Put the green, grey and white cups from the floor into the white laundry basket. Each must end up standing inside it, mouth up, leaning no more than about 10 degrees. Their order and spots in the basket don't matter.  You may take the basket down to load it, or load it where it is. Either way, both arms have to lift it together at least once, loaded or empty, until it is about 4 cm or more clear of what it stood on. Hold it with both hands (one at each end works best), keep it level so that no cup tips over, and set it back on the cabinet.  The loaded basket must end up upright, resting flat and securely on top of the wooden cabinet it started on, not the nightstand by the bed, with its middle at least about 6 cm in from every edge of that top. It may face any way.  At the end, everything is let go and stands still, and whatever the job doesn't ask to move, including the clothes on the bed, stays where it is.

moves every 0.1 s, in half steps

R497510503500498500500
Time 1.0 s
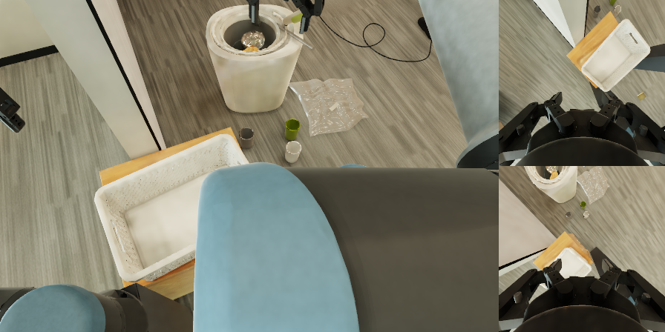C561 R512601379500600501594500466085 L396604327500600498594499465085

R491538510497490499500
R481580518496480500500
R470632523491468499500
R459684521488454498500
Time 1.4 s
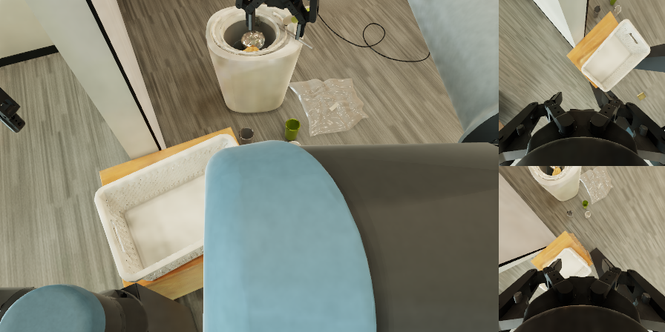C561 R510609381500600500596500473085 L396604327500600498594499465085

R447728506486444497500
R439762483484434498500
R452710476487448499500
R451720448487444499500
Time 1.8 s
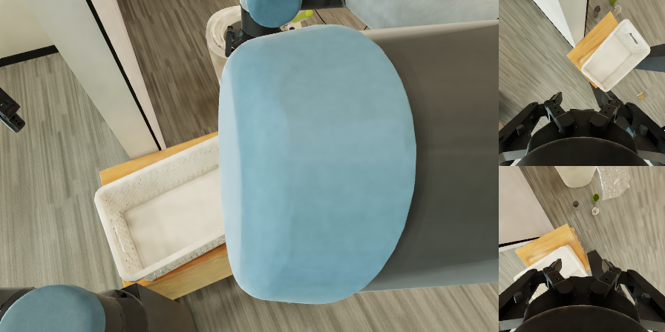C561 R503636382502600495600498496085 L396604327500600498594499465085

R455724419484440498500
R456736390484434498500
R468686403487448499500
R476676385487446499500
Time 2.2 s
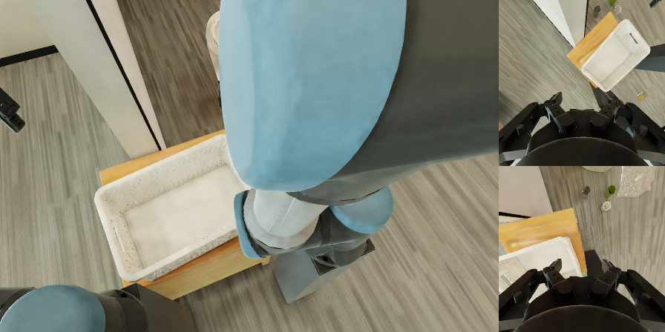C561 R498662372504599490598498520085 L396604327500600498594499465085

R484658373487448499500
R490646366487450499500
R497624372487454499500
R501592394491464499500
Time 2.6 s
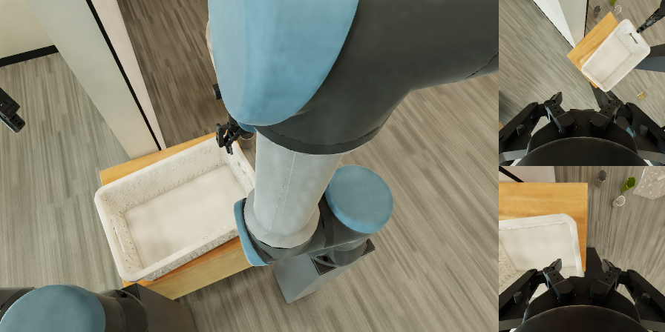C561 R496679358507599486592499540085 L396604327500600498594499465085

R503560426493476499500
R503534454496486500500
R502518473497492499500
R502510484
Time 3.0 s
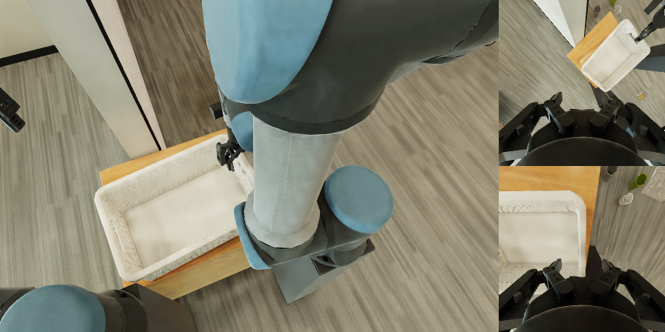C561 R497684352508599485588500547085 L396604327500600498594499465085

R503506490
R501504493
R501504493
R500502496
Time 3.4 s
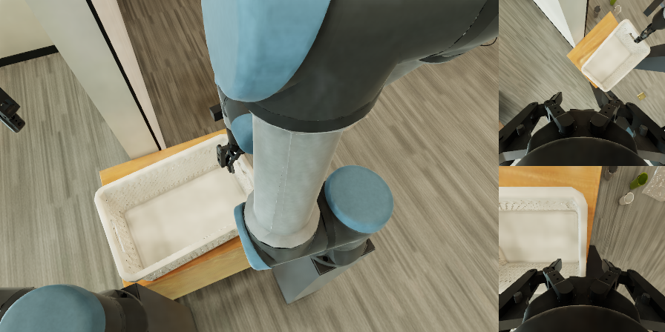C561 R497685351508598485588500548085 L396604327500600498594499465085

hold
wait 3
L501512504499496498500
L510548513495488498500
L519602525490474496500
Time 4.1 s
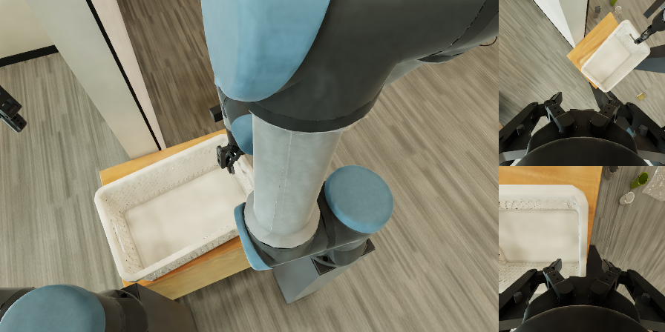C561 R497685350508598485588500548085 L397606328500600497594499467085

L532666531483460494500
L542728524477444492500
L551774503470432490500
L542724492476444493500
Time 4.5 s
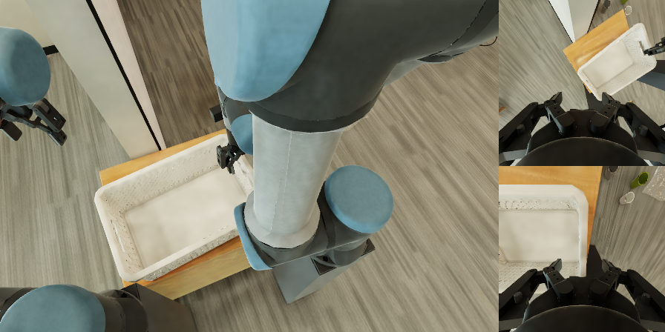C561 R497685350508598485588500548085 L401629332505599490599494488085

L543740461470438495500
L545744428466434496500
L536694434473448498500
L536698406470442499500
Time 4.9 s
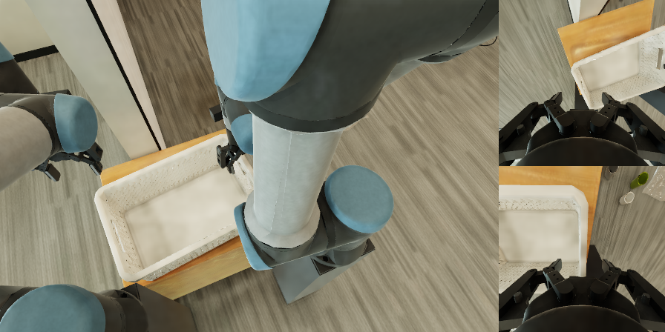C561 R497685351508598485588500548085 L406657326511597480599492514085

L536686385468442502500
L534676368467440504500
L531652367469444504500
L524614387474456504500
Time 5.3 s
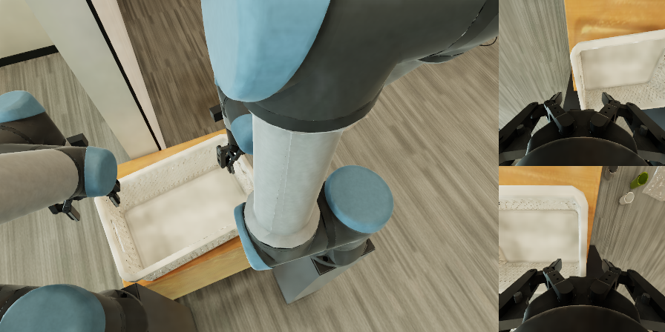C561 R497685351508598485588500548085 L410678313516594471592496538085

L516572421482472503500
L508542450488484503500
L503522471494492502500
L502510484
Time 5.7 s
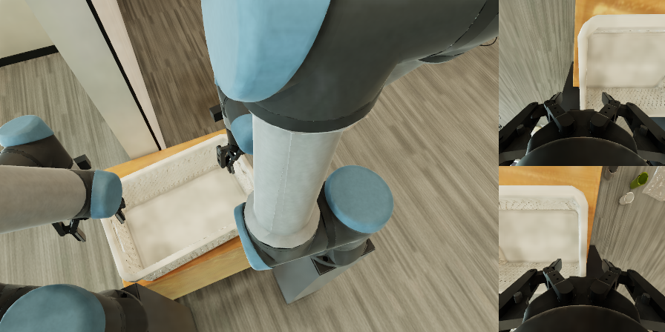C561 R497685351508598485588500548085 L412684306517593468589499546085

L503506490
L501504493
L500502496
hold
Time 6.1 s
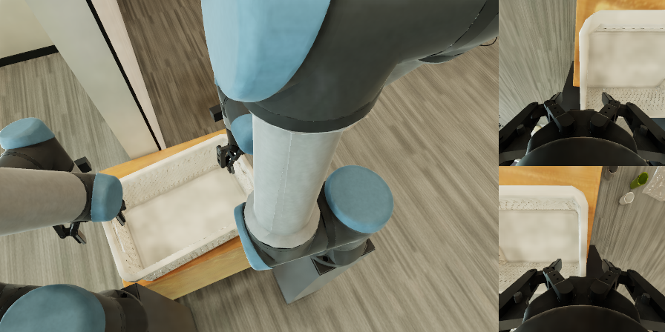C561 R497685351508598485588500548085 L412685305517593467588500547085

hold
hold
hold
R500512500500500500474 L503512501500500500474
R503522501500502500474 L504524500500500500474
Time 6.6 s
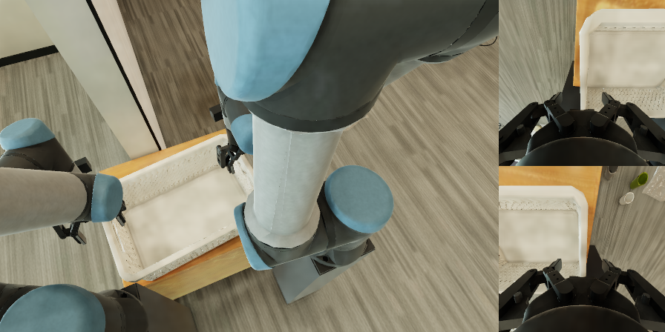C561 R497685351508598485588500548085 L412685305517593467588500547085

R503534501500502500474 L505534502500500500474
R503542501 L507542501
R502536499498500501483 L505534502500500500482
R502538499498500501469 L503536503500500500468
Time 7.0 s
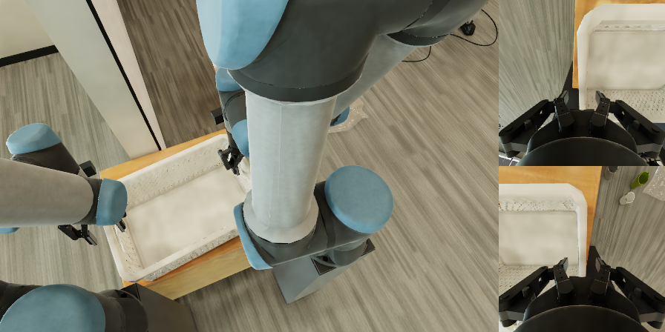C561 R497689351508599485588500547059 L413690305517593467588500547059

R503540497498500501473 L503538501500500500473
R503544497499500498473 L501542502500500500473
R502536495499500498473 L500534500500500500473
R500526496499500498475 L500524500500500500474
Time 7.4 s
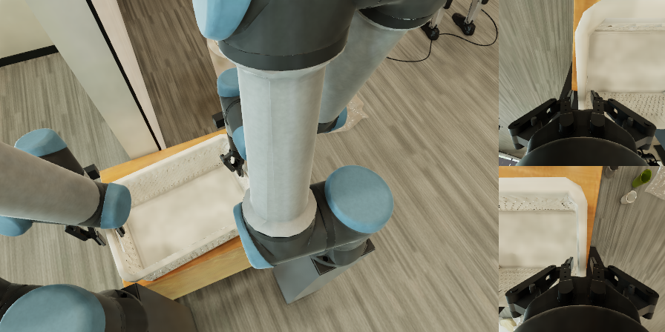C561 R497694352508599485588500547035 L413694305517593467588500547035

R500516496499500498488 L500514500500500500488
R500508496500500500489 L500506500500500500489
R500504496498498501489 L501502502500500500489
R500502496498498501489 L501500502500500500489
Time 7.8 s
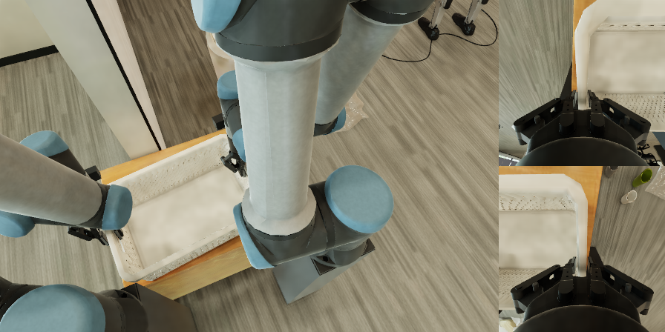C561 R497695351508599485588500547024 L413695305517593467588500547024

R500500496498498501492 L501498502500500500492
R501500497500500500489 L501496502502500499488
R501500497500500500491 L501496502502500499491
R502498499499500498481 L500496500500500500481
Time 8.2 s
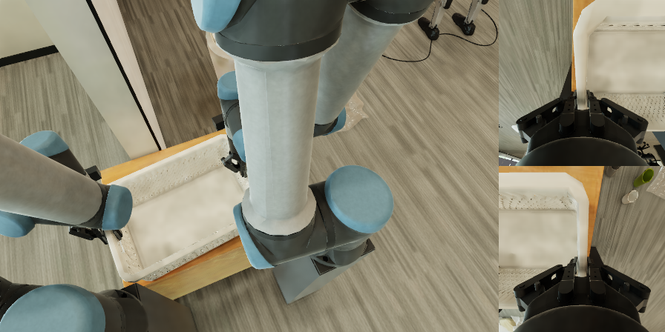C561 R497695351508599485588500547019 L413695305517593467588500547019

R502498499499500498481 L498496501500500500481
R502492499499500498481 L498490501500500500481
R502486499 L498486501
R501470502 L498472501
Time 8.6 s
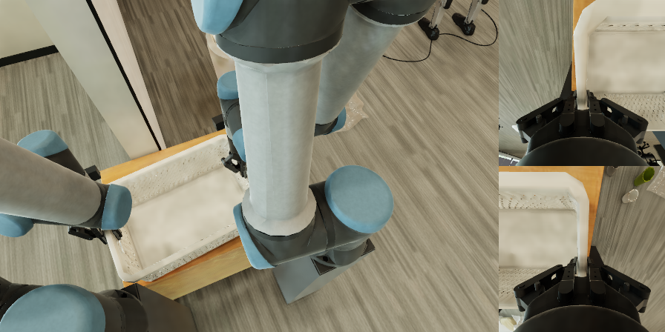C561 R497694351508598484588500547019 L413694305517593467588500547018

R501458502 L499460503
R501442504 L499446503
R501432504 L499434503
R501428504 L499430503
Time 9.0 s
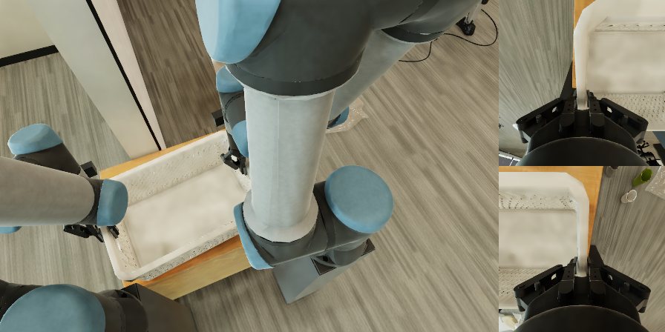C561 R497689350508598484588500547019 L413689304518593467588500547018

R501428504 L499430503
R501438504 L499442503
R500450504 L499452503
R500464504 L499468503
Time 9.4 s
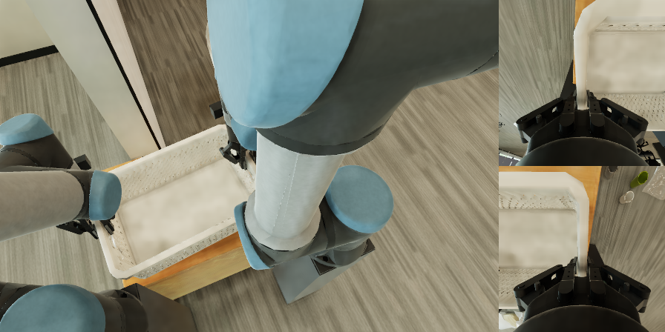C561 R497682350508598484588500547019 L413681304518593467588500547018

R500478504 L500480504
R500486504 L500490504
R500490504 L500494504
R500494504 L500498504
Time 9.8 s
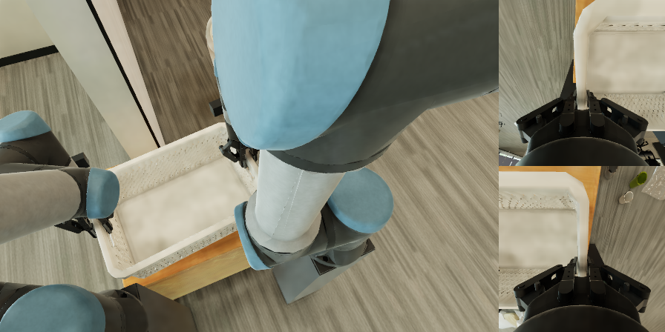C561 R497680350508598484588500547019 L413680304518593467588500547018

R500494504 L500498504
R500496504
R501496504
hold
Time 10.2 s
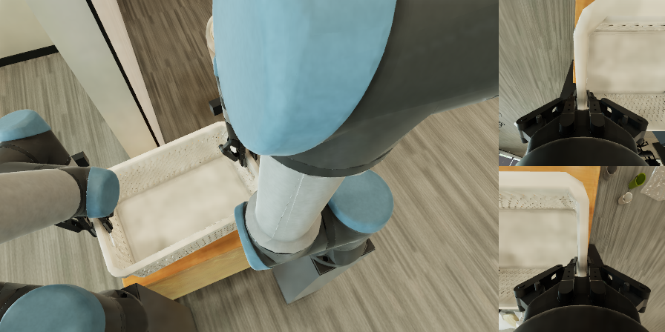C561 R497679351509598484588500547019 L413680305517593467588500547018

hold
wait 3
R500514500 L499512498
R500526500 L499524498
R500538500 L499536498
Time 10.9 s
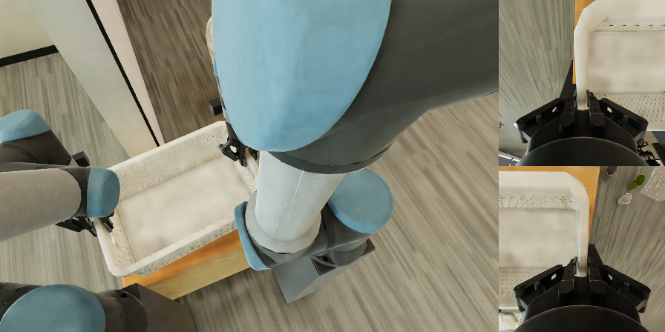C561 R497680351509598485588500547019 L413680305517593467588500547018

R501546497 L499544496
R501550497 L500548496
R500550496 L500550496
R500552496 L500552496
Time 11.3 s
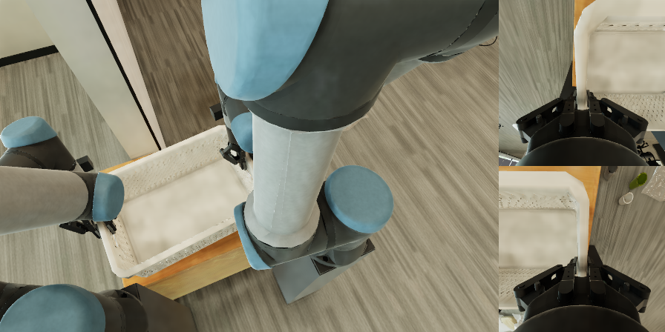C561 R497685351509598485588500547019 L413686306517593467588500547018

R500552496 L500552496
R500552496 L500552494
R500542496 L500542494
R500536496 L500536494
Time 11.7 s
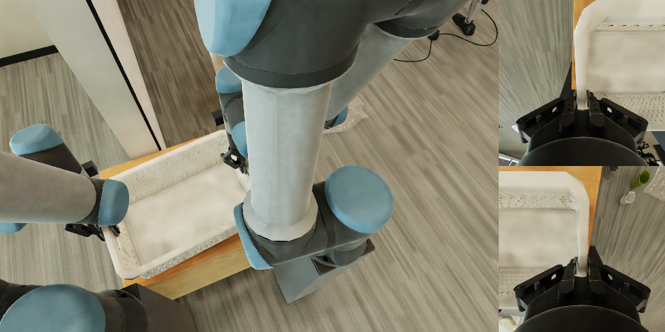C561 R497691352509598485588500547019 L413691306517593467588500547018

R500530496 L500530494
R500524496 L500524494
R500518496 L500518494
R502512495498500501540 L500512494500500500540
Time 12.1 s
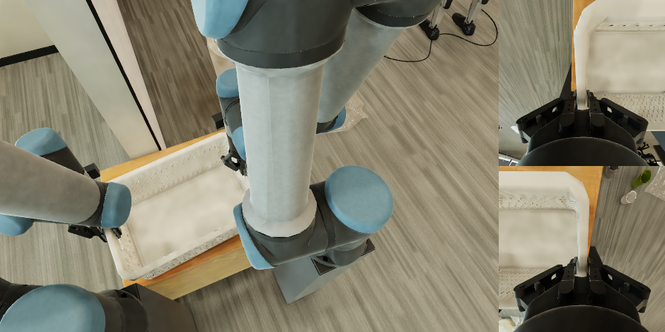C561 R497694352509598485588500547019 L413694306517593468588500547018

R502508495498500501540 L500508494500500500540
R502504495498500501540 L500504494500500500540
R500502496500500500540 L500502494498500501540
R500486496500500500540 L500486494497500499540
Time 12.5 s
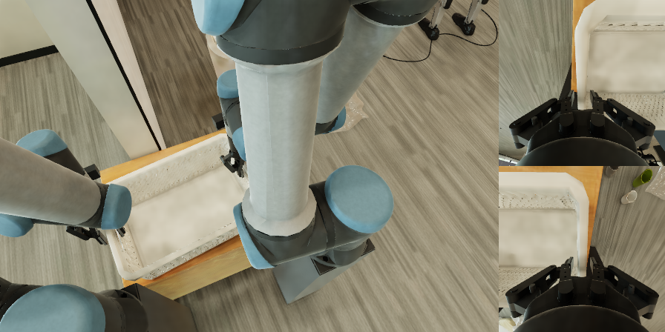C561 R497694351508598485588500547044 L413695305517593468588500547042

R500472496500500500540 L500470496497500499540
R502444506500500500535 L488442496499500498536
R503422514500498500526 L477420501500500500526
R507402540500494500524 L449400501500500500525
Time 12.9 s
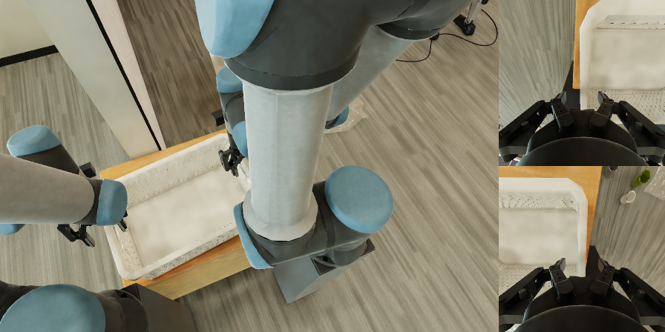C561 R497689352509598484588500548076 L411689304518593467588500547074

R512388562500490500515 L423388501502500499516
R517384586500486500500 L395384501
R520386604500484500500 L377384499
R523390618500482500500 L366390498
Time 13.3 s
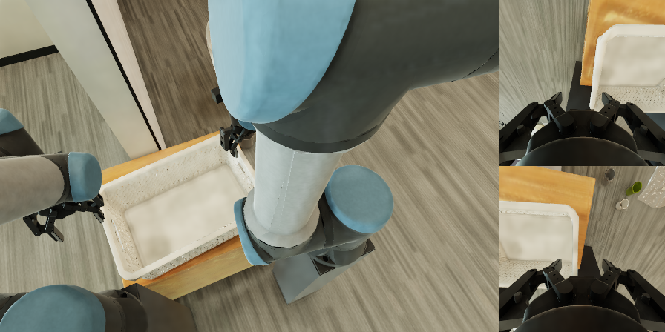C561 R499676361510598485585500552085 L400677304518593467588500547084

R526396625501482502500 L361394497
R525406621501482502500 L370406498
R524416613501484502500 L381414498
R518440583500488500500 L413438498
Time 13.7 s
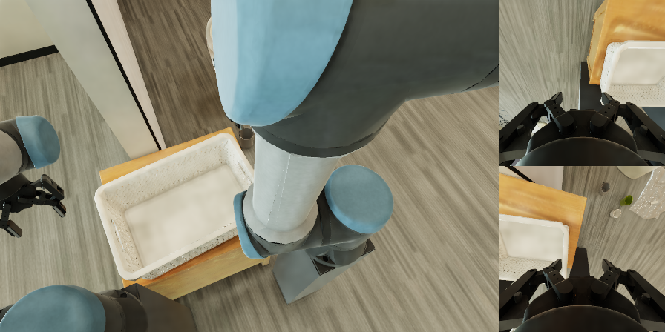C561 R502665375510598485581500558085 L385666304518593467588500547084

R511460556502492499500 L444458499
R506478532 L468474502
R502488516 L484484502
R501494508 L493490503
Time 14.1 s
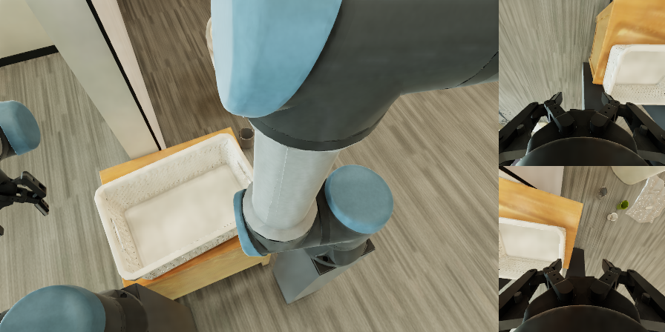C561 R503661380511598486580500560085 L379662303518593467588500547084

R500496504 L497492503
L501496502
hold
hold
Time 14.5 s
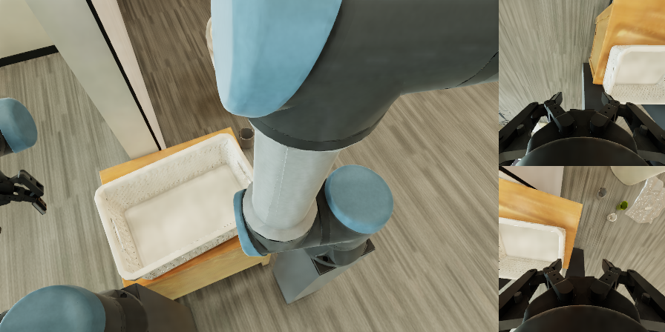C561 R503661381511598486580500561085 L379661304518593467588499547084

hold
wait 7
R501502504
R501508519
R503514544499500503500
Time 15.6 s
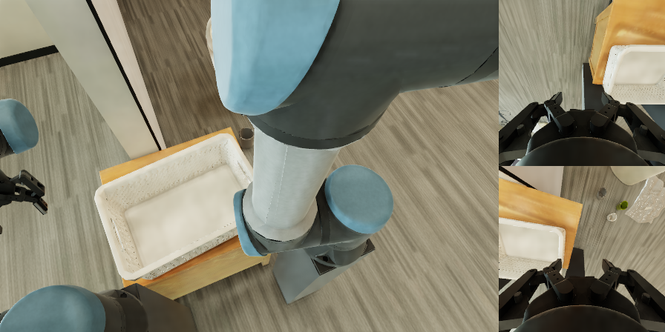C561 R503661381511598486580500561085 L379661304518593467588499547084

R504524576501498504500
R509538610
R513556641502496506500
R520576671502494506500
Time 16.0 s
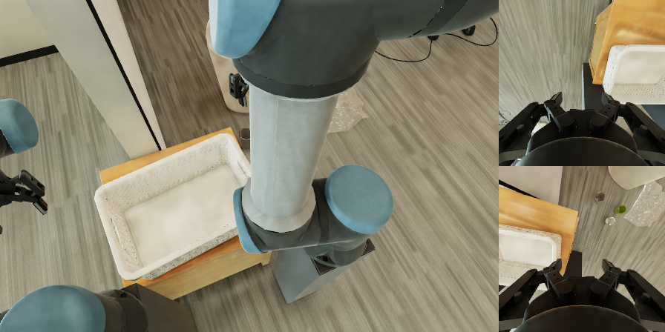C561 R504666393510599486579501561085 L379661304518593467588499547084

R529600693505494507500
R540628710505492507500
R552658718505492507500
R544630670504494505500
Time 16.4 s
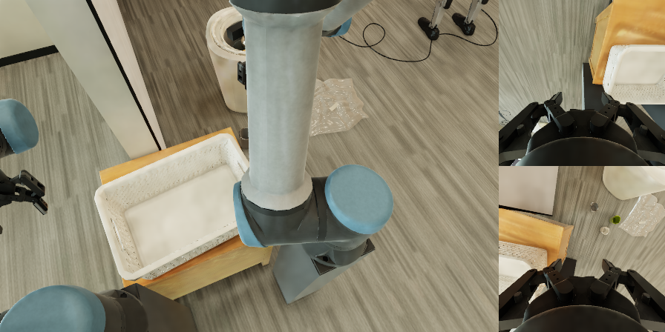C561 R508679416507599488577502563085 L379661304518593467588499547084

R555654670505492507500
R565682668505492507500
R554650631504494505500
R567684635504494505500
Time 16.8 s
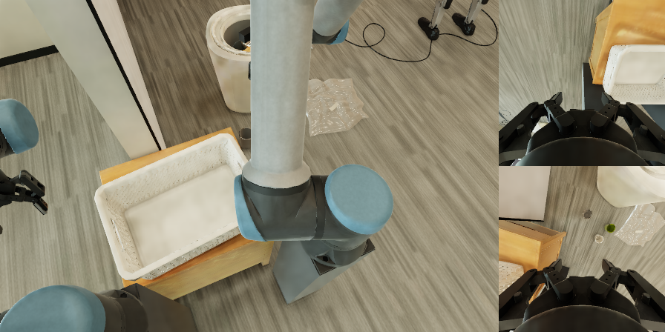C561 R515699436505599490575503566085 L379661304518593467588499547084

R578716631506492504500
R564678602506494504500
R576714599506492504500
R586742586506492504500
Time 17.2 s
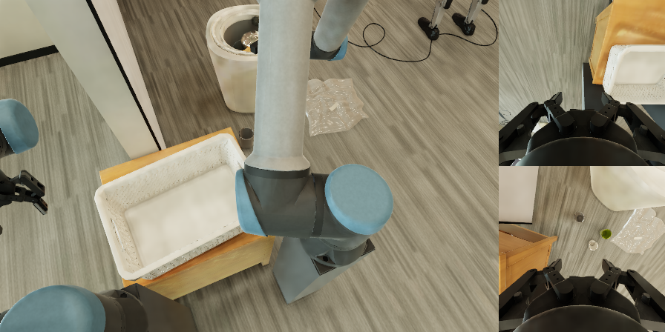C561 R523722449504600492573503568085 L379661304518593467588499547084

R569698565506494504500
R578728555506494504500
R581748537506494504500
R566700525505494502500
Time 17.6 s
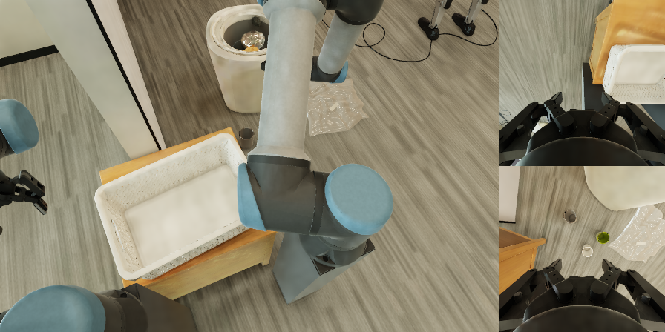C561 R532750456502600494572502570085 L379661304518593467588499547084

R570722509505494502500
R570734492505492502500
R572752476506492504500
R557700475505494502500
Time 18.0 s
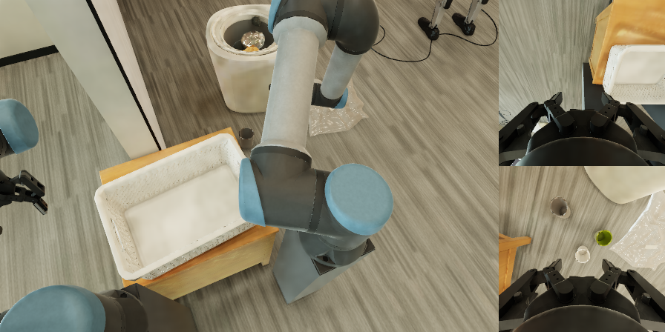C561 R540777456501600496570502572085 L379661304518593467588499547084

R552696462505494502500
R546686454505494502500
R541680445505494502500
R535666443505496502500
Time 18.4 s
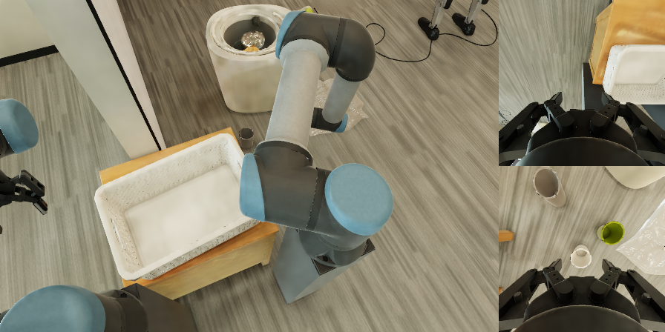C561 R546800451501600498568501573085 L379661304518593467588499547084

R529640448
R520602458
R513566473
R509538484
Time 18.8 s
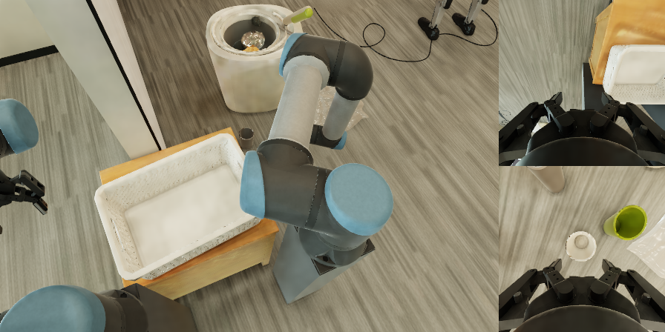C561 R548814446500600499567500574085 L379661304518593467588499547084

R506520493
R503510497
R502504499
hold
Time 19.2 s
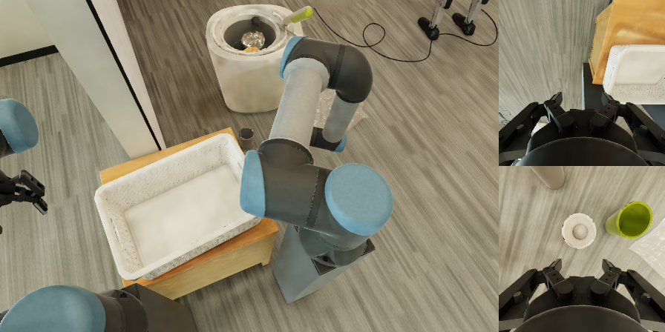C561 R549815445500600500567500574085 L379661304518593467588499547084

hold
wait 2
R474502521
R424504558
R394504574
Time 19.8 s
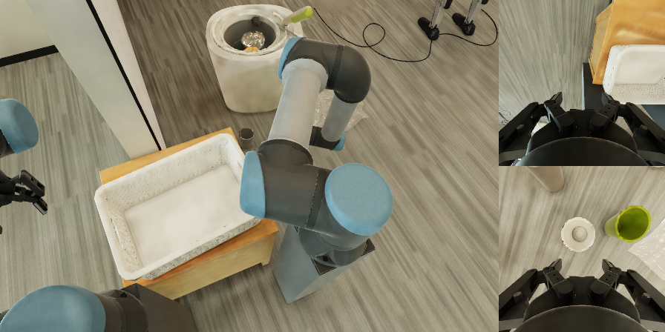C561 R546816448500600500567500574085 L379661304518593467588499547084

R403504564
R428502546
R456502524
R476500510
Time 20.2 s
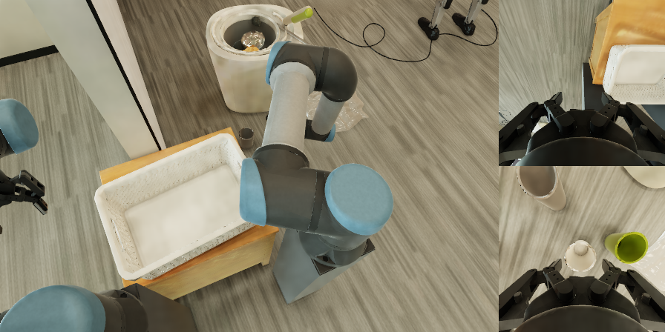C561 R537816454500600500567500574085 L379661304518593467588499547084

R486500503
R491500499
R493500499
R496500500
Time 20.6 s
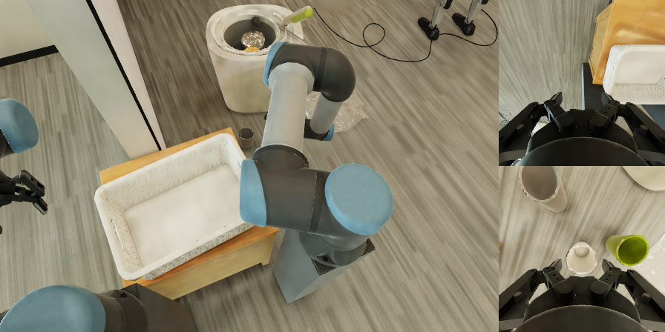C561 R536816455500600500567500574085 L379661304518593467588499547084

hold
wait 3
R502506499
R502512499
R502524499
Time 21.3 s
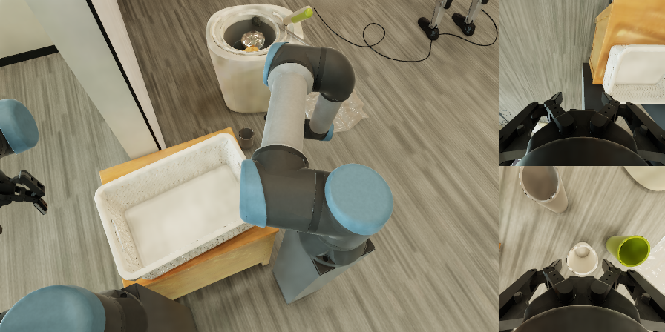C561 R535817455500600500567500574085 L379661304518593467588499547084

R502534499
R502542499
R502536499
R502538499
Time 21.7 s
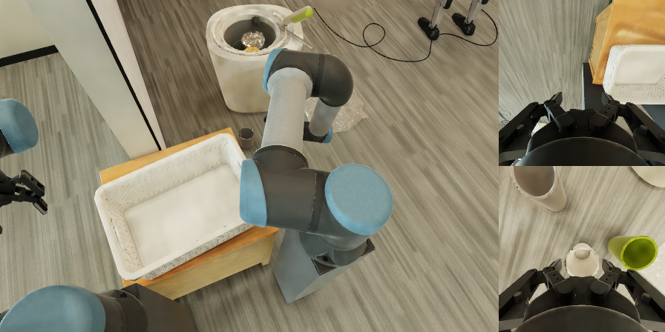C561 R535821455500600500567500574085 L379661304518593467588499547084

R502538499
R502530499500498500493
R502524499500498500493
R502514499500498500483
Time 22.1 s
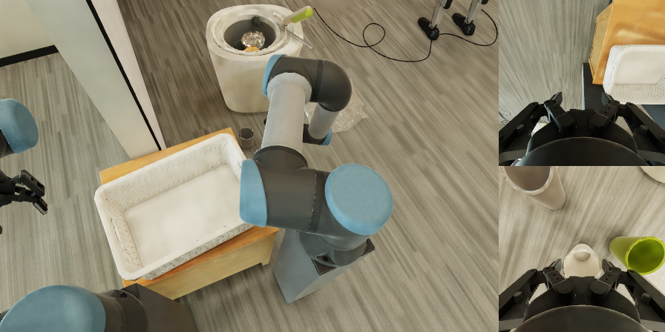C561 R535824455500600500567500574083 L379661304518593467588499547084

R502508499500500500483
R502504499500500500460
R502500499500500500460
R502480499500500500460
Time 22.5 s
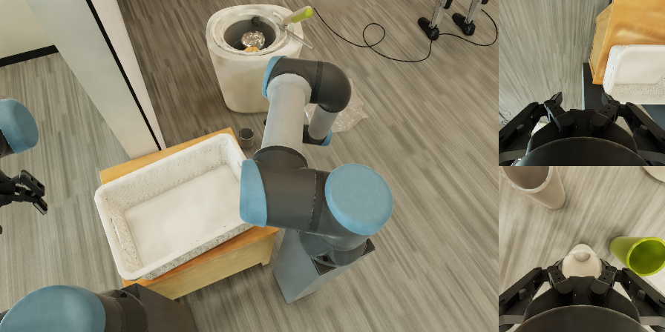C561 R535825454500600500567500574070 L379661304518593467588499547084

R502460499500500500460
R500424500500496500460
R501392502500492500460
R500358500502486499490
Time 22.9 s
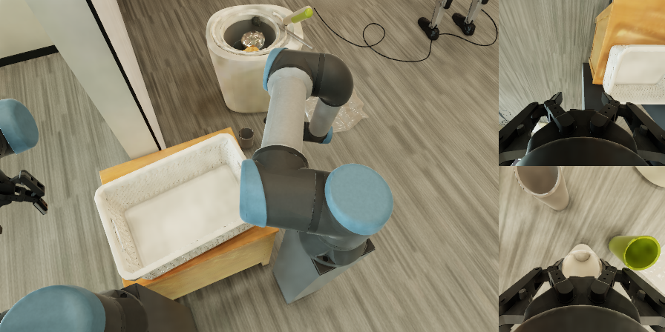C561 R535818453500600499566501575070 L379661304518593467588499547084

R497332499502480499490
R495314493502478499490
R496350495502482499490
R494344490502480499490
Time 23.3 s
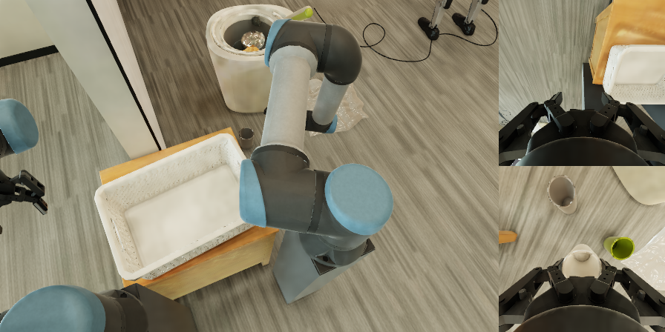C561 R535799452500600499559501580070 L379661304518593467588499547084

R489340483502478499490
R487324477502476499490
R488358481502482499490
R485350474502480499490
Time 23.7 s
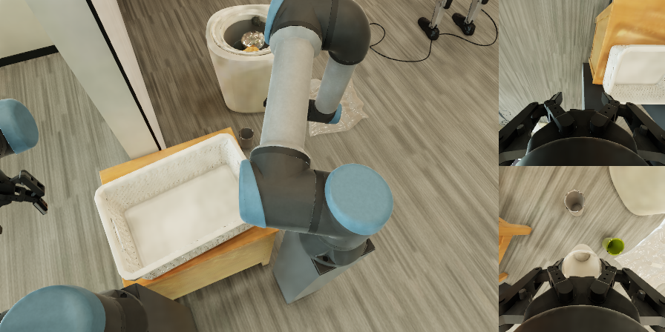C561 R534781450500600499552501585070 L379661304518593467588499547084

R481344469502480499490
R477328459502476499490
R480362467502480499490
R478354461502480499490
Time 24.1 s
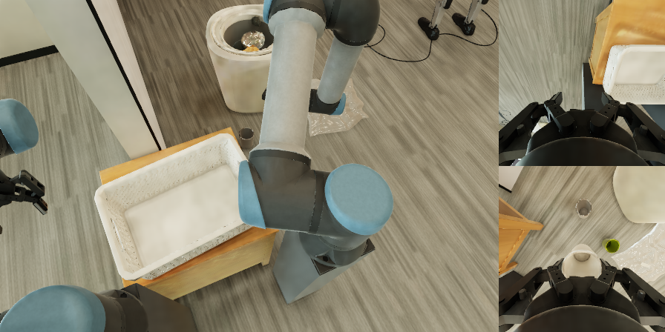C561 R531764445500600499545501589070 L379661304518593467588499547084

R475350454502478499490
R472336445502476499490
R475368454502482499490
R472362446502480499490
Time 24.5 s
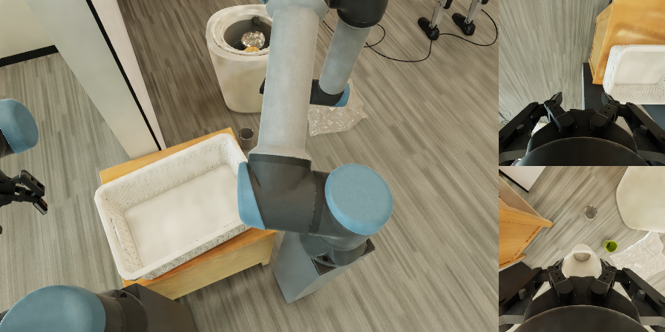C561 R528747439500600499537501593070 L379661304518593467588499547084

R469358439502480499490
R464346426500476500490
R469376439500482500490
R466370432500480500490
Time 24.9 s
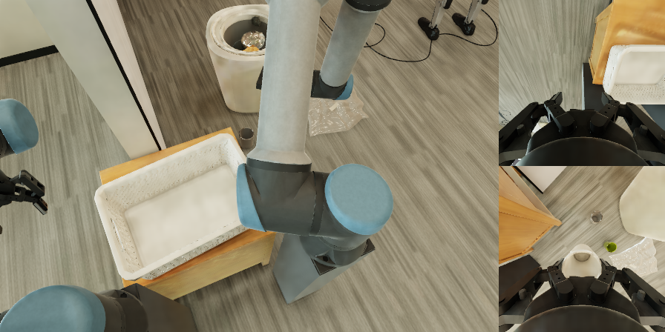C561 R525731432500600499529501596070 L379661304518593467588499547084

R462366425502480499490
R457354414502476499490
R466382430502480499490
R462380420502480499490
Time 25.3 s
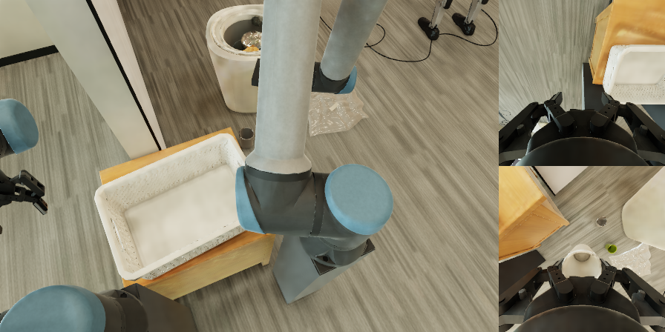C561 R520715423500600500521500598070 L379661304518593467588499547084

R459376413500478500490
R452366401500476500490
R461392419500482500490
R456388412500480500490
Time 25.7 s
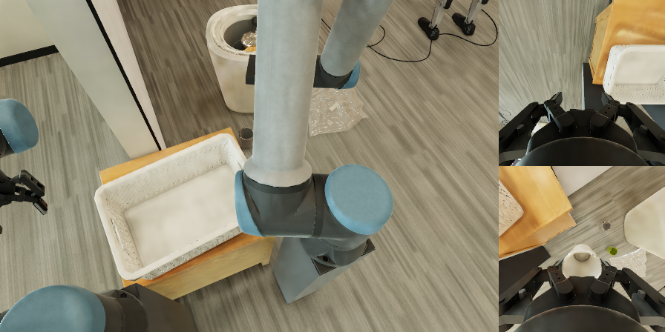C561 R515701413500600499512501599070 L379661304518593467588499547084

R453386404502480499490
R448376391502476499490
R458400411502482499490
R455398402502480499490
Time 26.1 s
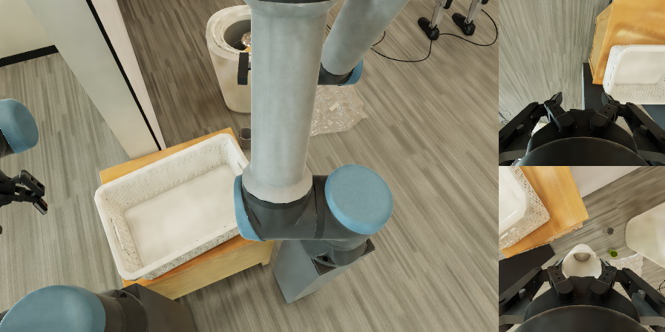C561 R510688401500600500504500600070 L379661304518593467588499547084

R450394395500478500490
R444386380500476500490
R437378370500474500490
R452406396500480500490
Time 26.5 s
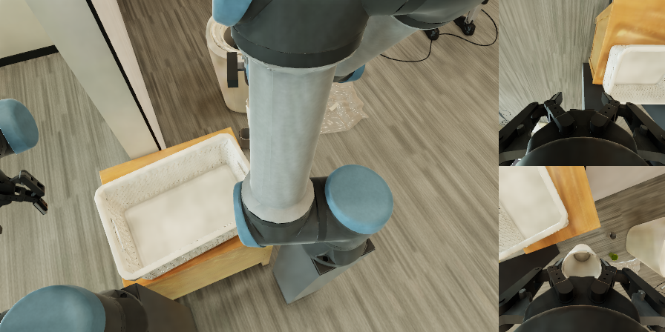C561 R504675388500600499494501600070 L379661304518593467588499547084

R450408391500480500490
R448406385502480499490
R441398373502476499490
R436392360502474499490
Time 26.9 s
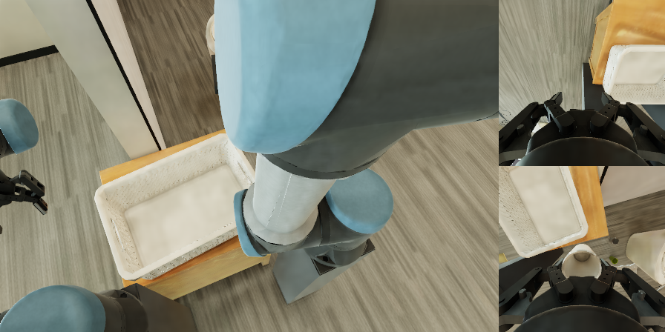C561 R497663375500600500486500599070 L379661304518593467588499547084

R449416389500480500490
R450418386500480500490
R449418383500480500490
R448418385500480500490
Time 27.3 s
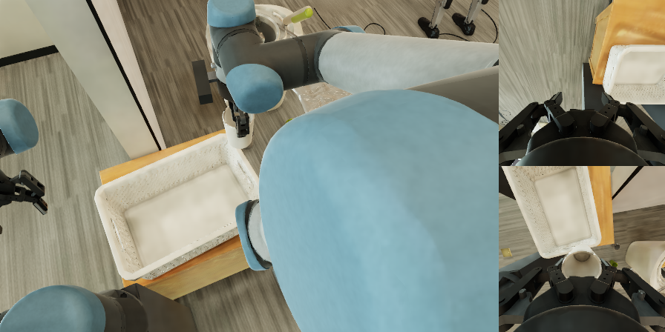C561 R490653361500600499477501597070 L379661304518593467588499547084

R447420388503480501490
R460440417503486501490
R473458444503490501490
R486476469
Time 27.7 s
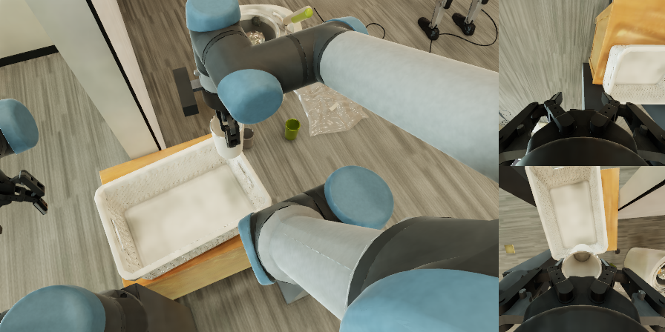C561 R485645350500600500470500595070 L379661304518593467588499547084

R493486483
R497492493
R499494496
R499496498
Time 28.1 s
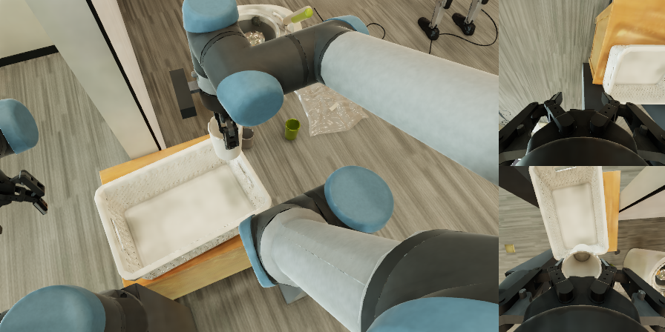C561 R485644349500600500469500595070 L379661304518593467588499547084

hold
hold
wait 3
R499506503
R493520509
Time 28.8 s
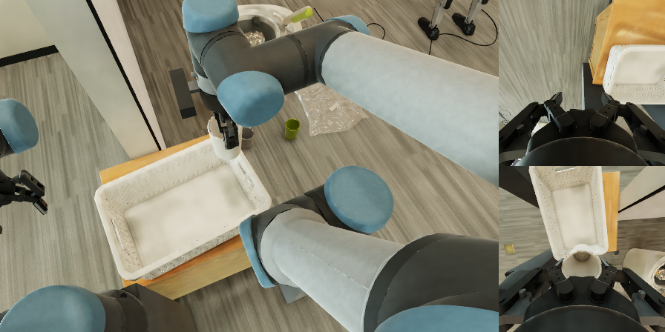C561 R485644349500600501469499595070 L379661304518593467588499547084

R487540516500498500490
R479564523497496499490
R472592526497494499490
R467616526497490499490
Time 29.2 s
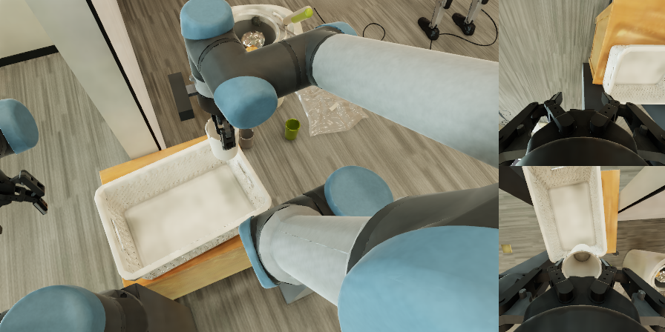C561 R482650352500600500468500595070 L379661304518593467588499547084

R465638520500488500490
R466654511500486500490
R468664500500486500490
R475668486500486500490
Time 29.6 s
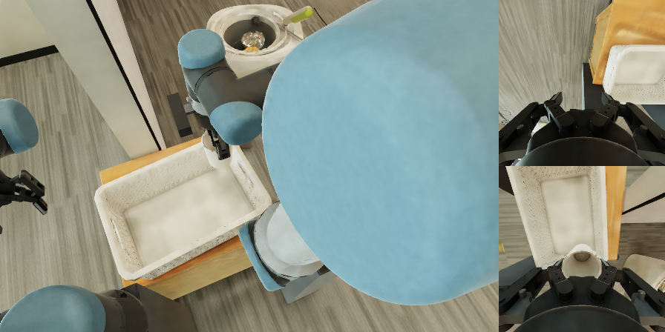C561 R478668354500600501463499593070 L379661304518593467588499547084

R483668472499486498490
R490662459499486498490
R497650449499486498490
R505634442499486498490
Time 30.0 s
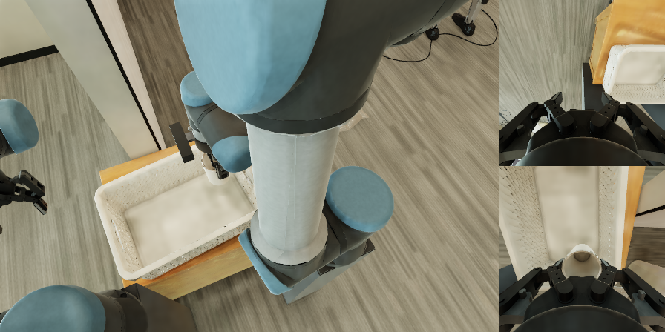C561 R476687351500600501458499591070 L379661304518593467588499547084

R509616441499488498490
R512596444498488501490
R514576449498490501490
R512554461500492500490
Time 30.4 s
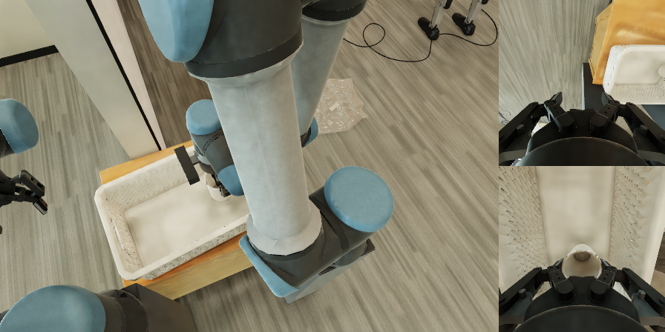C561 R477699344500600500454500589070 L379661304518593467588499547084

R510534472
R506520483
R504512490
R503506492
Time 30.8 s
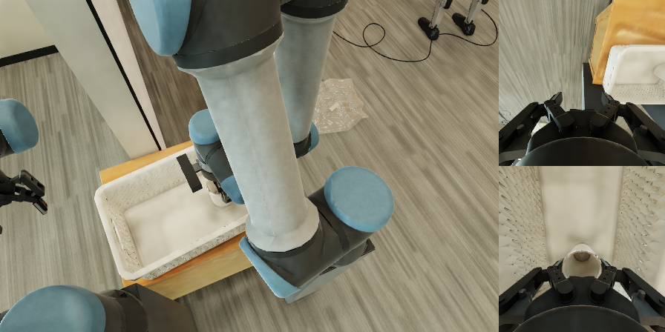C561 R477702342500600501453499588070 L379661304518593467588499547084

R504504494
R504502494
R503502497
hold
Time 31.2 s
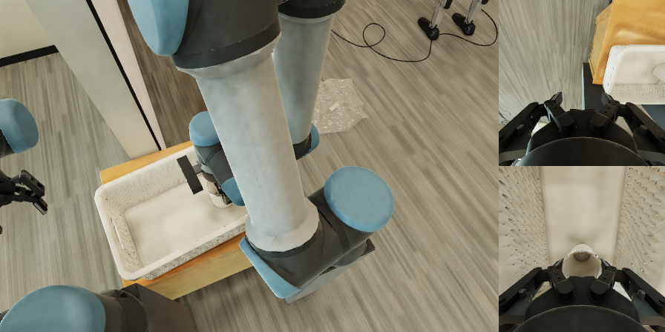C561 R478703342500600501452499588070 L379661304518593467588499547084

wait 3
R499508503
R499516503
R499522503
R499524503
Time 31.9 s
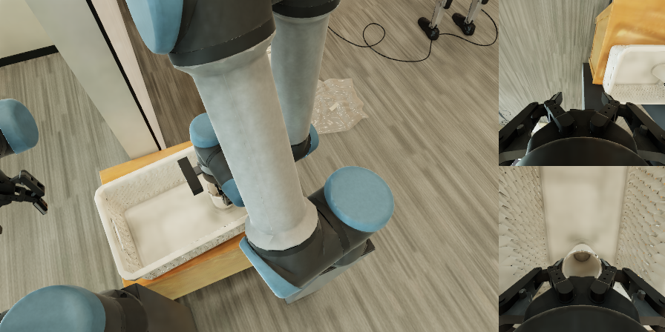C561 R478704341500600500452500588070 L379661304518593467588499547084

R499520503
R499516503
R499510503500502500515
R499504503500502500515
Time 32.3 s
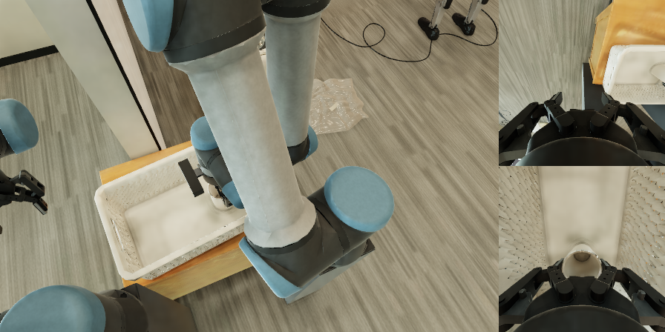C561 R478706341500600500452500588070 L379661304518593467588499547084

R499502503500502500515
R499500503500500500515
R499482503500500500515
R499464503
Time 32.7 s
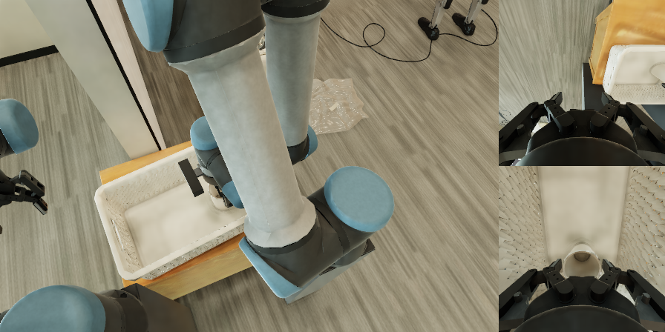C561 R478706341500600500453500588085 L379661304518593467588499547084

R503434512500508500500
R508410520500516500500
R516396539500532500500
R524392555500544500500
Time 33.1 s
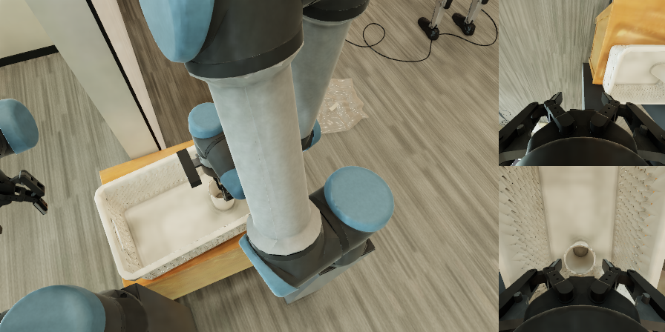C561 R478697344501600500458500591085 L379661304518593467588499547084

R531394572500556500500
R537398582500562500500
R540408590501562502500
R541414591501562502500
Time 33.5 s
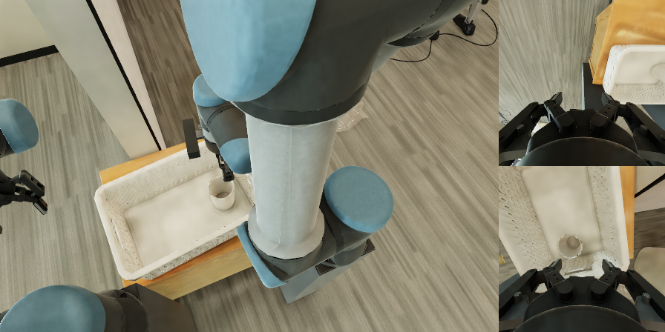C561 R482685353501600500481501598085 L379661304518593467588499547084

R533438571501546502500
R522458549501532502500
R512474530500518500500
R506486515500510500500
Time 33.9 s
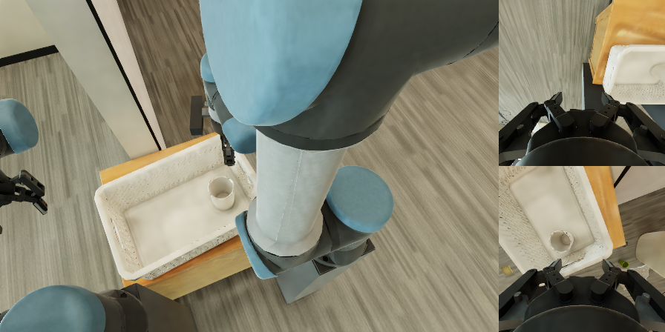C561 R485679359500600500496500600085 L379661304518593467588499547084

R501492508
R501494504
R501496504
hold
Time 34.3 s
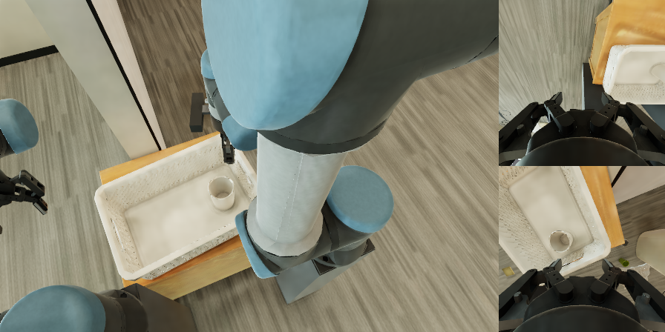C561 R486679360500600499498501600085 L379661304518593467588499547084

hold
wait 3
R498502505
R494502524500502500500
R491504553
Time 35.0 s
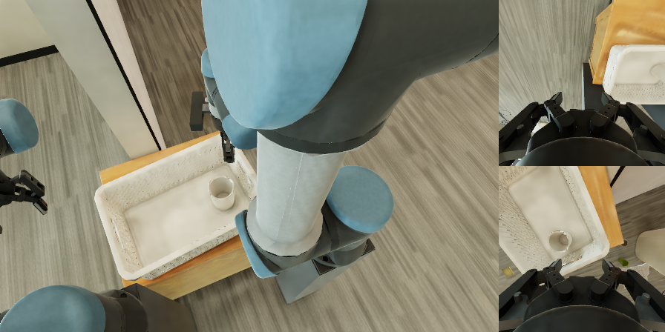C561 R486678361500600500498500600085 L379661304518593467588499547084

R488508593500506500500
R484516633500510500500
R485526674500514500500
R489540711500516500500
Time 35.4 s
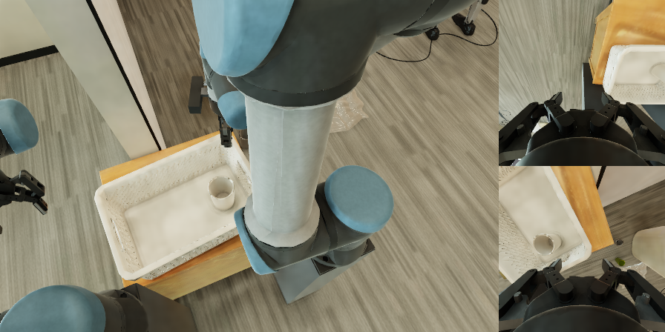C561 R484680376500600500502500600085 L379661304518593467588499547084

R498558744500520500500
R502552695500516500500
R511572713500516500500
R525594731500518500500
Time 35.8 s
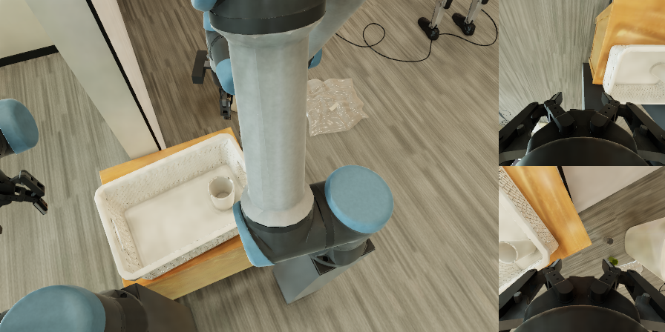C561 R484686402500600500509500600085 L379661304518593467588499547084

R525582686500514500500
R539608713500518500500
R557638729500520500500
R549618683500516500500
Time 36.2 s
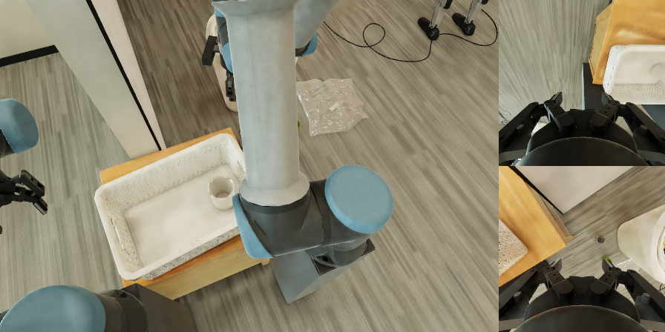C561 R488698428500600500516500599085 L379661304518593467588499547084

R567650701500520500500
R587682709500522500500
R574654664498518501500
R597686673498520501500
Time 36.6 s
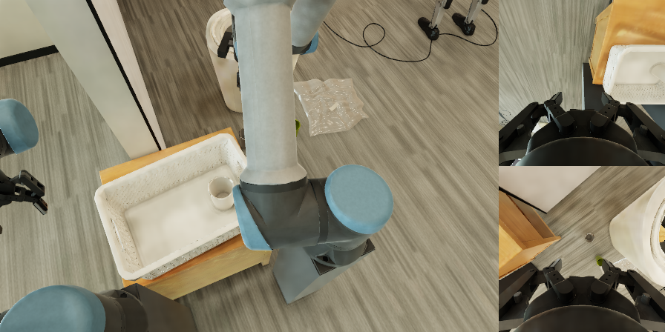C561 R496716452500600500524500597085 L379661304518593467588499547084

R574642621498514501500
R596678628498516501500
R616714630498520501500
R598680601500516500500
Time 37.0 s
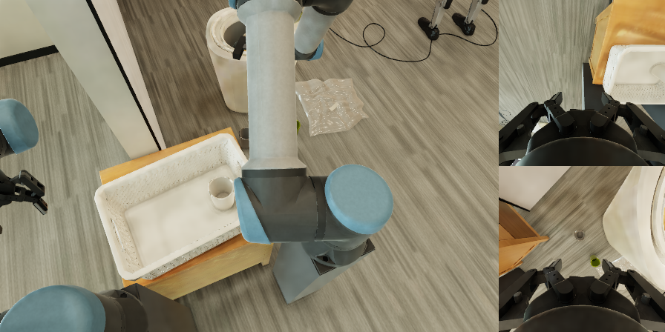C561 R508736469500600500531500595085 L379661304518593467588499547084

R616712596500518500500
R628734583500520500500
R603690560498516501500
R614710549497518499500
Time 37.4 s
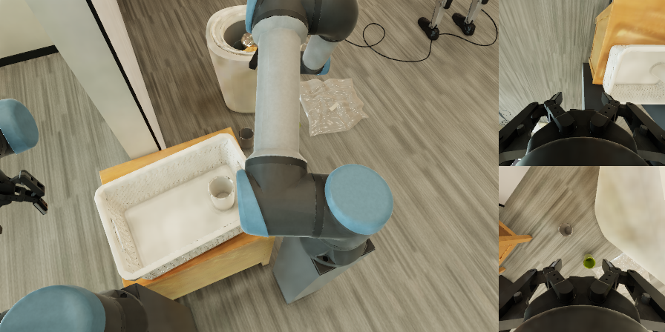C561 R521761480500600501538500592085 L379661304518593467588499547084

R620720532497518499500
R594676519498514501500
R599688506498516501500
R600690492500516500500
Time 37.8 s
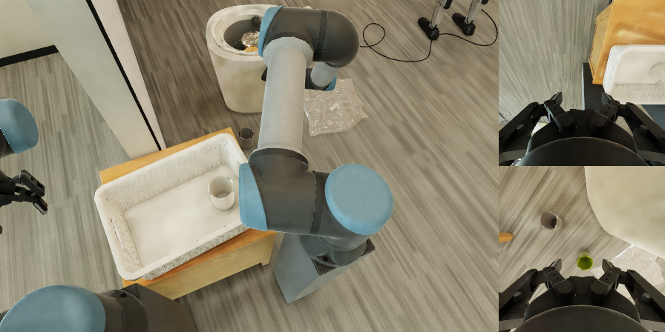C561 R534783484500600500545500589085 L379661304518593467588499547084

R600696482500516500500
R595690473500516500500
R584670467498514501500
R566638465498512501500
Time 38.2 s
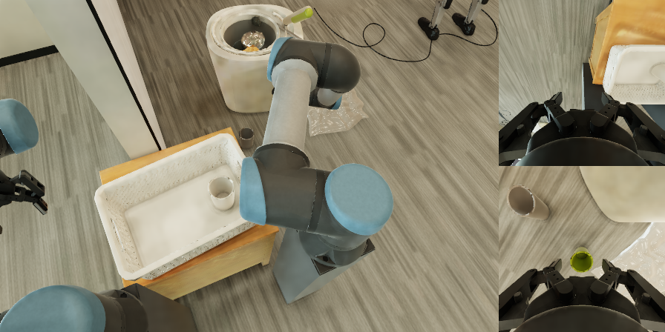C561 R546805483500600500550500586085 L379661304518593467588499547084

R548602470498508501500
R529568476
R515542483
R506526487
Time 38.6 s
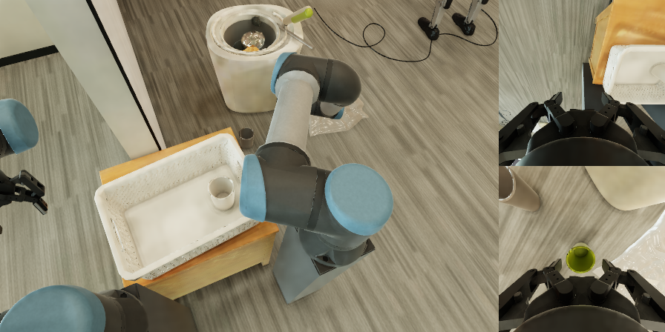C561 R551814481500600500553500585085 L379661304518593467588499547084

R502516488
R499512492
R499510492
R497508493
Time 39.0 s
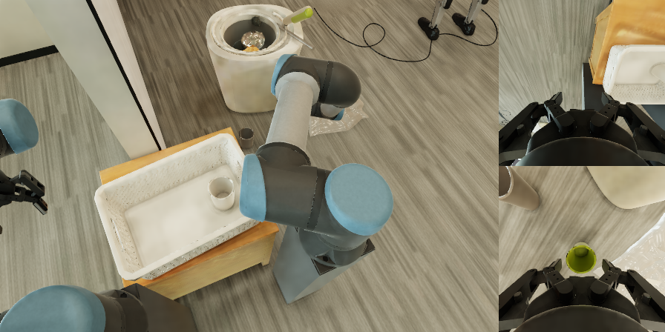C561 R551815480500600500553500585085 L379661304518593467588499547084

R498506494
R499502496
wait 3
R500508500
R503518501
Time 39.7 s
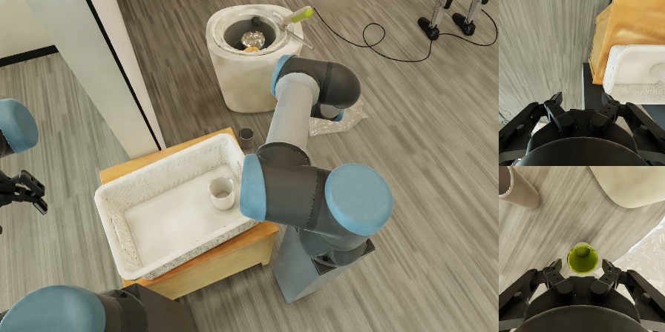C561 R551816479500600500553500585085 L379661304518593467588499547084

R503530501
R503540501
R501544502
R501538502
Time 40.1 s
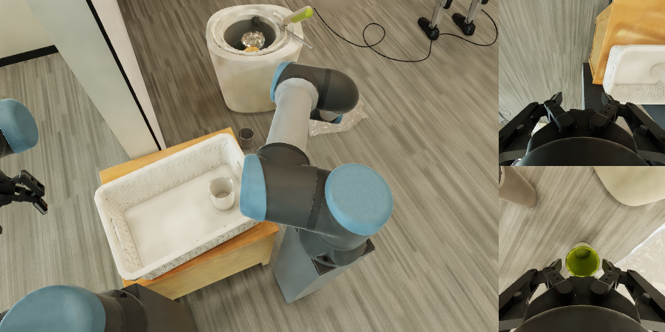C561 R551820479500600500553500585085 L379661304518593467588499547084

R501538502
R501538502
R501530502500500500493
R501522502500500500493
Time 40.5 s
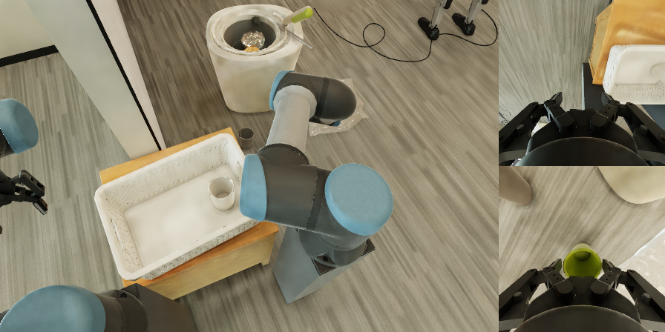C561 R551824479500600500553500585085 L379661304518593467588499547084

R501514502500500500483
R500506500500500500483
R500502500500500500460
R500500500500500500460
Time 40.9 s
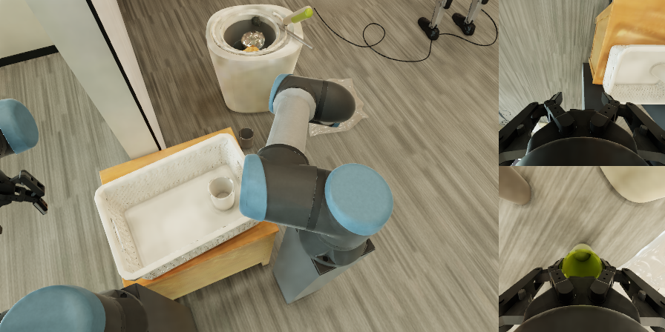C561 R551826479500600499553501585071 L379661304518593467588499547084

R501480502502500499460
R501462502502500499460
R500426500502496499460
R501394502502494499460
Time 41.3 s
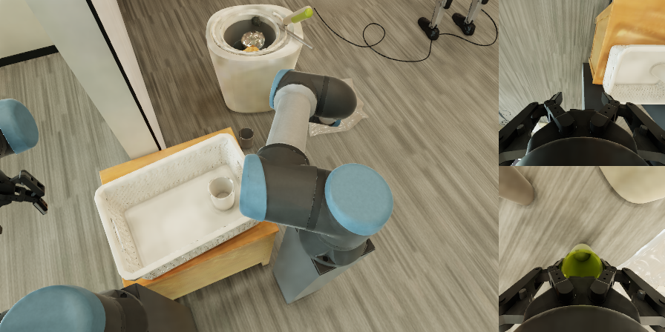C561 R551822478500600499552501585070 L379661304518593467588499547084

R497358499502490499490
R494332496502486499490
R491314488502482499490
R492350490502486499490
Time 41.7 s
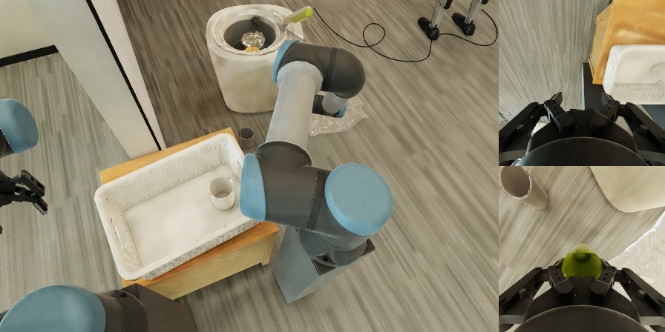C561 R550805477500600499548501588070 L379661304518593467588499547084

R488346485502484499490
R481342480502484499490
R476326473502482499490
R479360478502484499490
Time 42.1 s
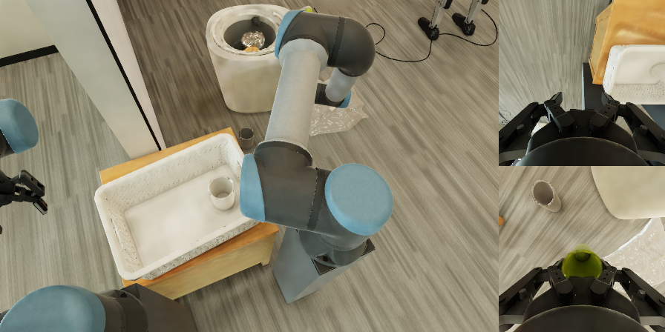C561 R549787474500600499542501591070 L379661304518593467588499547084

R475352469502484499490
R470348462502482499490
R464334452502482499490
R469366461502484499490
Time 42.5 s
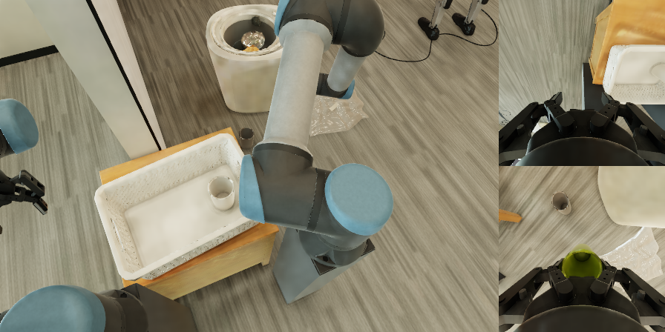C561 R546770470500600499536501593070 L379661304518593467588499547084

R467360455502484499490
R461356446502484499490
R455342436502482499490
R462372448502486499490
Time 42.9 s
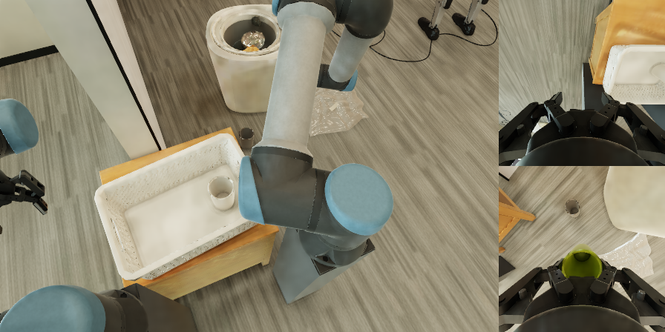C561 R542754463500600499530501595070 L379661304518593467588499547084

R459368441502484499490
R454364434502482499490
R447354422502480499490
R455382436502484499490
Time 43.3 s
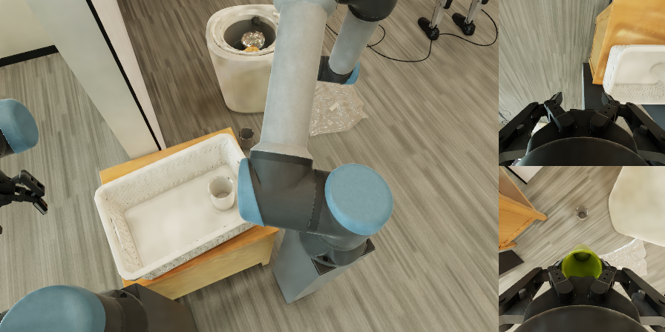C561 R537739455500600499523501597070 L379661304518593467588499547084

R452378429502484499490
R447376420502484499490
R440364408502482499490
R451392425500486500490
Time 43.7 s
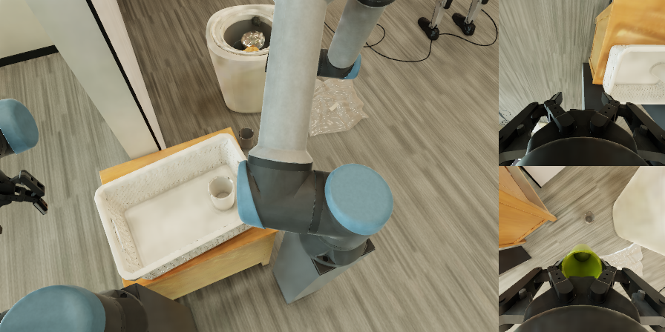C561 R531724446500600500517500599070 L379661304518593467588499547084

R446388418500484500490
R443386411500484500490
R435376397502482499490
R445400416502484499490
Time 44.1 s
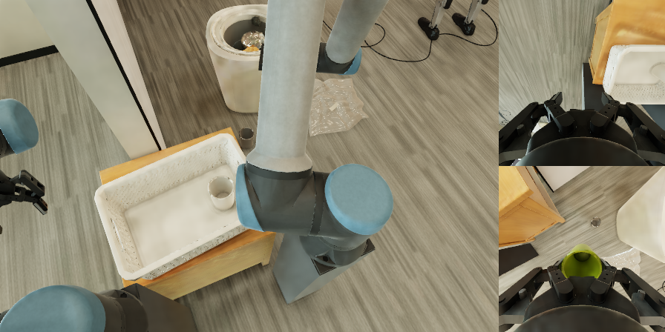C561 R525711435500600499511501599070 L379661304518593467588499547084

R442398409502484499490
R437396402502482499490
R430386388500482500490
R444408408500484500490
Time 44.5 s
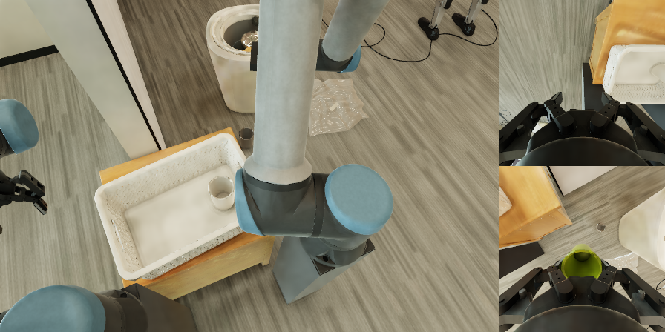C561 R517699424500600500504500600070 L379661304518593467588499547084

R439406401500484500490
R436404394502484499490
R427396382502482499490
R420390370502480499490
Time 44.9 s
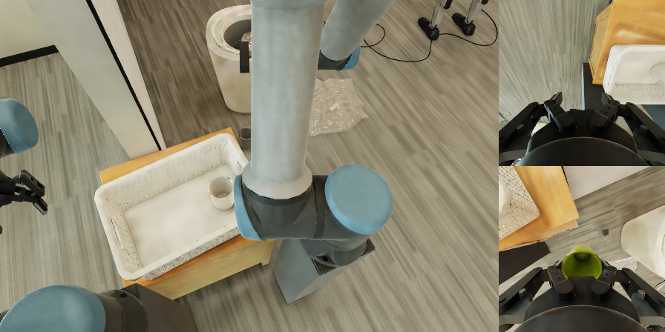C561 R510688412500600500497500600070 L379661304518593467588499547084

R437414396502484499490
R436416392500484500490
R433414387500484500490
R426406374500482500490
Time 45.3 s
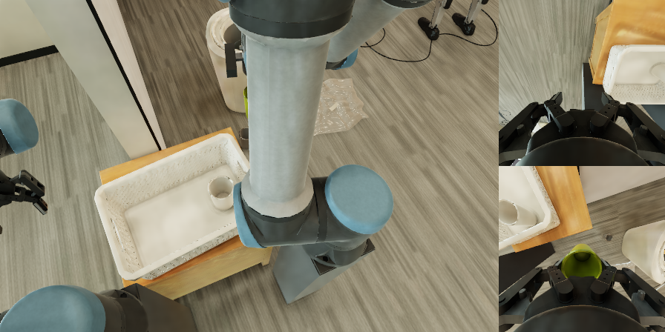C561 R502677399500600500490500600070 L379661304518593467588499547084

R418398365500480500490
R436420392502484499490
R435420390502484499490
R433418385502484499490
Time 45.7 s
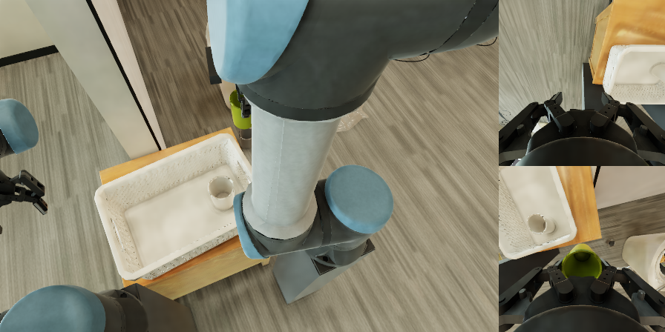C561 R493666385500600500483500599070 L379661304518593467588499547084

R426408374500482500490
R422400363500480500490
R439422391500484500490
R439422391500484500490
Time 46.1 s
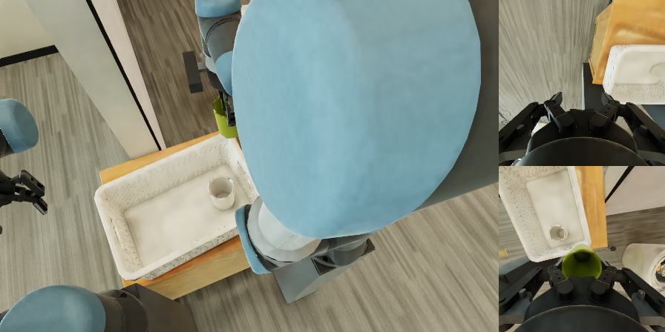C561 R485656371500600499476501597070 L379661304518593467588499547084

R437420390502484499490
R436420392502484499490
R436420394502484499490
R454438422503488501490
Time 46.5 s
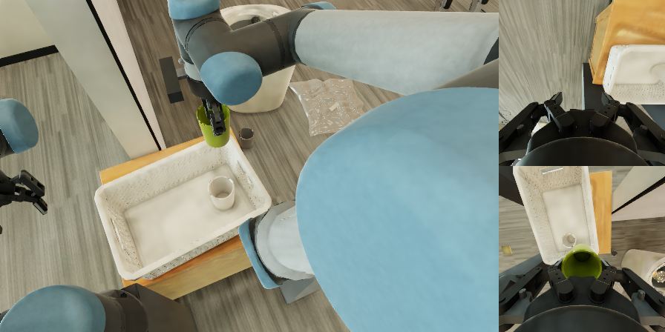C561 R477647358501600499469501595070 L379661304518593467588499547084

R470458447503492501490
R484474470
R491486484
R494492491
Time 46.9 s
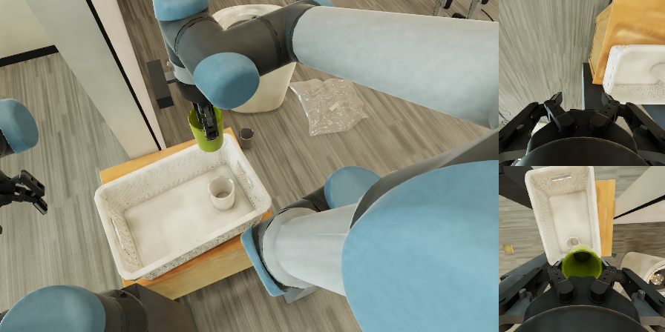C561 R474643353500600500467500594070 L379661304518593467588499547084

R496494495
R499496496
hold
hold
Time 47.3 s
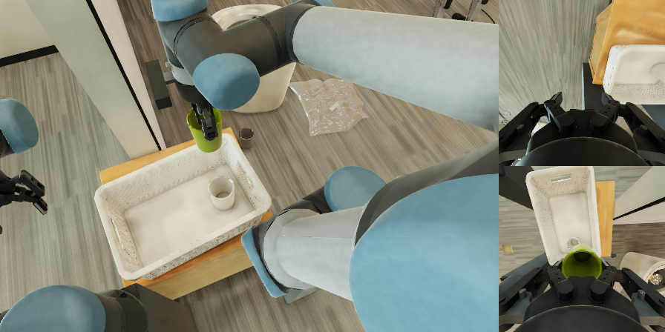C561 R474642353500600500467500594070 L379661304518593467588499547084

hold
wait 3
R496508501
R486526503
R469552504497498499490
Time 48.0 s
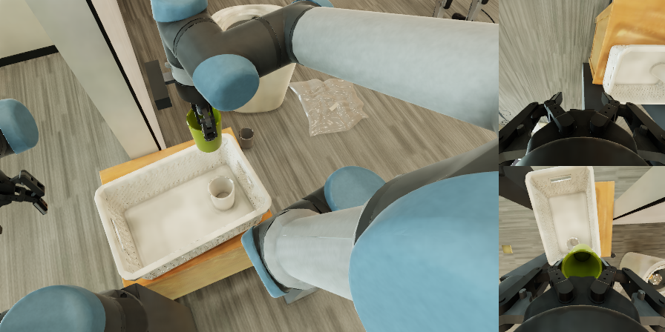C561 R473643353500600501467499594070 L379661304518593467588499547084

R451584500499494498490
R435616494500492500490
R422646482500490500490
R417670464500488500490
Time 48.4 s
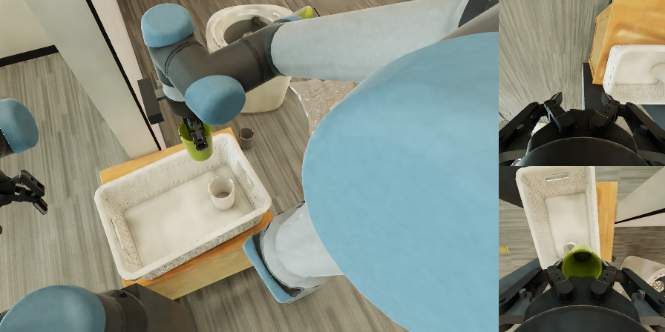C561 R466656353500600500464500593070 L379661304518593467588499547084

R418688444500486500490
R425696426500486500490
R438696409500486500490
R453688398500486500490
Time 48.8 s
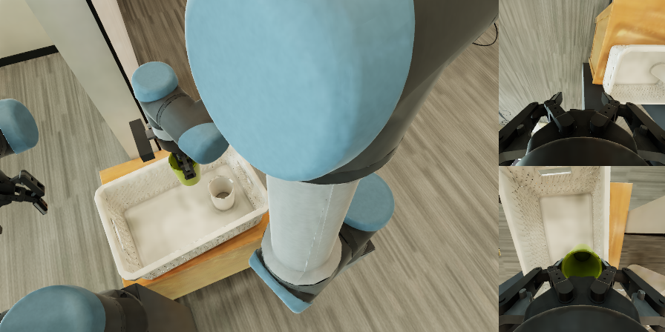C561 R457678345500600500459500591070 L379661304518593467588499547084

R469672394500486500490
R483650399499488498490
R492622410499490498490
R499590432499492498490
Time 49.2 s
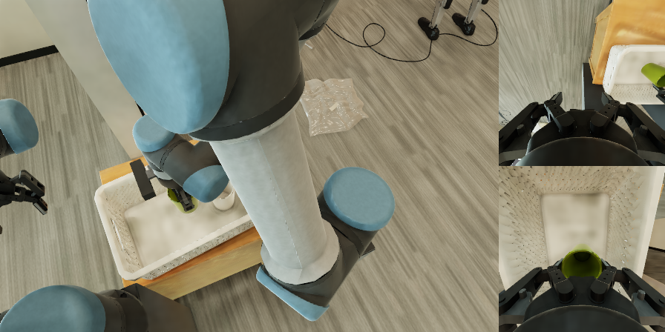C561 R454697334500600500454500589070 L379661304518593467588499547084

R501558454
R502534473
R503518486
R501510493
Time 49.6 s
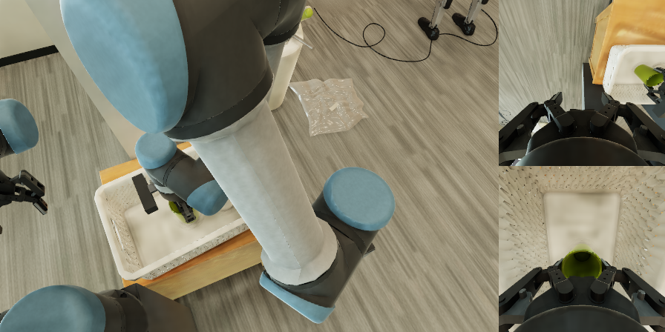C561 R454702329500600500453500588070 L379661304518593467588499547084

R500506496
hold
hold
hold
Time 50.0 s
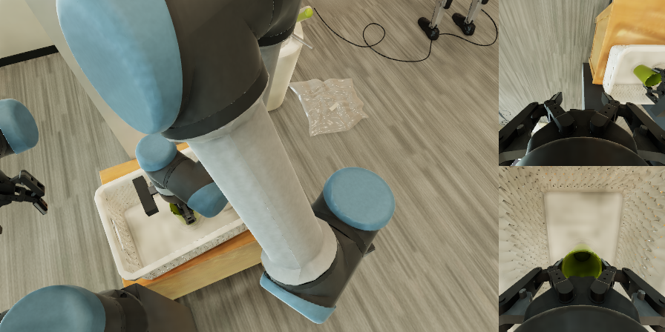C561 R454703329501600500452500588070 L379661304518593467588499547084

R499496503
R499496503
R499496503
R499496503
R499498503
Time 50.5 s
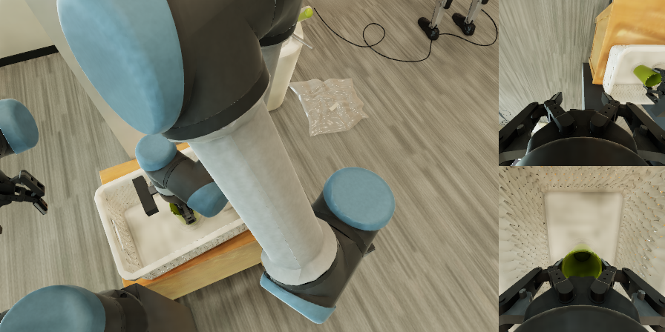C561 R454703329501600500452500588070 L379661304518593467588499547084

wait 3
R501508502
R501518502
R500522500
R500526500
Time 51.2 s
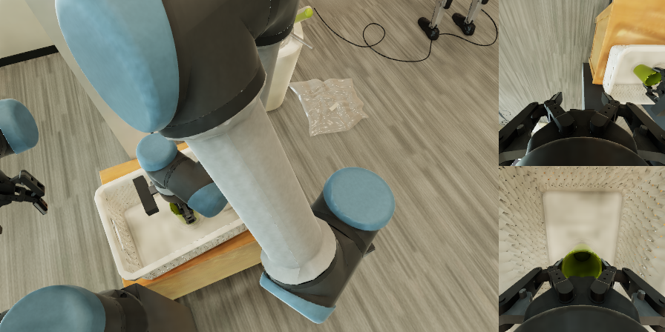C561 R454704329500600500452500588070 L379661304518593467588499547084

R502524499
R501520497
R501514497498500501515
R501510497498500501515
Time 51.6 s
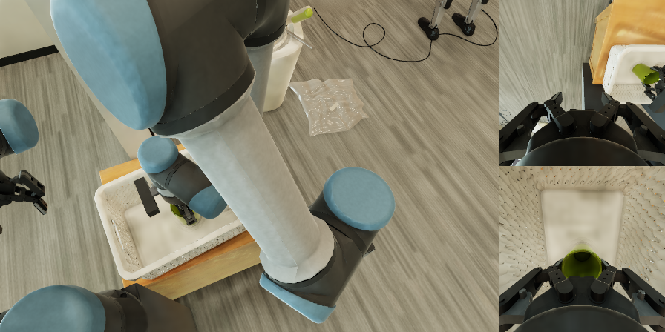C561 R454706329500600500453500588070 L379661304518593467588499547084

R501506497500500500515
R501504497500500500515
R503488497500500500515
R503470497
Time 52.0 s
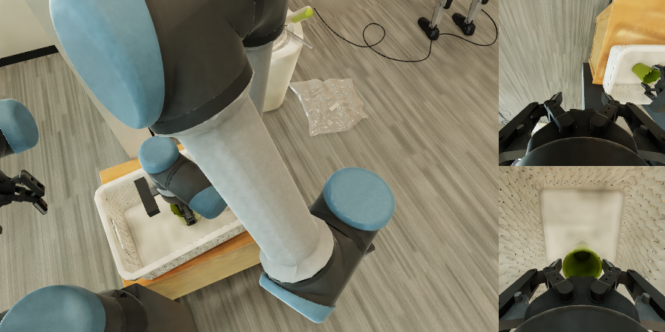C561 R454706329500600500453499588085 L379661304518593467588499547084

R508440503499506498500
R513416512499512498500
R526400528500526500500
R539390543500540500500
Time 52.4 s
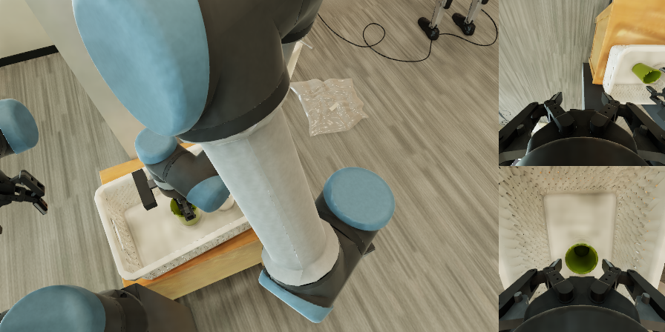C561 R455697331500600500457500590085 L379661304518593467588499547084

R552390559500550500500
R562394568500558500500
R569400576500560500500
R573406581500562500500
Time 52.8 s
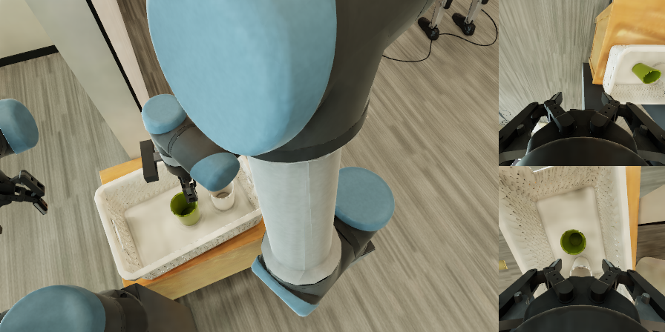C561 R461684339500600500478500598085 L379661304518593467588499547084

R573416581500560500500
R570424580500556500500
R553446558500542500500
R536464537500528500500
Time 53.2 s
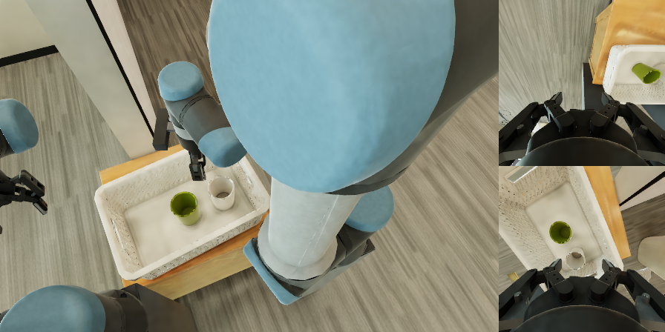C561 R469676348500600500501500600085 L379661304518593467588499547084

R521478522500516500500
R511488511500508500500
R504494505
R501496504
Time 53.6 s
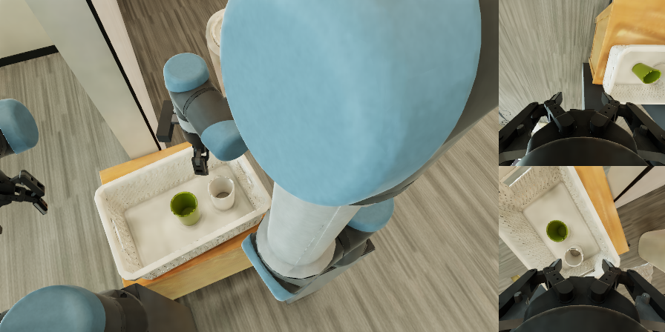C561 R471674350500600500506500600085 L379661304518593467588499547084

hold
hold
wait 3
R497500503
R491502521500502500500
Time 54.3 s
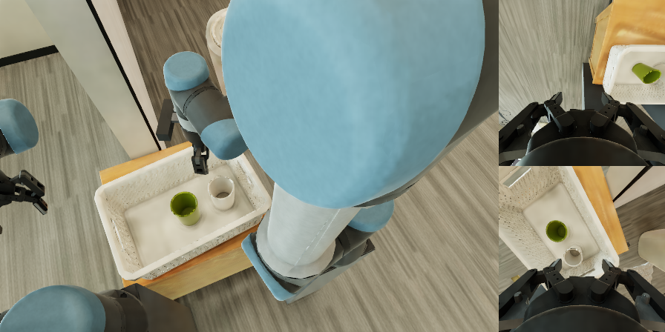C561 R471673351500600500506500600085 L379661304518593467588499547084

R482504546500504500500
R469510579498508501500
R459518613498512501500
R450530649500516500500
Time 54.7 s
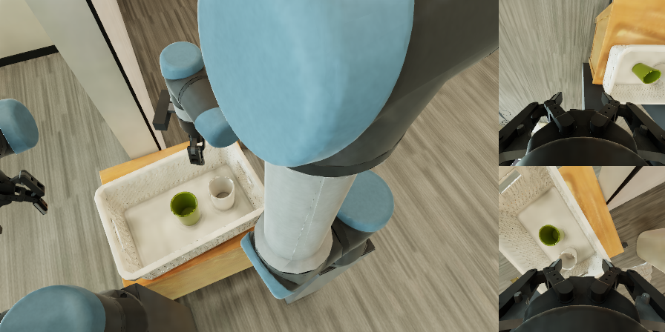C561 R468674359500600500509500600085 L379661304518593467588499547084

R443546682500518500500
R441564713500522500500
R445588739500524500500
R460576690500520500500
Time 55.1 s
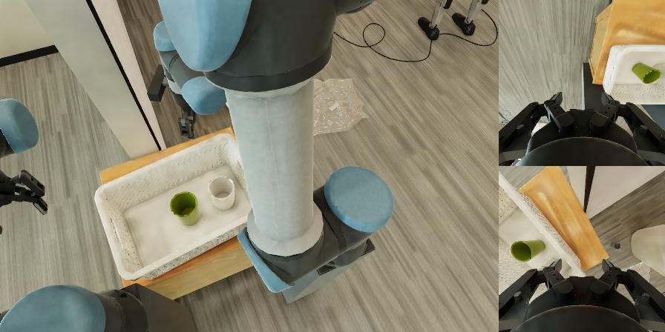C561 R461680383500600500517500598085 L379661304518593467588499547084

R467598703500522500500
R474624717499524498500
R483604673499518498500
R491636695499522498500
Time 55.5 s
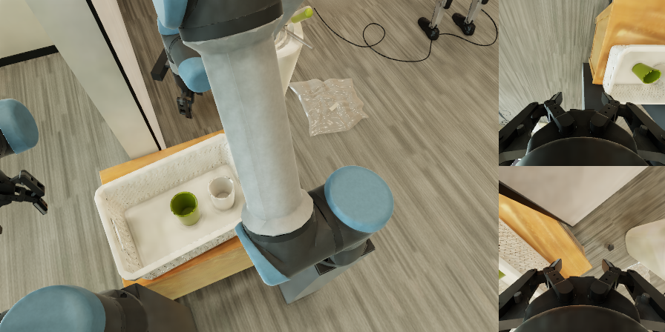C561 R457692407500600500526500597085 L379661304518593467588499547084

R503666708498524501500
R508642667498520501500
R520676681500522500500
R535708686500524500500
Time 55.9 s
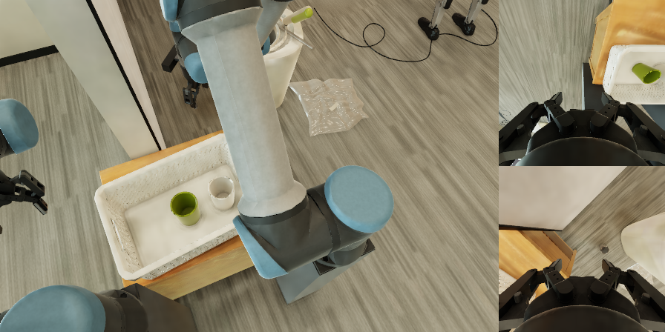C561 R457710430500600500535500594085 L379661304518593467588499547084

R532672645500520500500
R547706651500522500500
R562734645500526500500
R553692612500520500500
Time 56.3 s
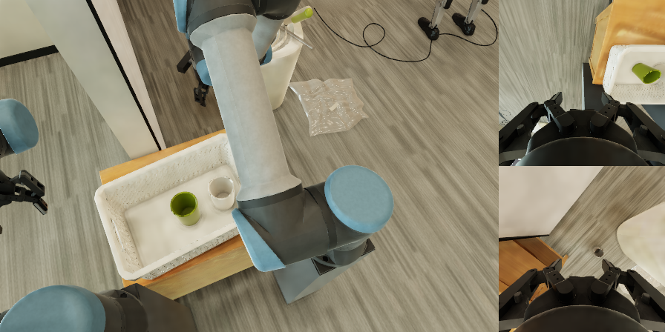C561 R462733449500600500543500590085 L379661304518593467588499547084

R567720609498522501500
R580740597498524501500
R567696570498518501500
R576716562500520500500
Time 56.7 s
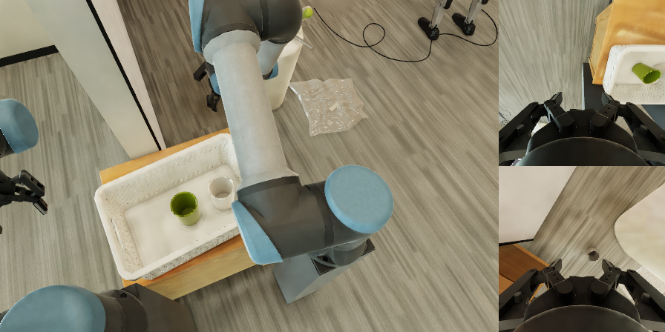C561 R470759462500600500551500586085 L379661304518593467588499547084

R586728548500522500500
R594744536500524500500
R577696521500518500500
R579692509500518500500
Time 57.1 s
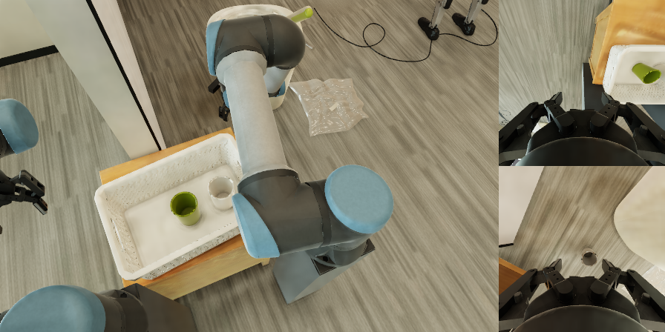C561 R480785468500600500559500581085 L379661304518593467588499547084

R576682496498516501500
R575678488498516501500
R570666481498516501500
R558640479500514500500
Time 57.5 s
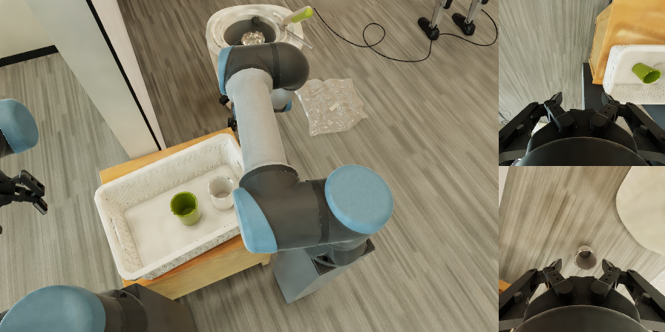C561 R489805468500600500564500577085 L379661304518593467588499547084

R544604480500510500500
R528570483500506500500
R516542487
R509526490
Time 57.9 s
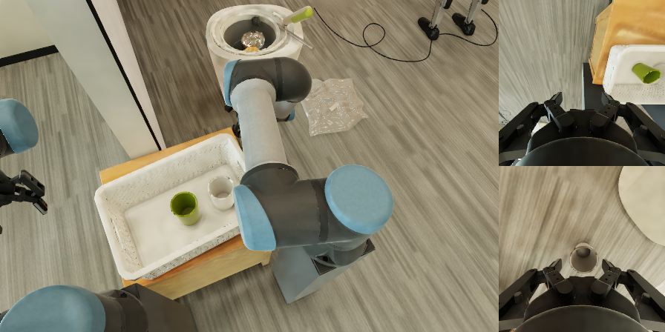C561 R493814466500600500566500575085 L379661304518593467588499547084

R505516491
R503510492
R500506496
hold
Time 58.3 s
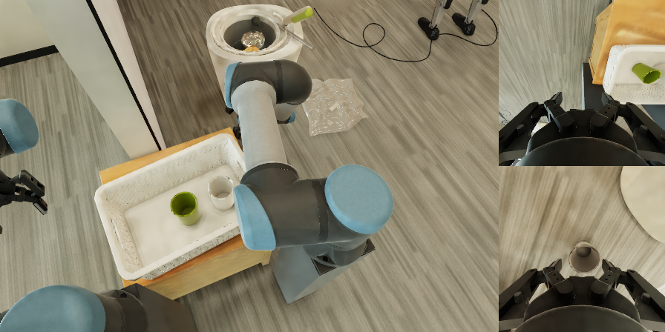C561 R493816465500600500567500575085 L379661304518593467588499547084

hold
R498496501
R498496501
R498496501
R498496501
R499496503
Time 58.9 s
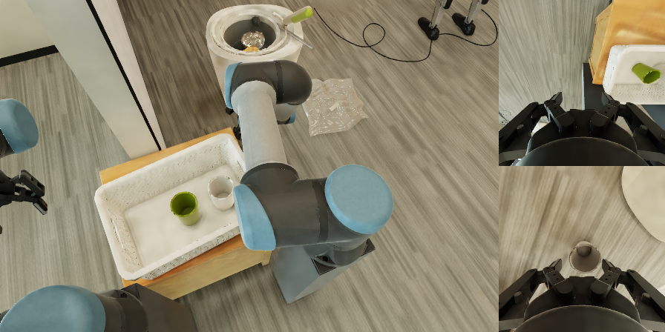C561 R493816465500600500567500575085 L379661304518593467588499547084

R499494503
R498496505
R499496503
hold
hold
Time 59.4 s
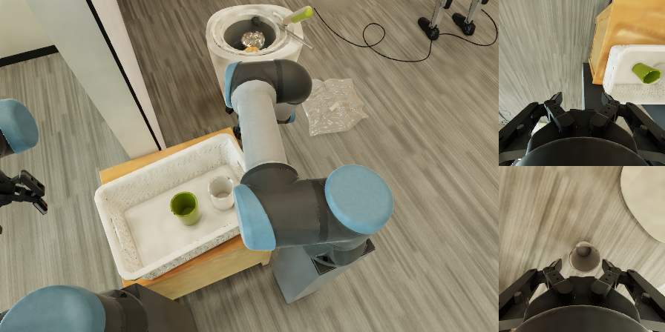C561 R493816465500600500567500575085 L379661304518593467588499547084

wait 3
R502510506
R506518510
R506532509
R506542504
R506550500
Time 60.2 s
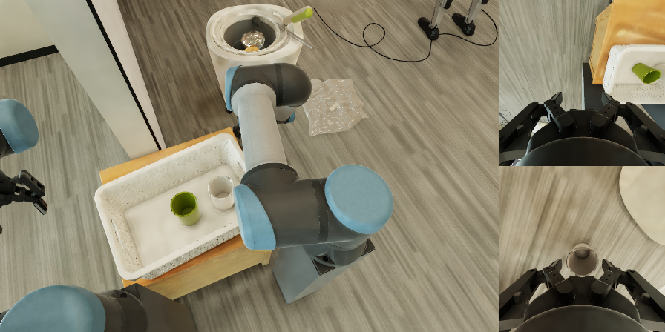C561 R493818467500600501566500575085 L379661304518593467588499547084

R507544495
R506546493
R506546493
R506540493497502499494
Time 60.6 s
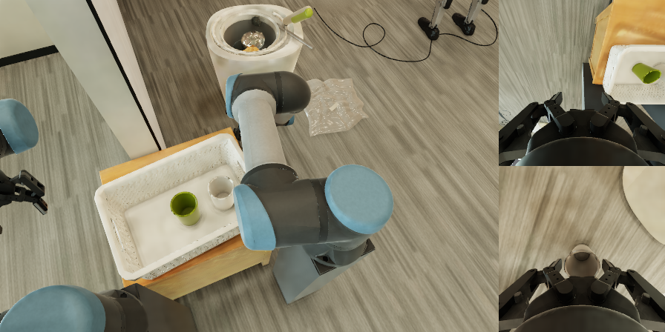C561 R493822467500600501566500575085 L379661304518593467588499547084

R506532493497502499494
R506522493497502499483
R505516491497500499483
R505512491497500499460
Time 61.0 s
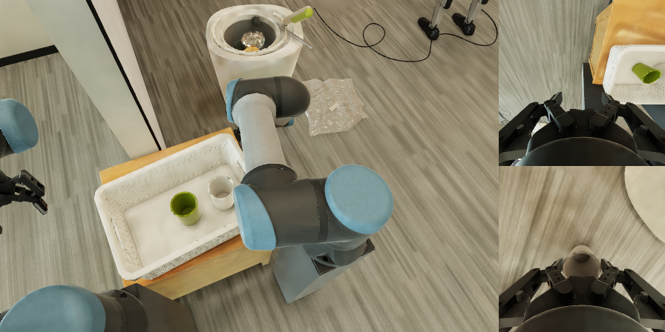C561 R493824467500600500567500575076 L379661304518593467588499547084

R505508491498500501460
R505488491498500501460
R503462492500500500460
R503424497500496500460
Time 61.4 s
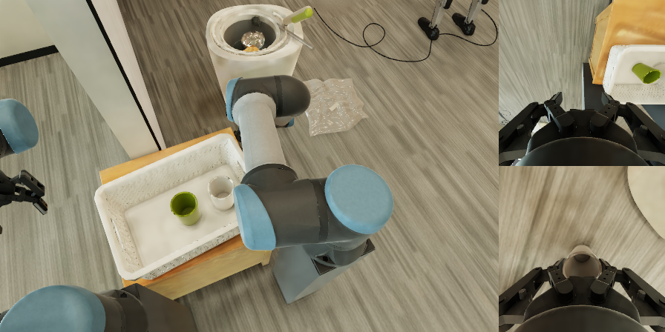C561 R494824466500600499566500575070 L379661304518593467588499547084

R502390499500492500460
R500356500500486500490
R499330498502482499490
R497312493503478501490
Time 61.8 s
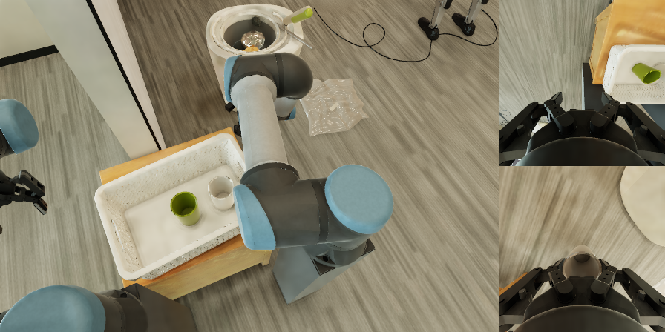C561 R494809465500600499563501578070 L379661304518593467588499547084

R498350494503484501490
R496344489503482501490
R493338483502480499490
R489322478500478500490
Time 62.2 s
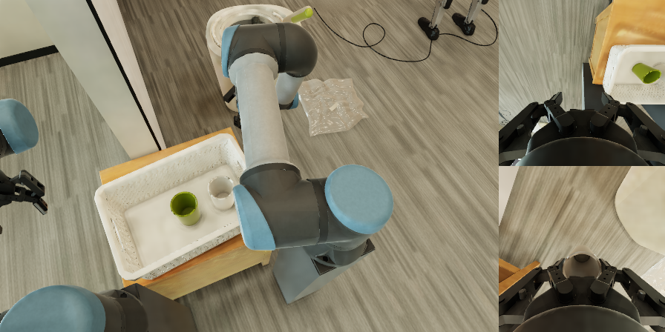C561 R494790464500600499557500582070 L379661304518593467588499547084

R491356482500482500490
R489350477500480500490
R488342470503480501490
R484328461503478501490
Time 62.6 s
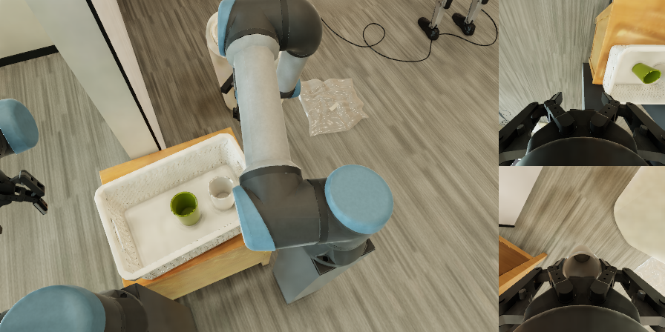C561 R493772461500600499550501587070 L379661304518593467588499547084

R487360467503482501490
R484354461503480501490
R482348454500480500490
R479332446500478500490
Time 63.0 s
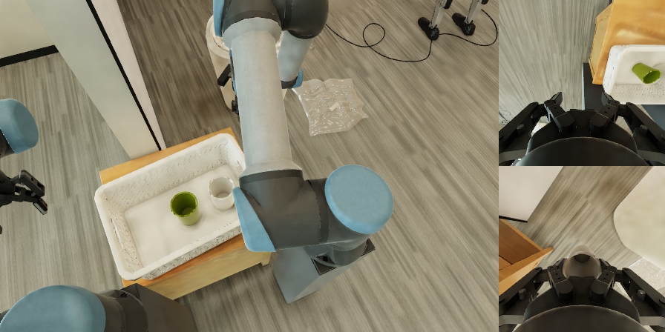C561 R491755456500600499543500590070 L379661304518593467588499547084

R482364455500482500490
R481360447500482500490
R478354440501480502490
R475342426503478501490
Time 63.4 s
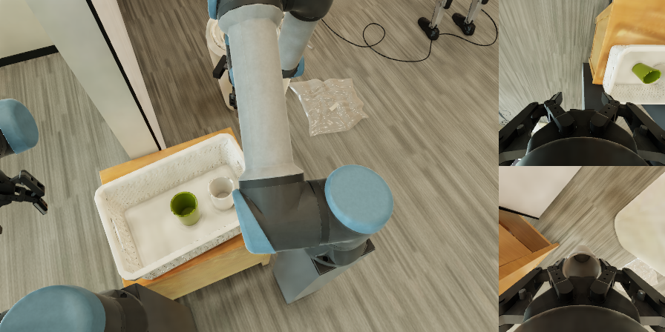C561 R489737450500600499535501594070 L379661304518593467588499547084

R478374440503482501490
R476368430502480499490
R473364422500480500490
R470352409500478500490
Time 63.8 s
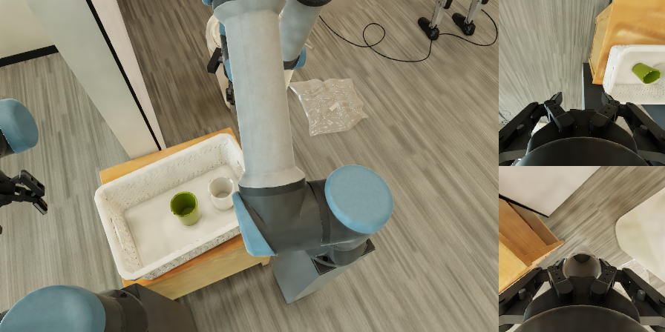C561 R486721441500600500528500596070 L379661304518593467588499547084

R475382426500482500490
R473378416500480500490
R470374409500480500490
R466364393501478502490
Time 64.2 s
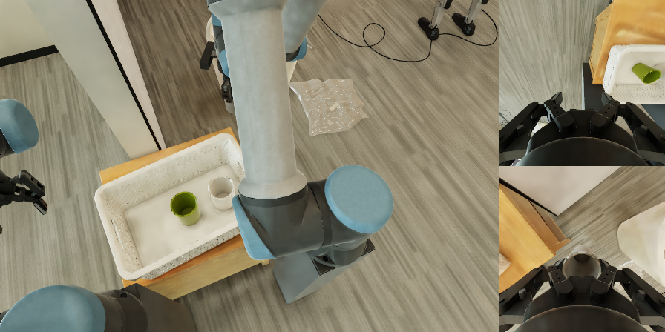C561 R483706431501600499520501598070 L379661304518593467588499547084

R472392414501482502490
R470388404501480502490
R467386395500480500490
R462378382500478500490
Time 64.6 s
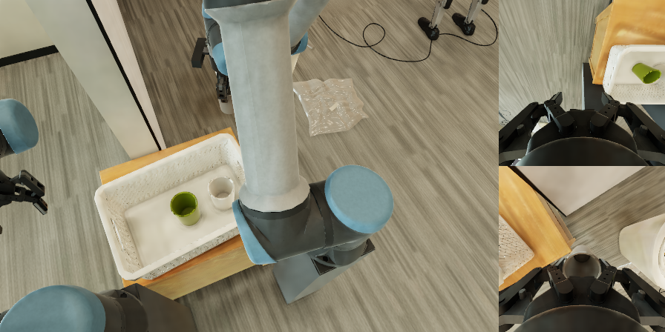C561 R479693420500600499512501599070 L379661304518593467588499547084

R468402403500482500490
R466400393502480499490
R465398385502480499490
R461392369502478499490
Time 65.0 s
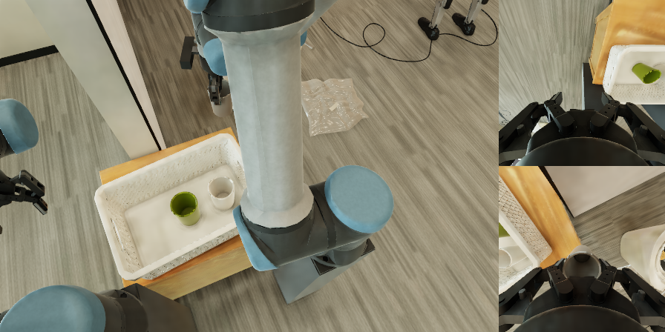C561 R475680407501600500504500600070 L379661304518593467588499547084

R469414394500482500490
R465412385501480502490
R464410377501480502490
R458402362501478502490
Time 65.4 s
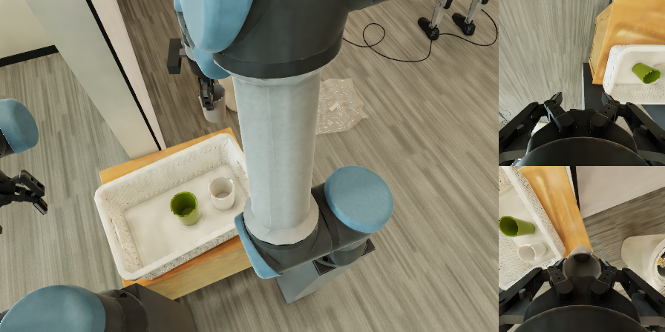C561 R471669393500600500495500600070 L379661304518593467588499547084

R466422387500482500490
R463420379500480500490
R462416373500480500490
R456408358500478500490
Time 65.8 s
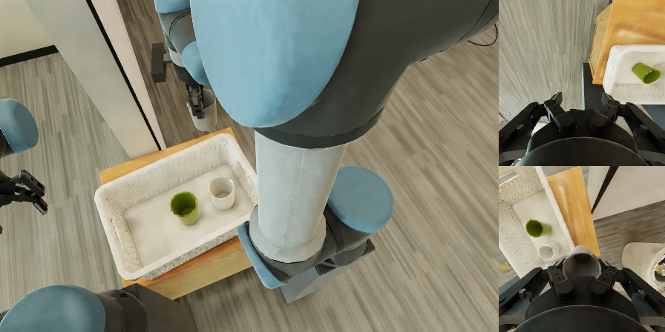C561 R466659379500600500487500599070 L379661304518593467588499547084

R468426386500482500490
R465422378500482500490
R465418374500480500490
R461410363500480500490
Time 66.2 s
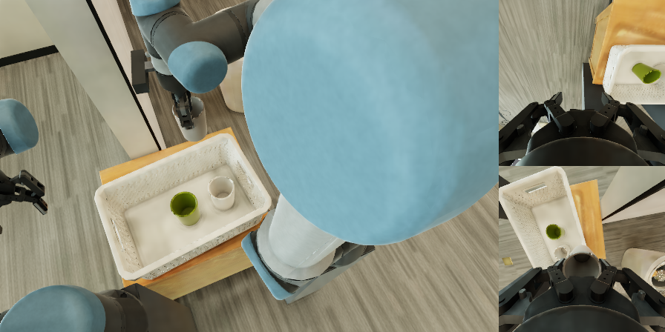C561 R461649364501600500479501598070 L379661304518593467588499547084

R461412365501480502490
R462414373501480502490
R474436407501486502490
R482458438501490502490
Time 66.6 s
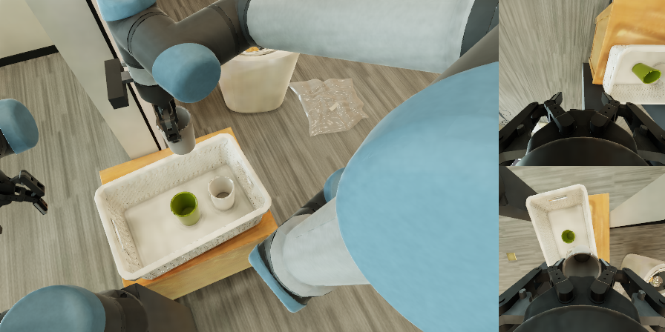C561 R457640350501600500471501596070 L379661304518593467588499547084

R490476465
R495486483
R496492491
R498494494
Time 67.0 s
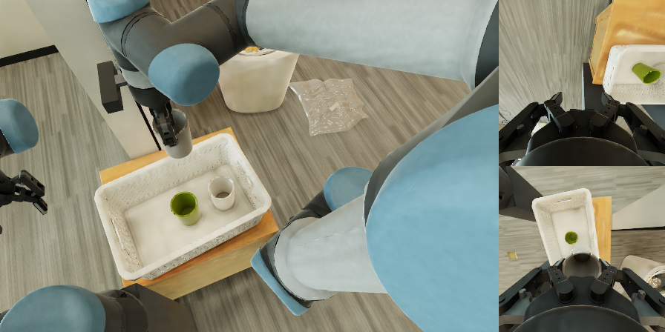C561 R456638347500600500470500595070 L379661304518593467588499547084

R499496496
hold
hold
hold
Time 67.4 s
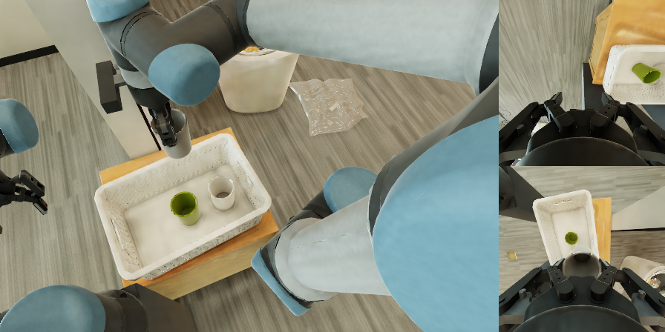C561 R456637346500600500469500595070 L379661304518593467588499547084

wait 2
R494510500
R476532499500498500490
R452566493499494498490
R424608483499490498490
R401650466499488498490
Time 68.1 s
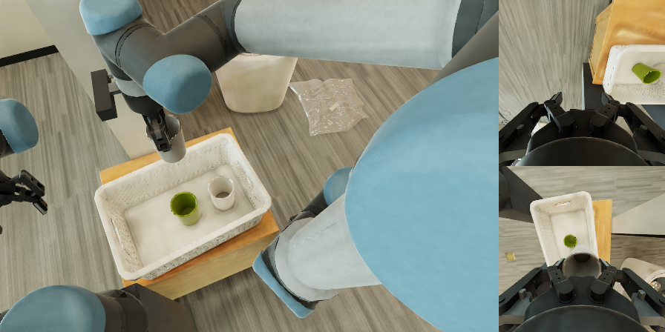C561 R451643346500600500468500595070 L379661304518593467588499547084

R387688444499484498490
R384718419500484500490
R414676429500486500490
R424688412500486500490
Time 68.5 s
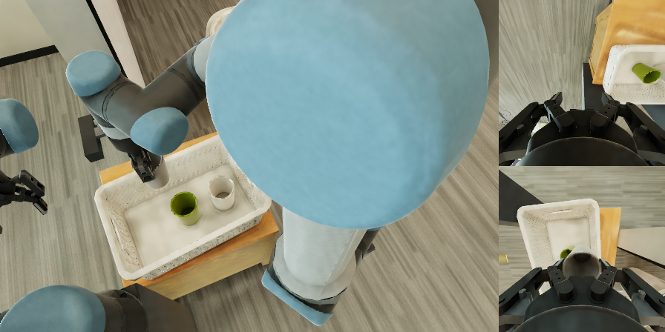C561 R437666338500600500462500592070 L379661304518593467588499547084

R438694398500486500490
R449704383499484498490
R464700377499486498490
R480676385499486498490
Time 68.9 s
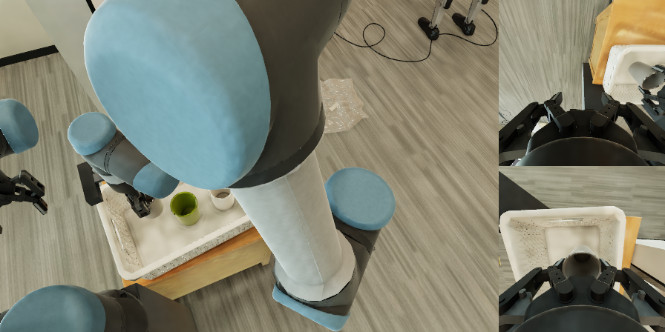C561 R430689326500600500456500590070 L379661304518593467588499547084

R492636409499490498490
R499590438499494498490
R502554462
R504530479
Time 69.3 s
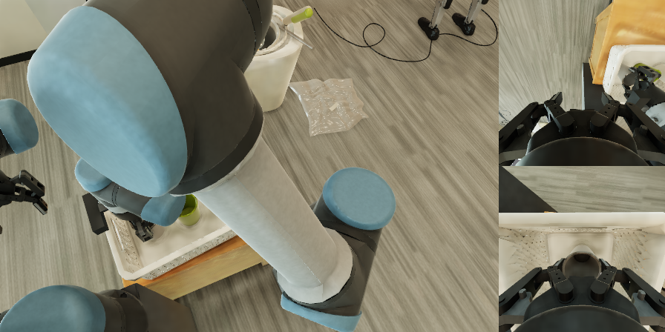C561 R429701317500600500453500588070 L379661304518593467588499547084

R504516490
R504510494
R503506497
hold
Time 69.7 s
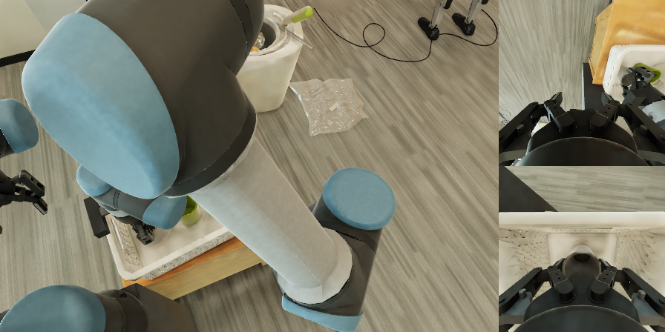C561 R429703316500600500453501588070 L379661304518593467588499547084

hold
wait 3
R501506502
R501516502
R501520502
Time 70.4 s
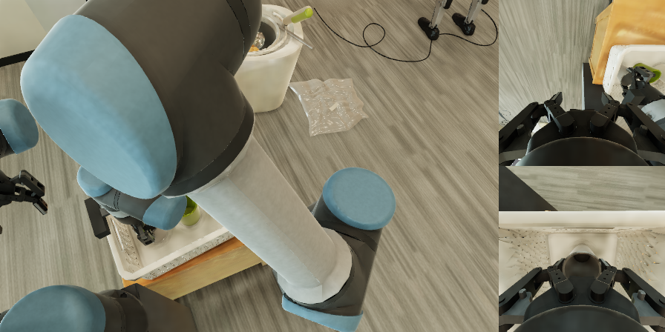C561 R430704316501600500453501588070 L379661304518593467588499547084

R501524502
R499520503
R499516503
R499510503501500502515
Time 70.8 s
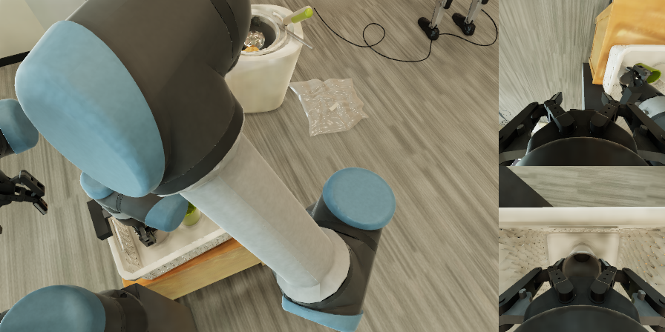C561 R430706316501600499453501588070 L379661304518593467588499547084

R499506503501500502515
R500500500500500500515
R500500500500500500515
R500500500500500500515
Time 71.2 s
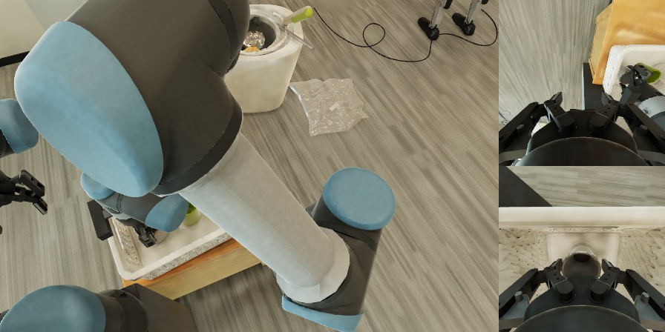C561 R430706316500600500453501588084 L379661304518593467588499547084

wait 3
R499500503
R497500503
R497498503
R497498503
R499484503
R499468503
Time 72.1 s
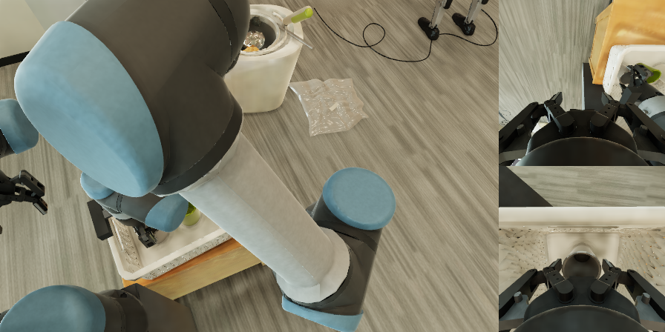C561 R430706316501600499453501588085 L379661304518593467588499547084

R505436507
R510408509
R532380522
R553362531
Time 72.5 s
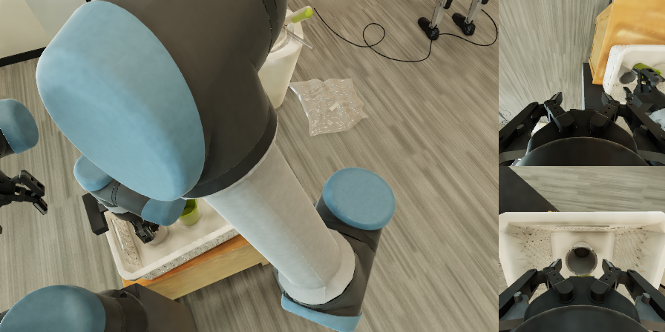C561 R431696317501600499453501588085 L379661304518593467588499547084

R578356544
R597356554
R582390543
R589400546
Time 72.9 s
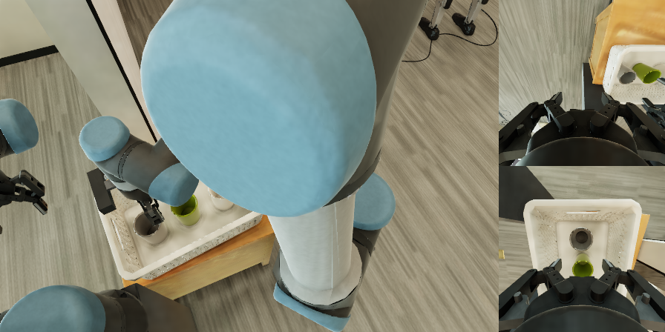C561 R441680322501600499453501588085 L379661304518593467588499547084

R597406550
R599412553
R601416553
R576440539
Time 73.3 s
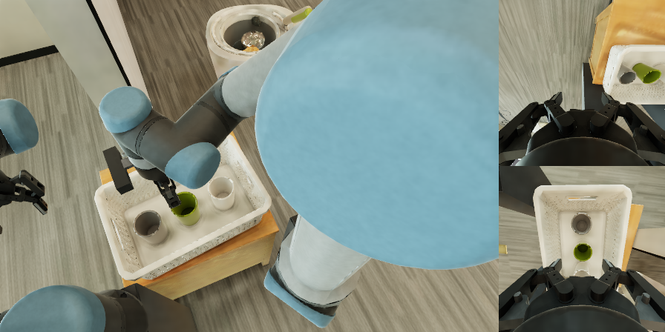C561 R452669328501600499453501588085 L379661304518593467588499547084

R552460527
R529478514
R514488507
R506494504
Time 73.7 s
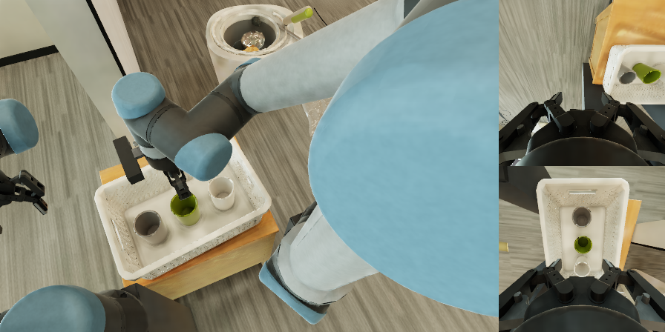C561 R457666330500600499453501588085 L379661304518593467588499547084

R503496503
R503498503
hold
hold
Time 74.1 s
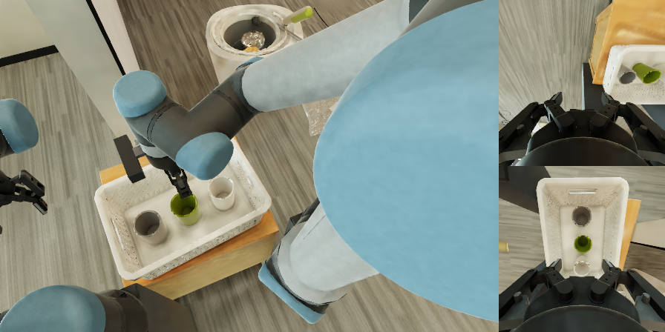C561 R457665331500600499453501588085 L379661304518593467588499547084

hold
hold
hold
hold
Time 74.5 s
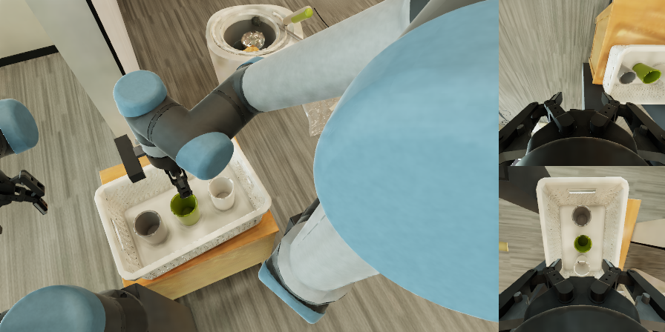C561 R457665331500600500453501588085 L379661304518593467588499547084

hold
hold
hold
hold
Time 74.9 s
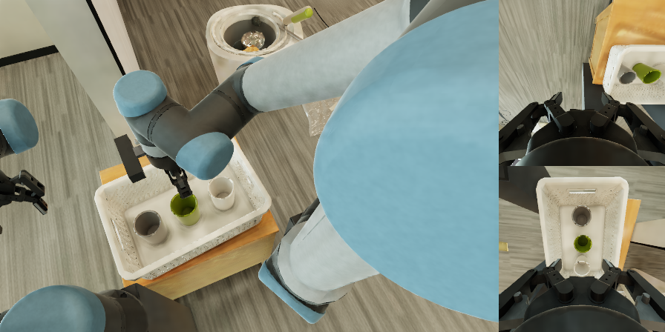C561 R457665331500600500453501588085 L379661304518593467588499547084

hold
hold
hold
hold
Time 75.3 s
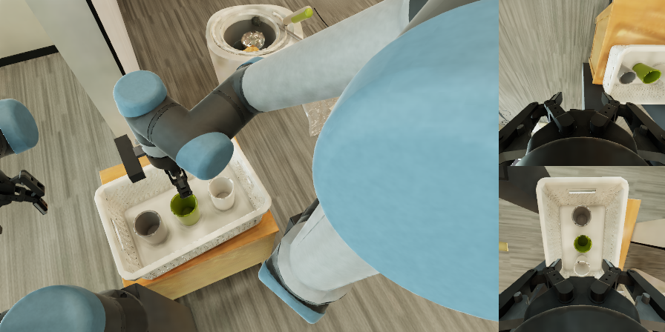C561 R457665331500600500453501588085 L379661304518593467588499547084

done
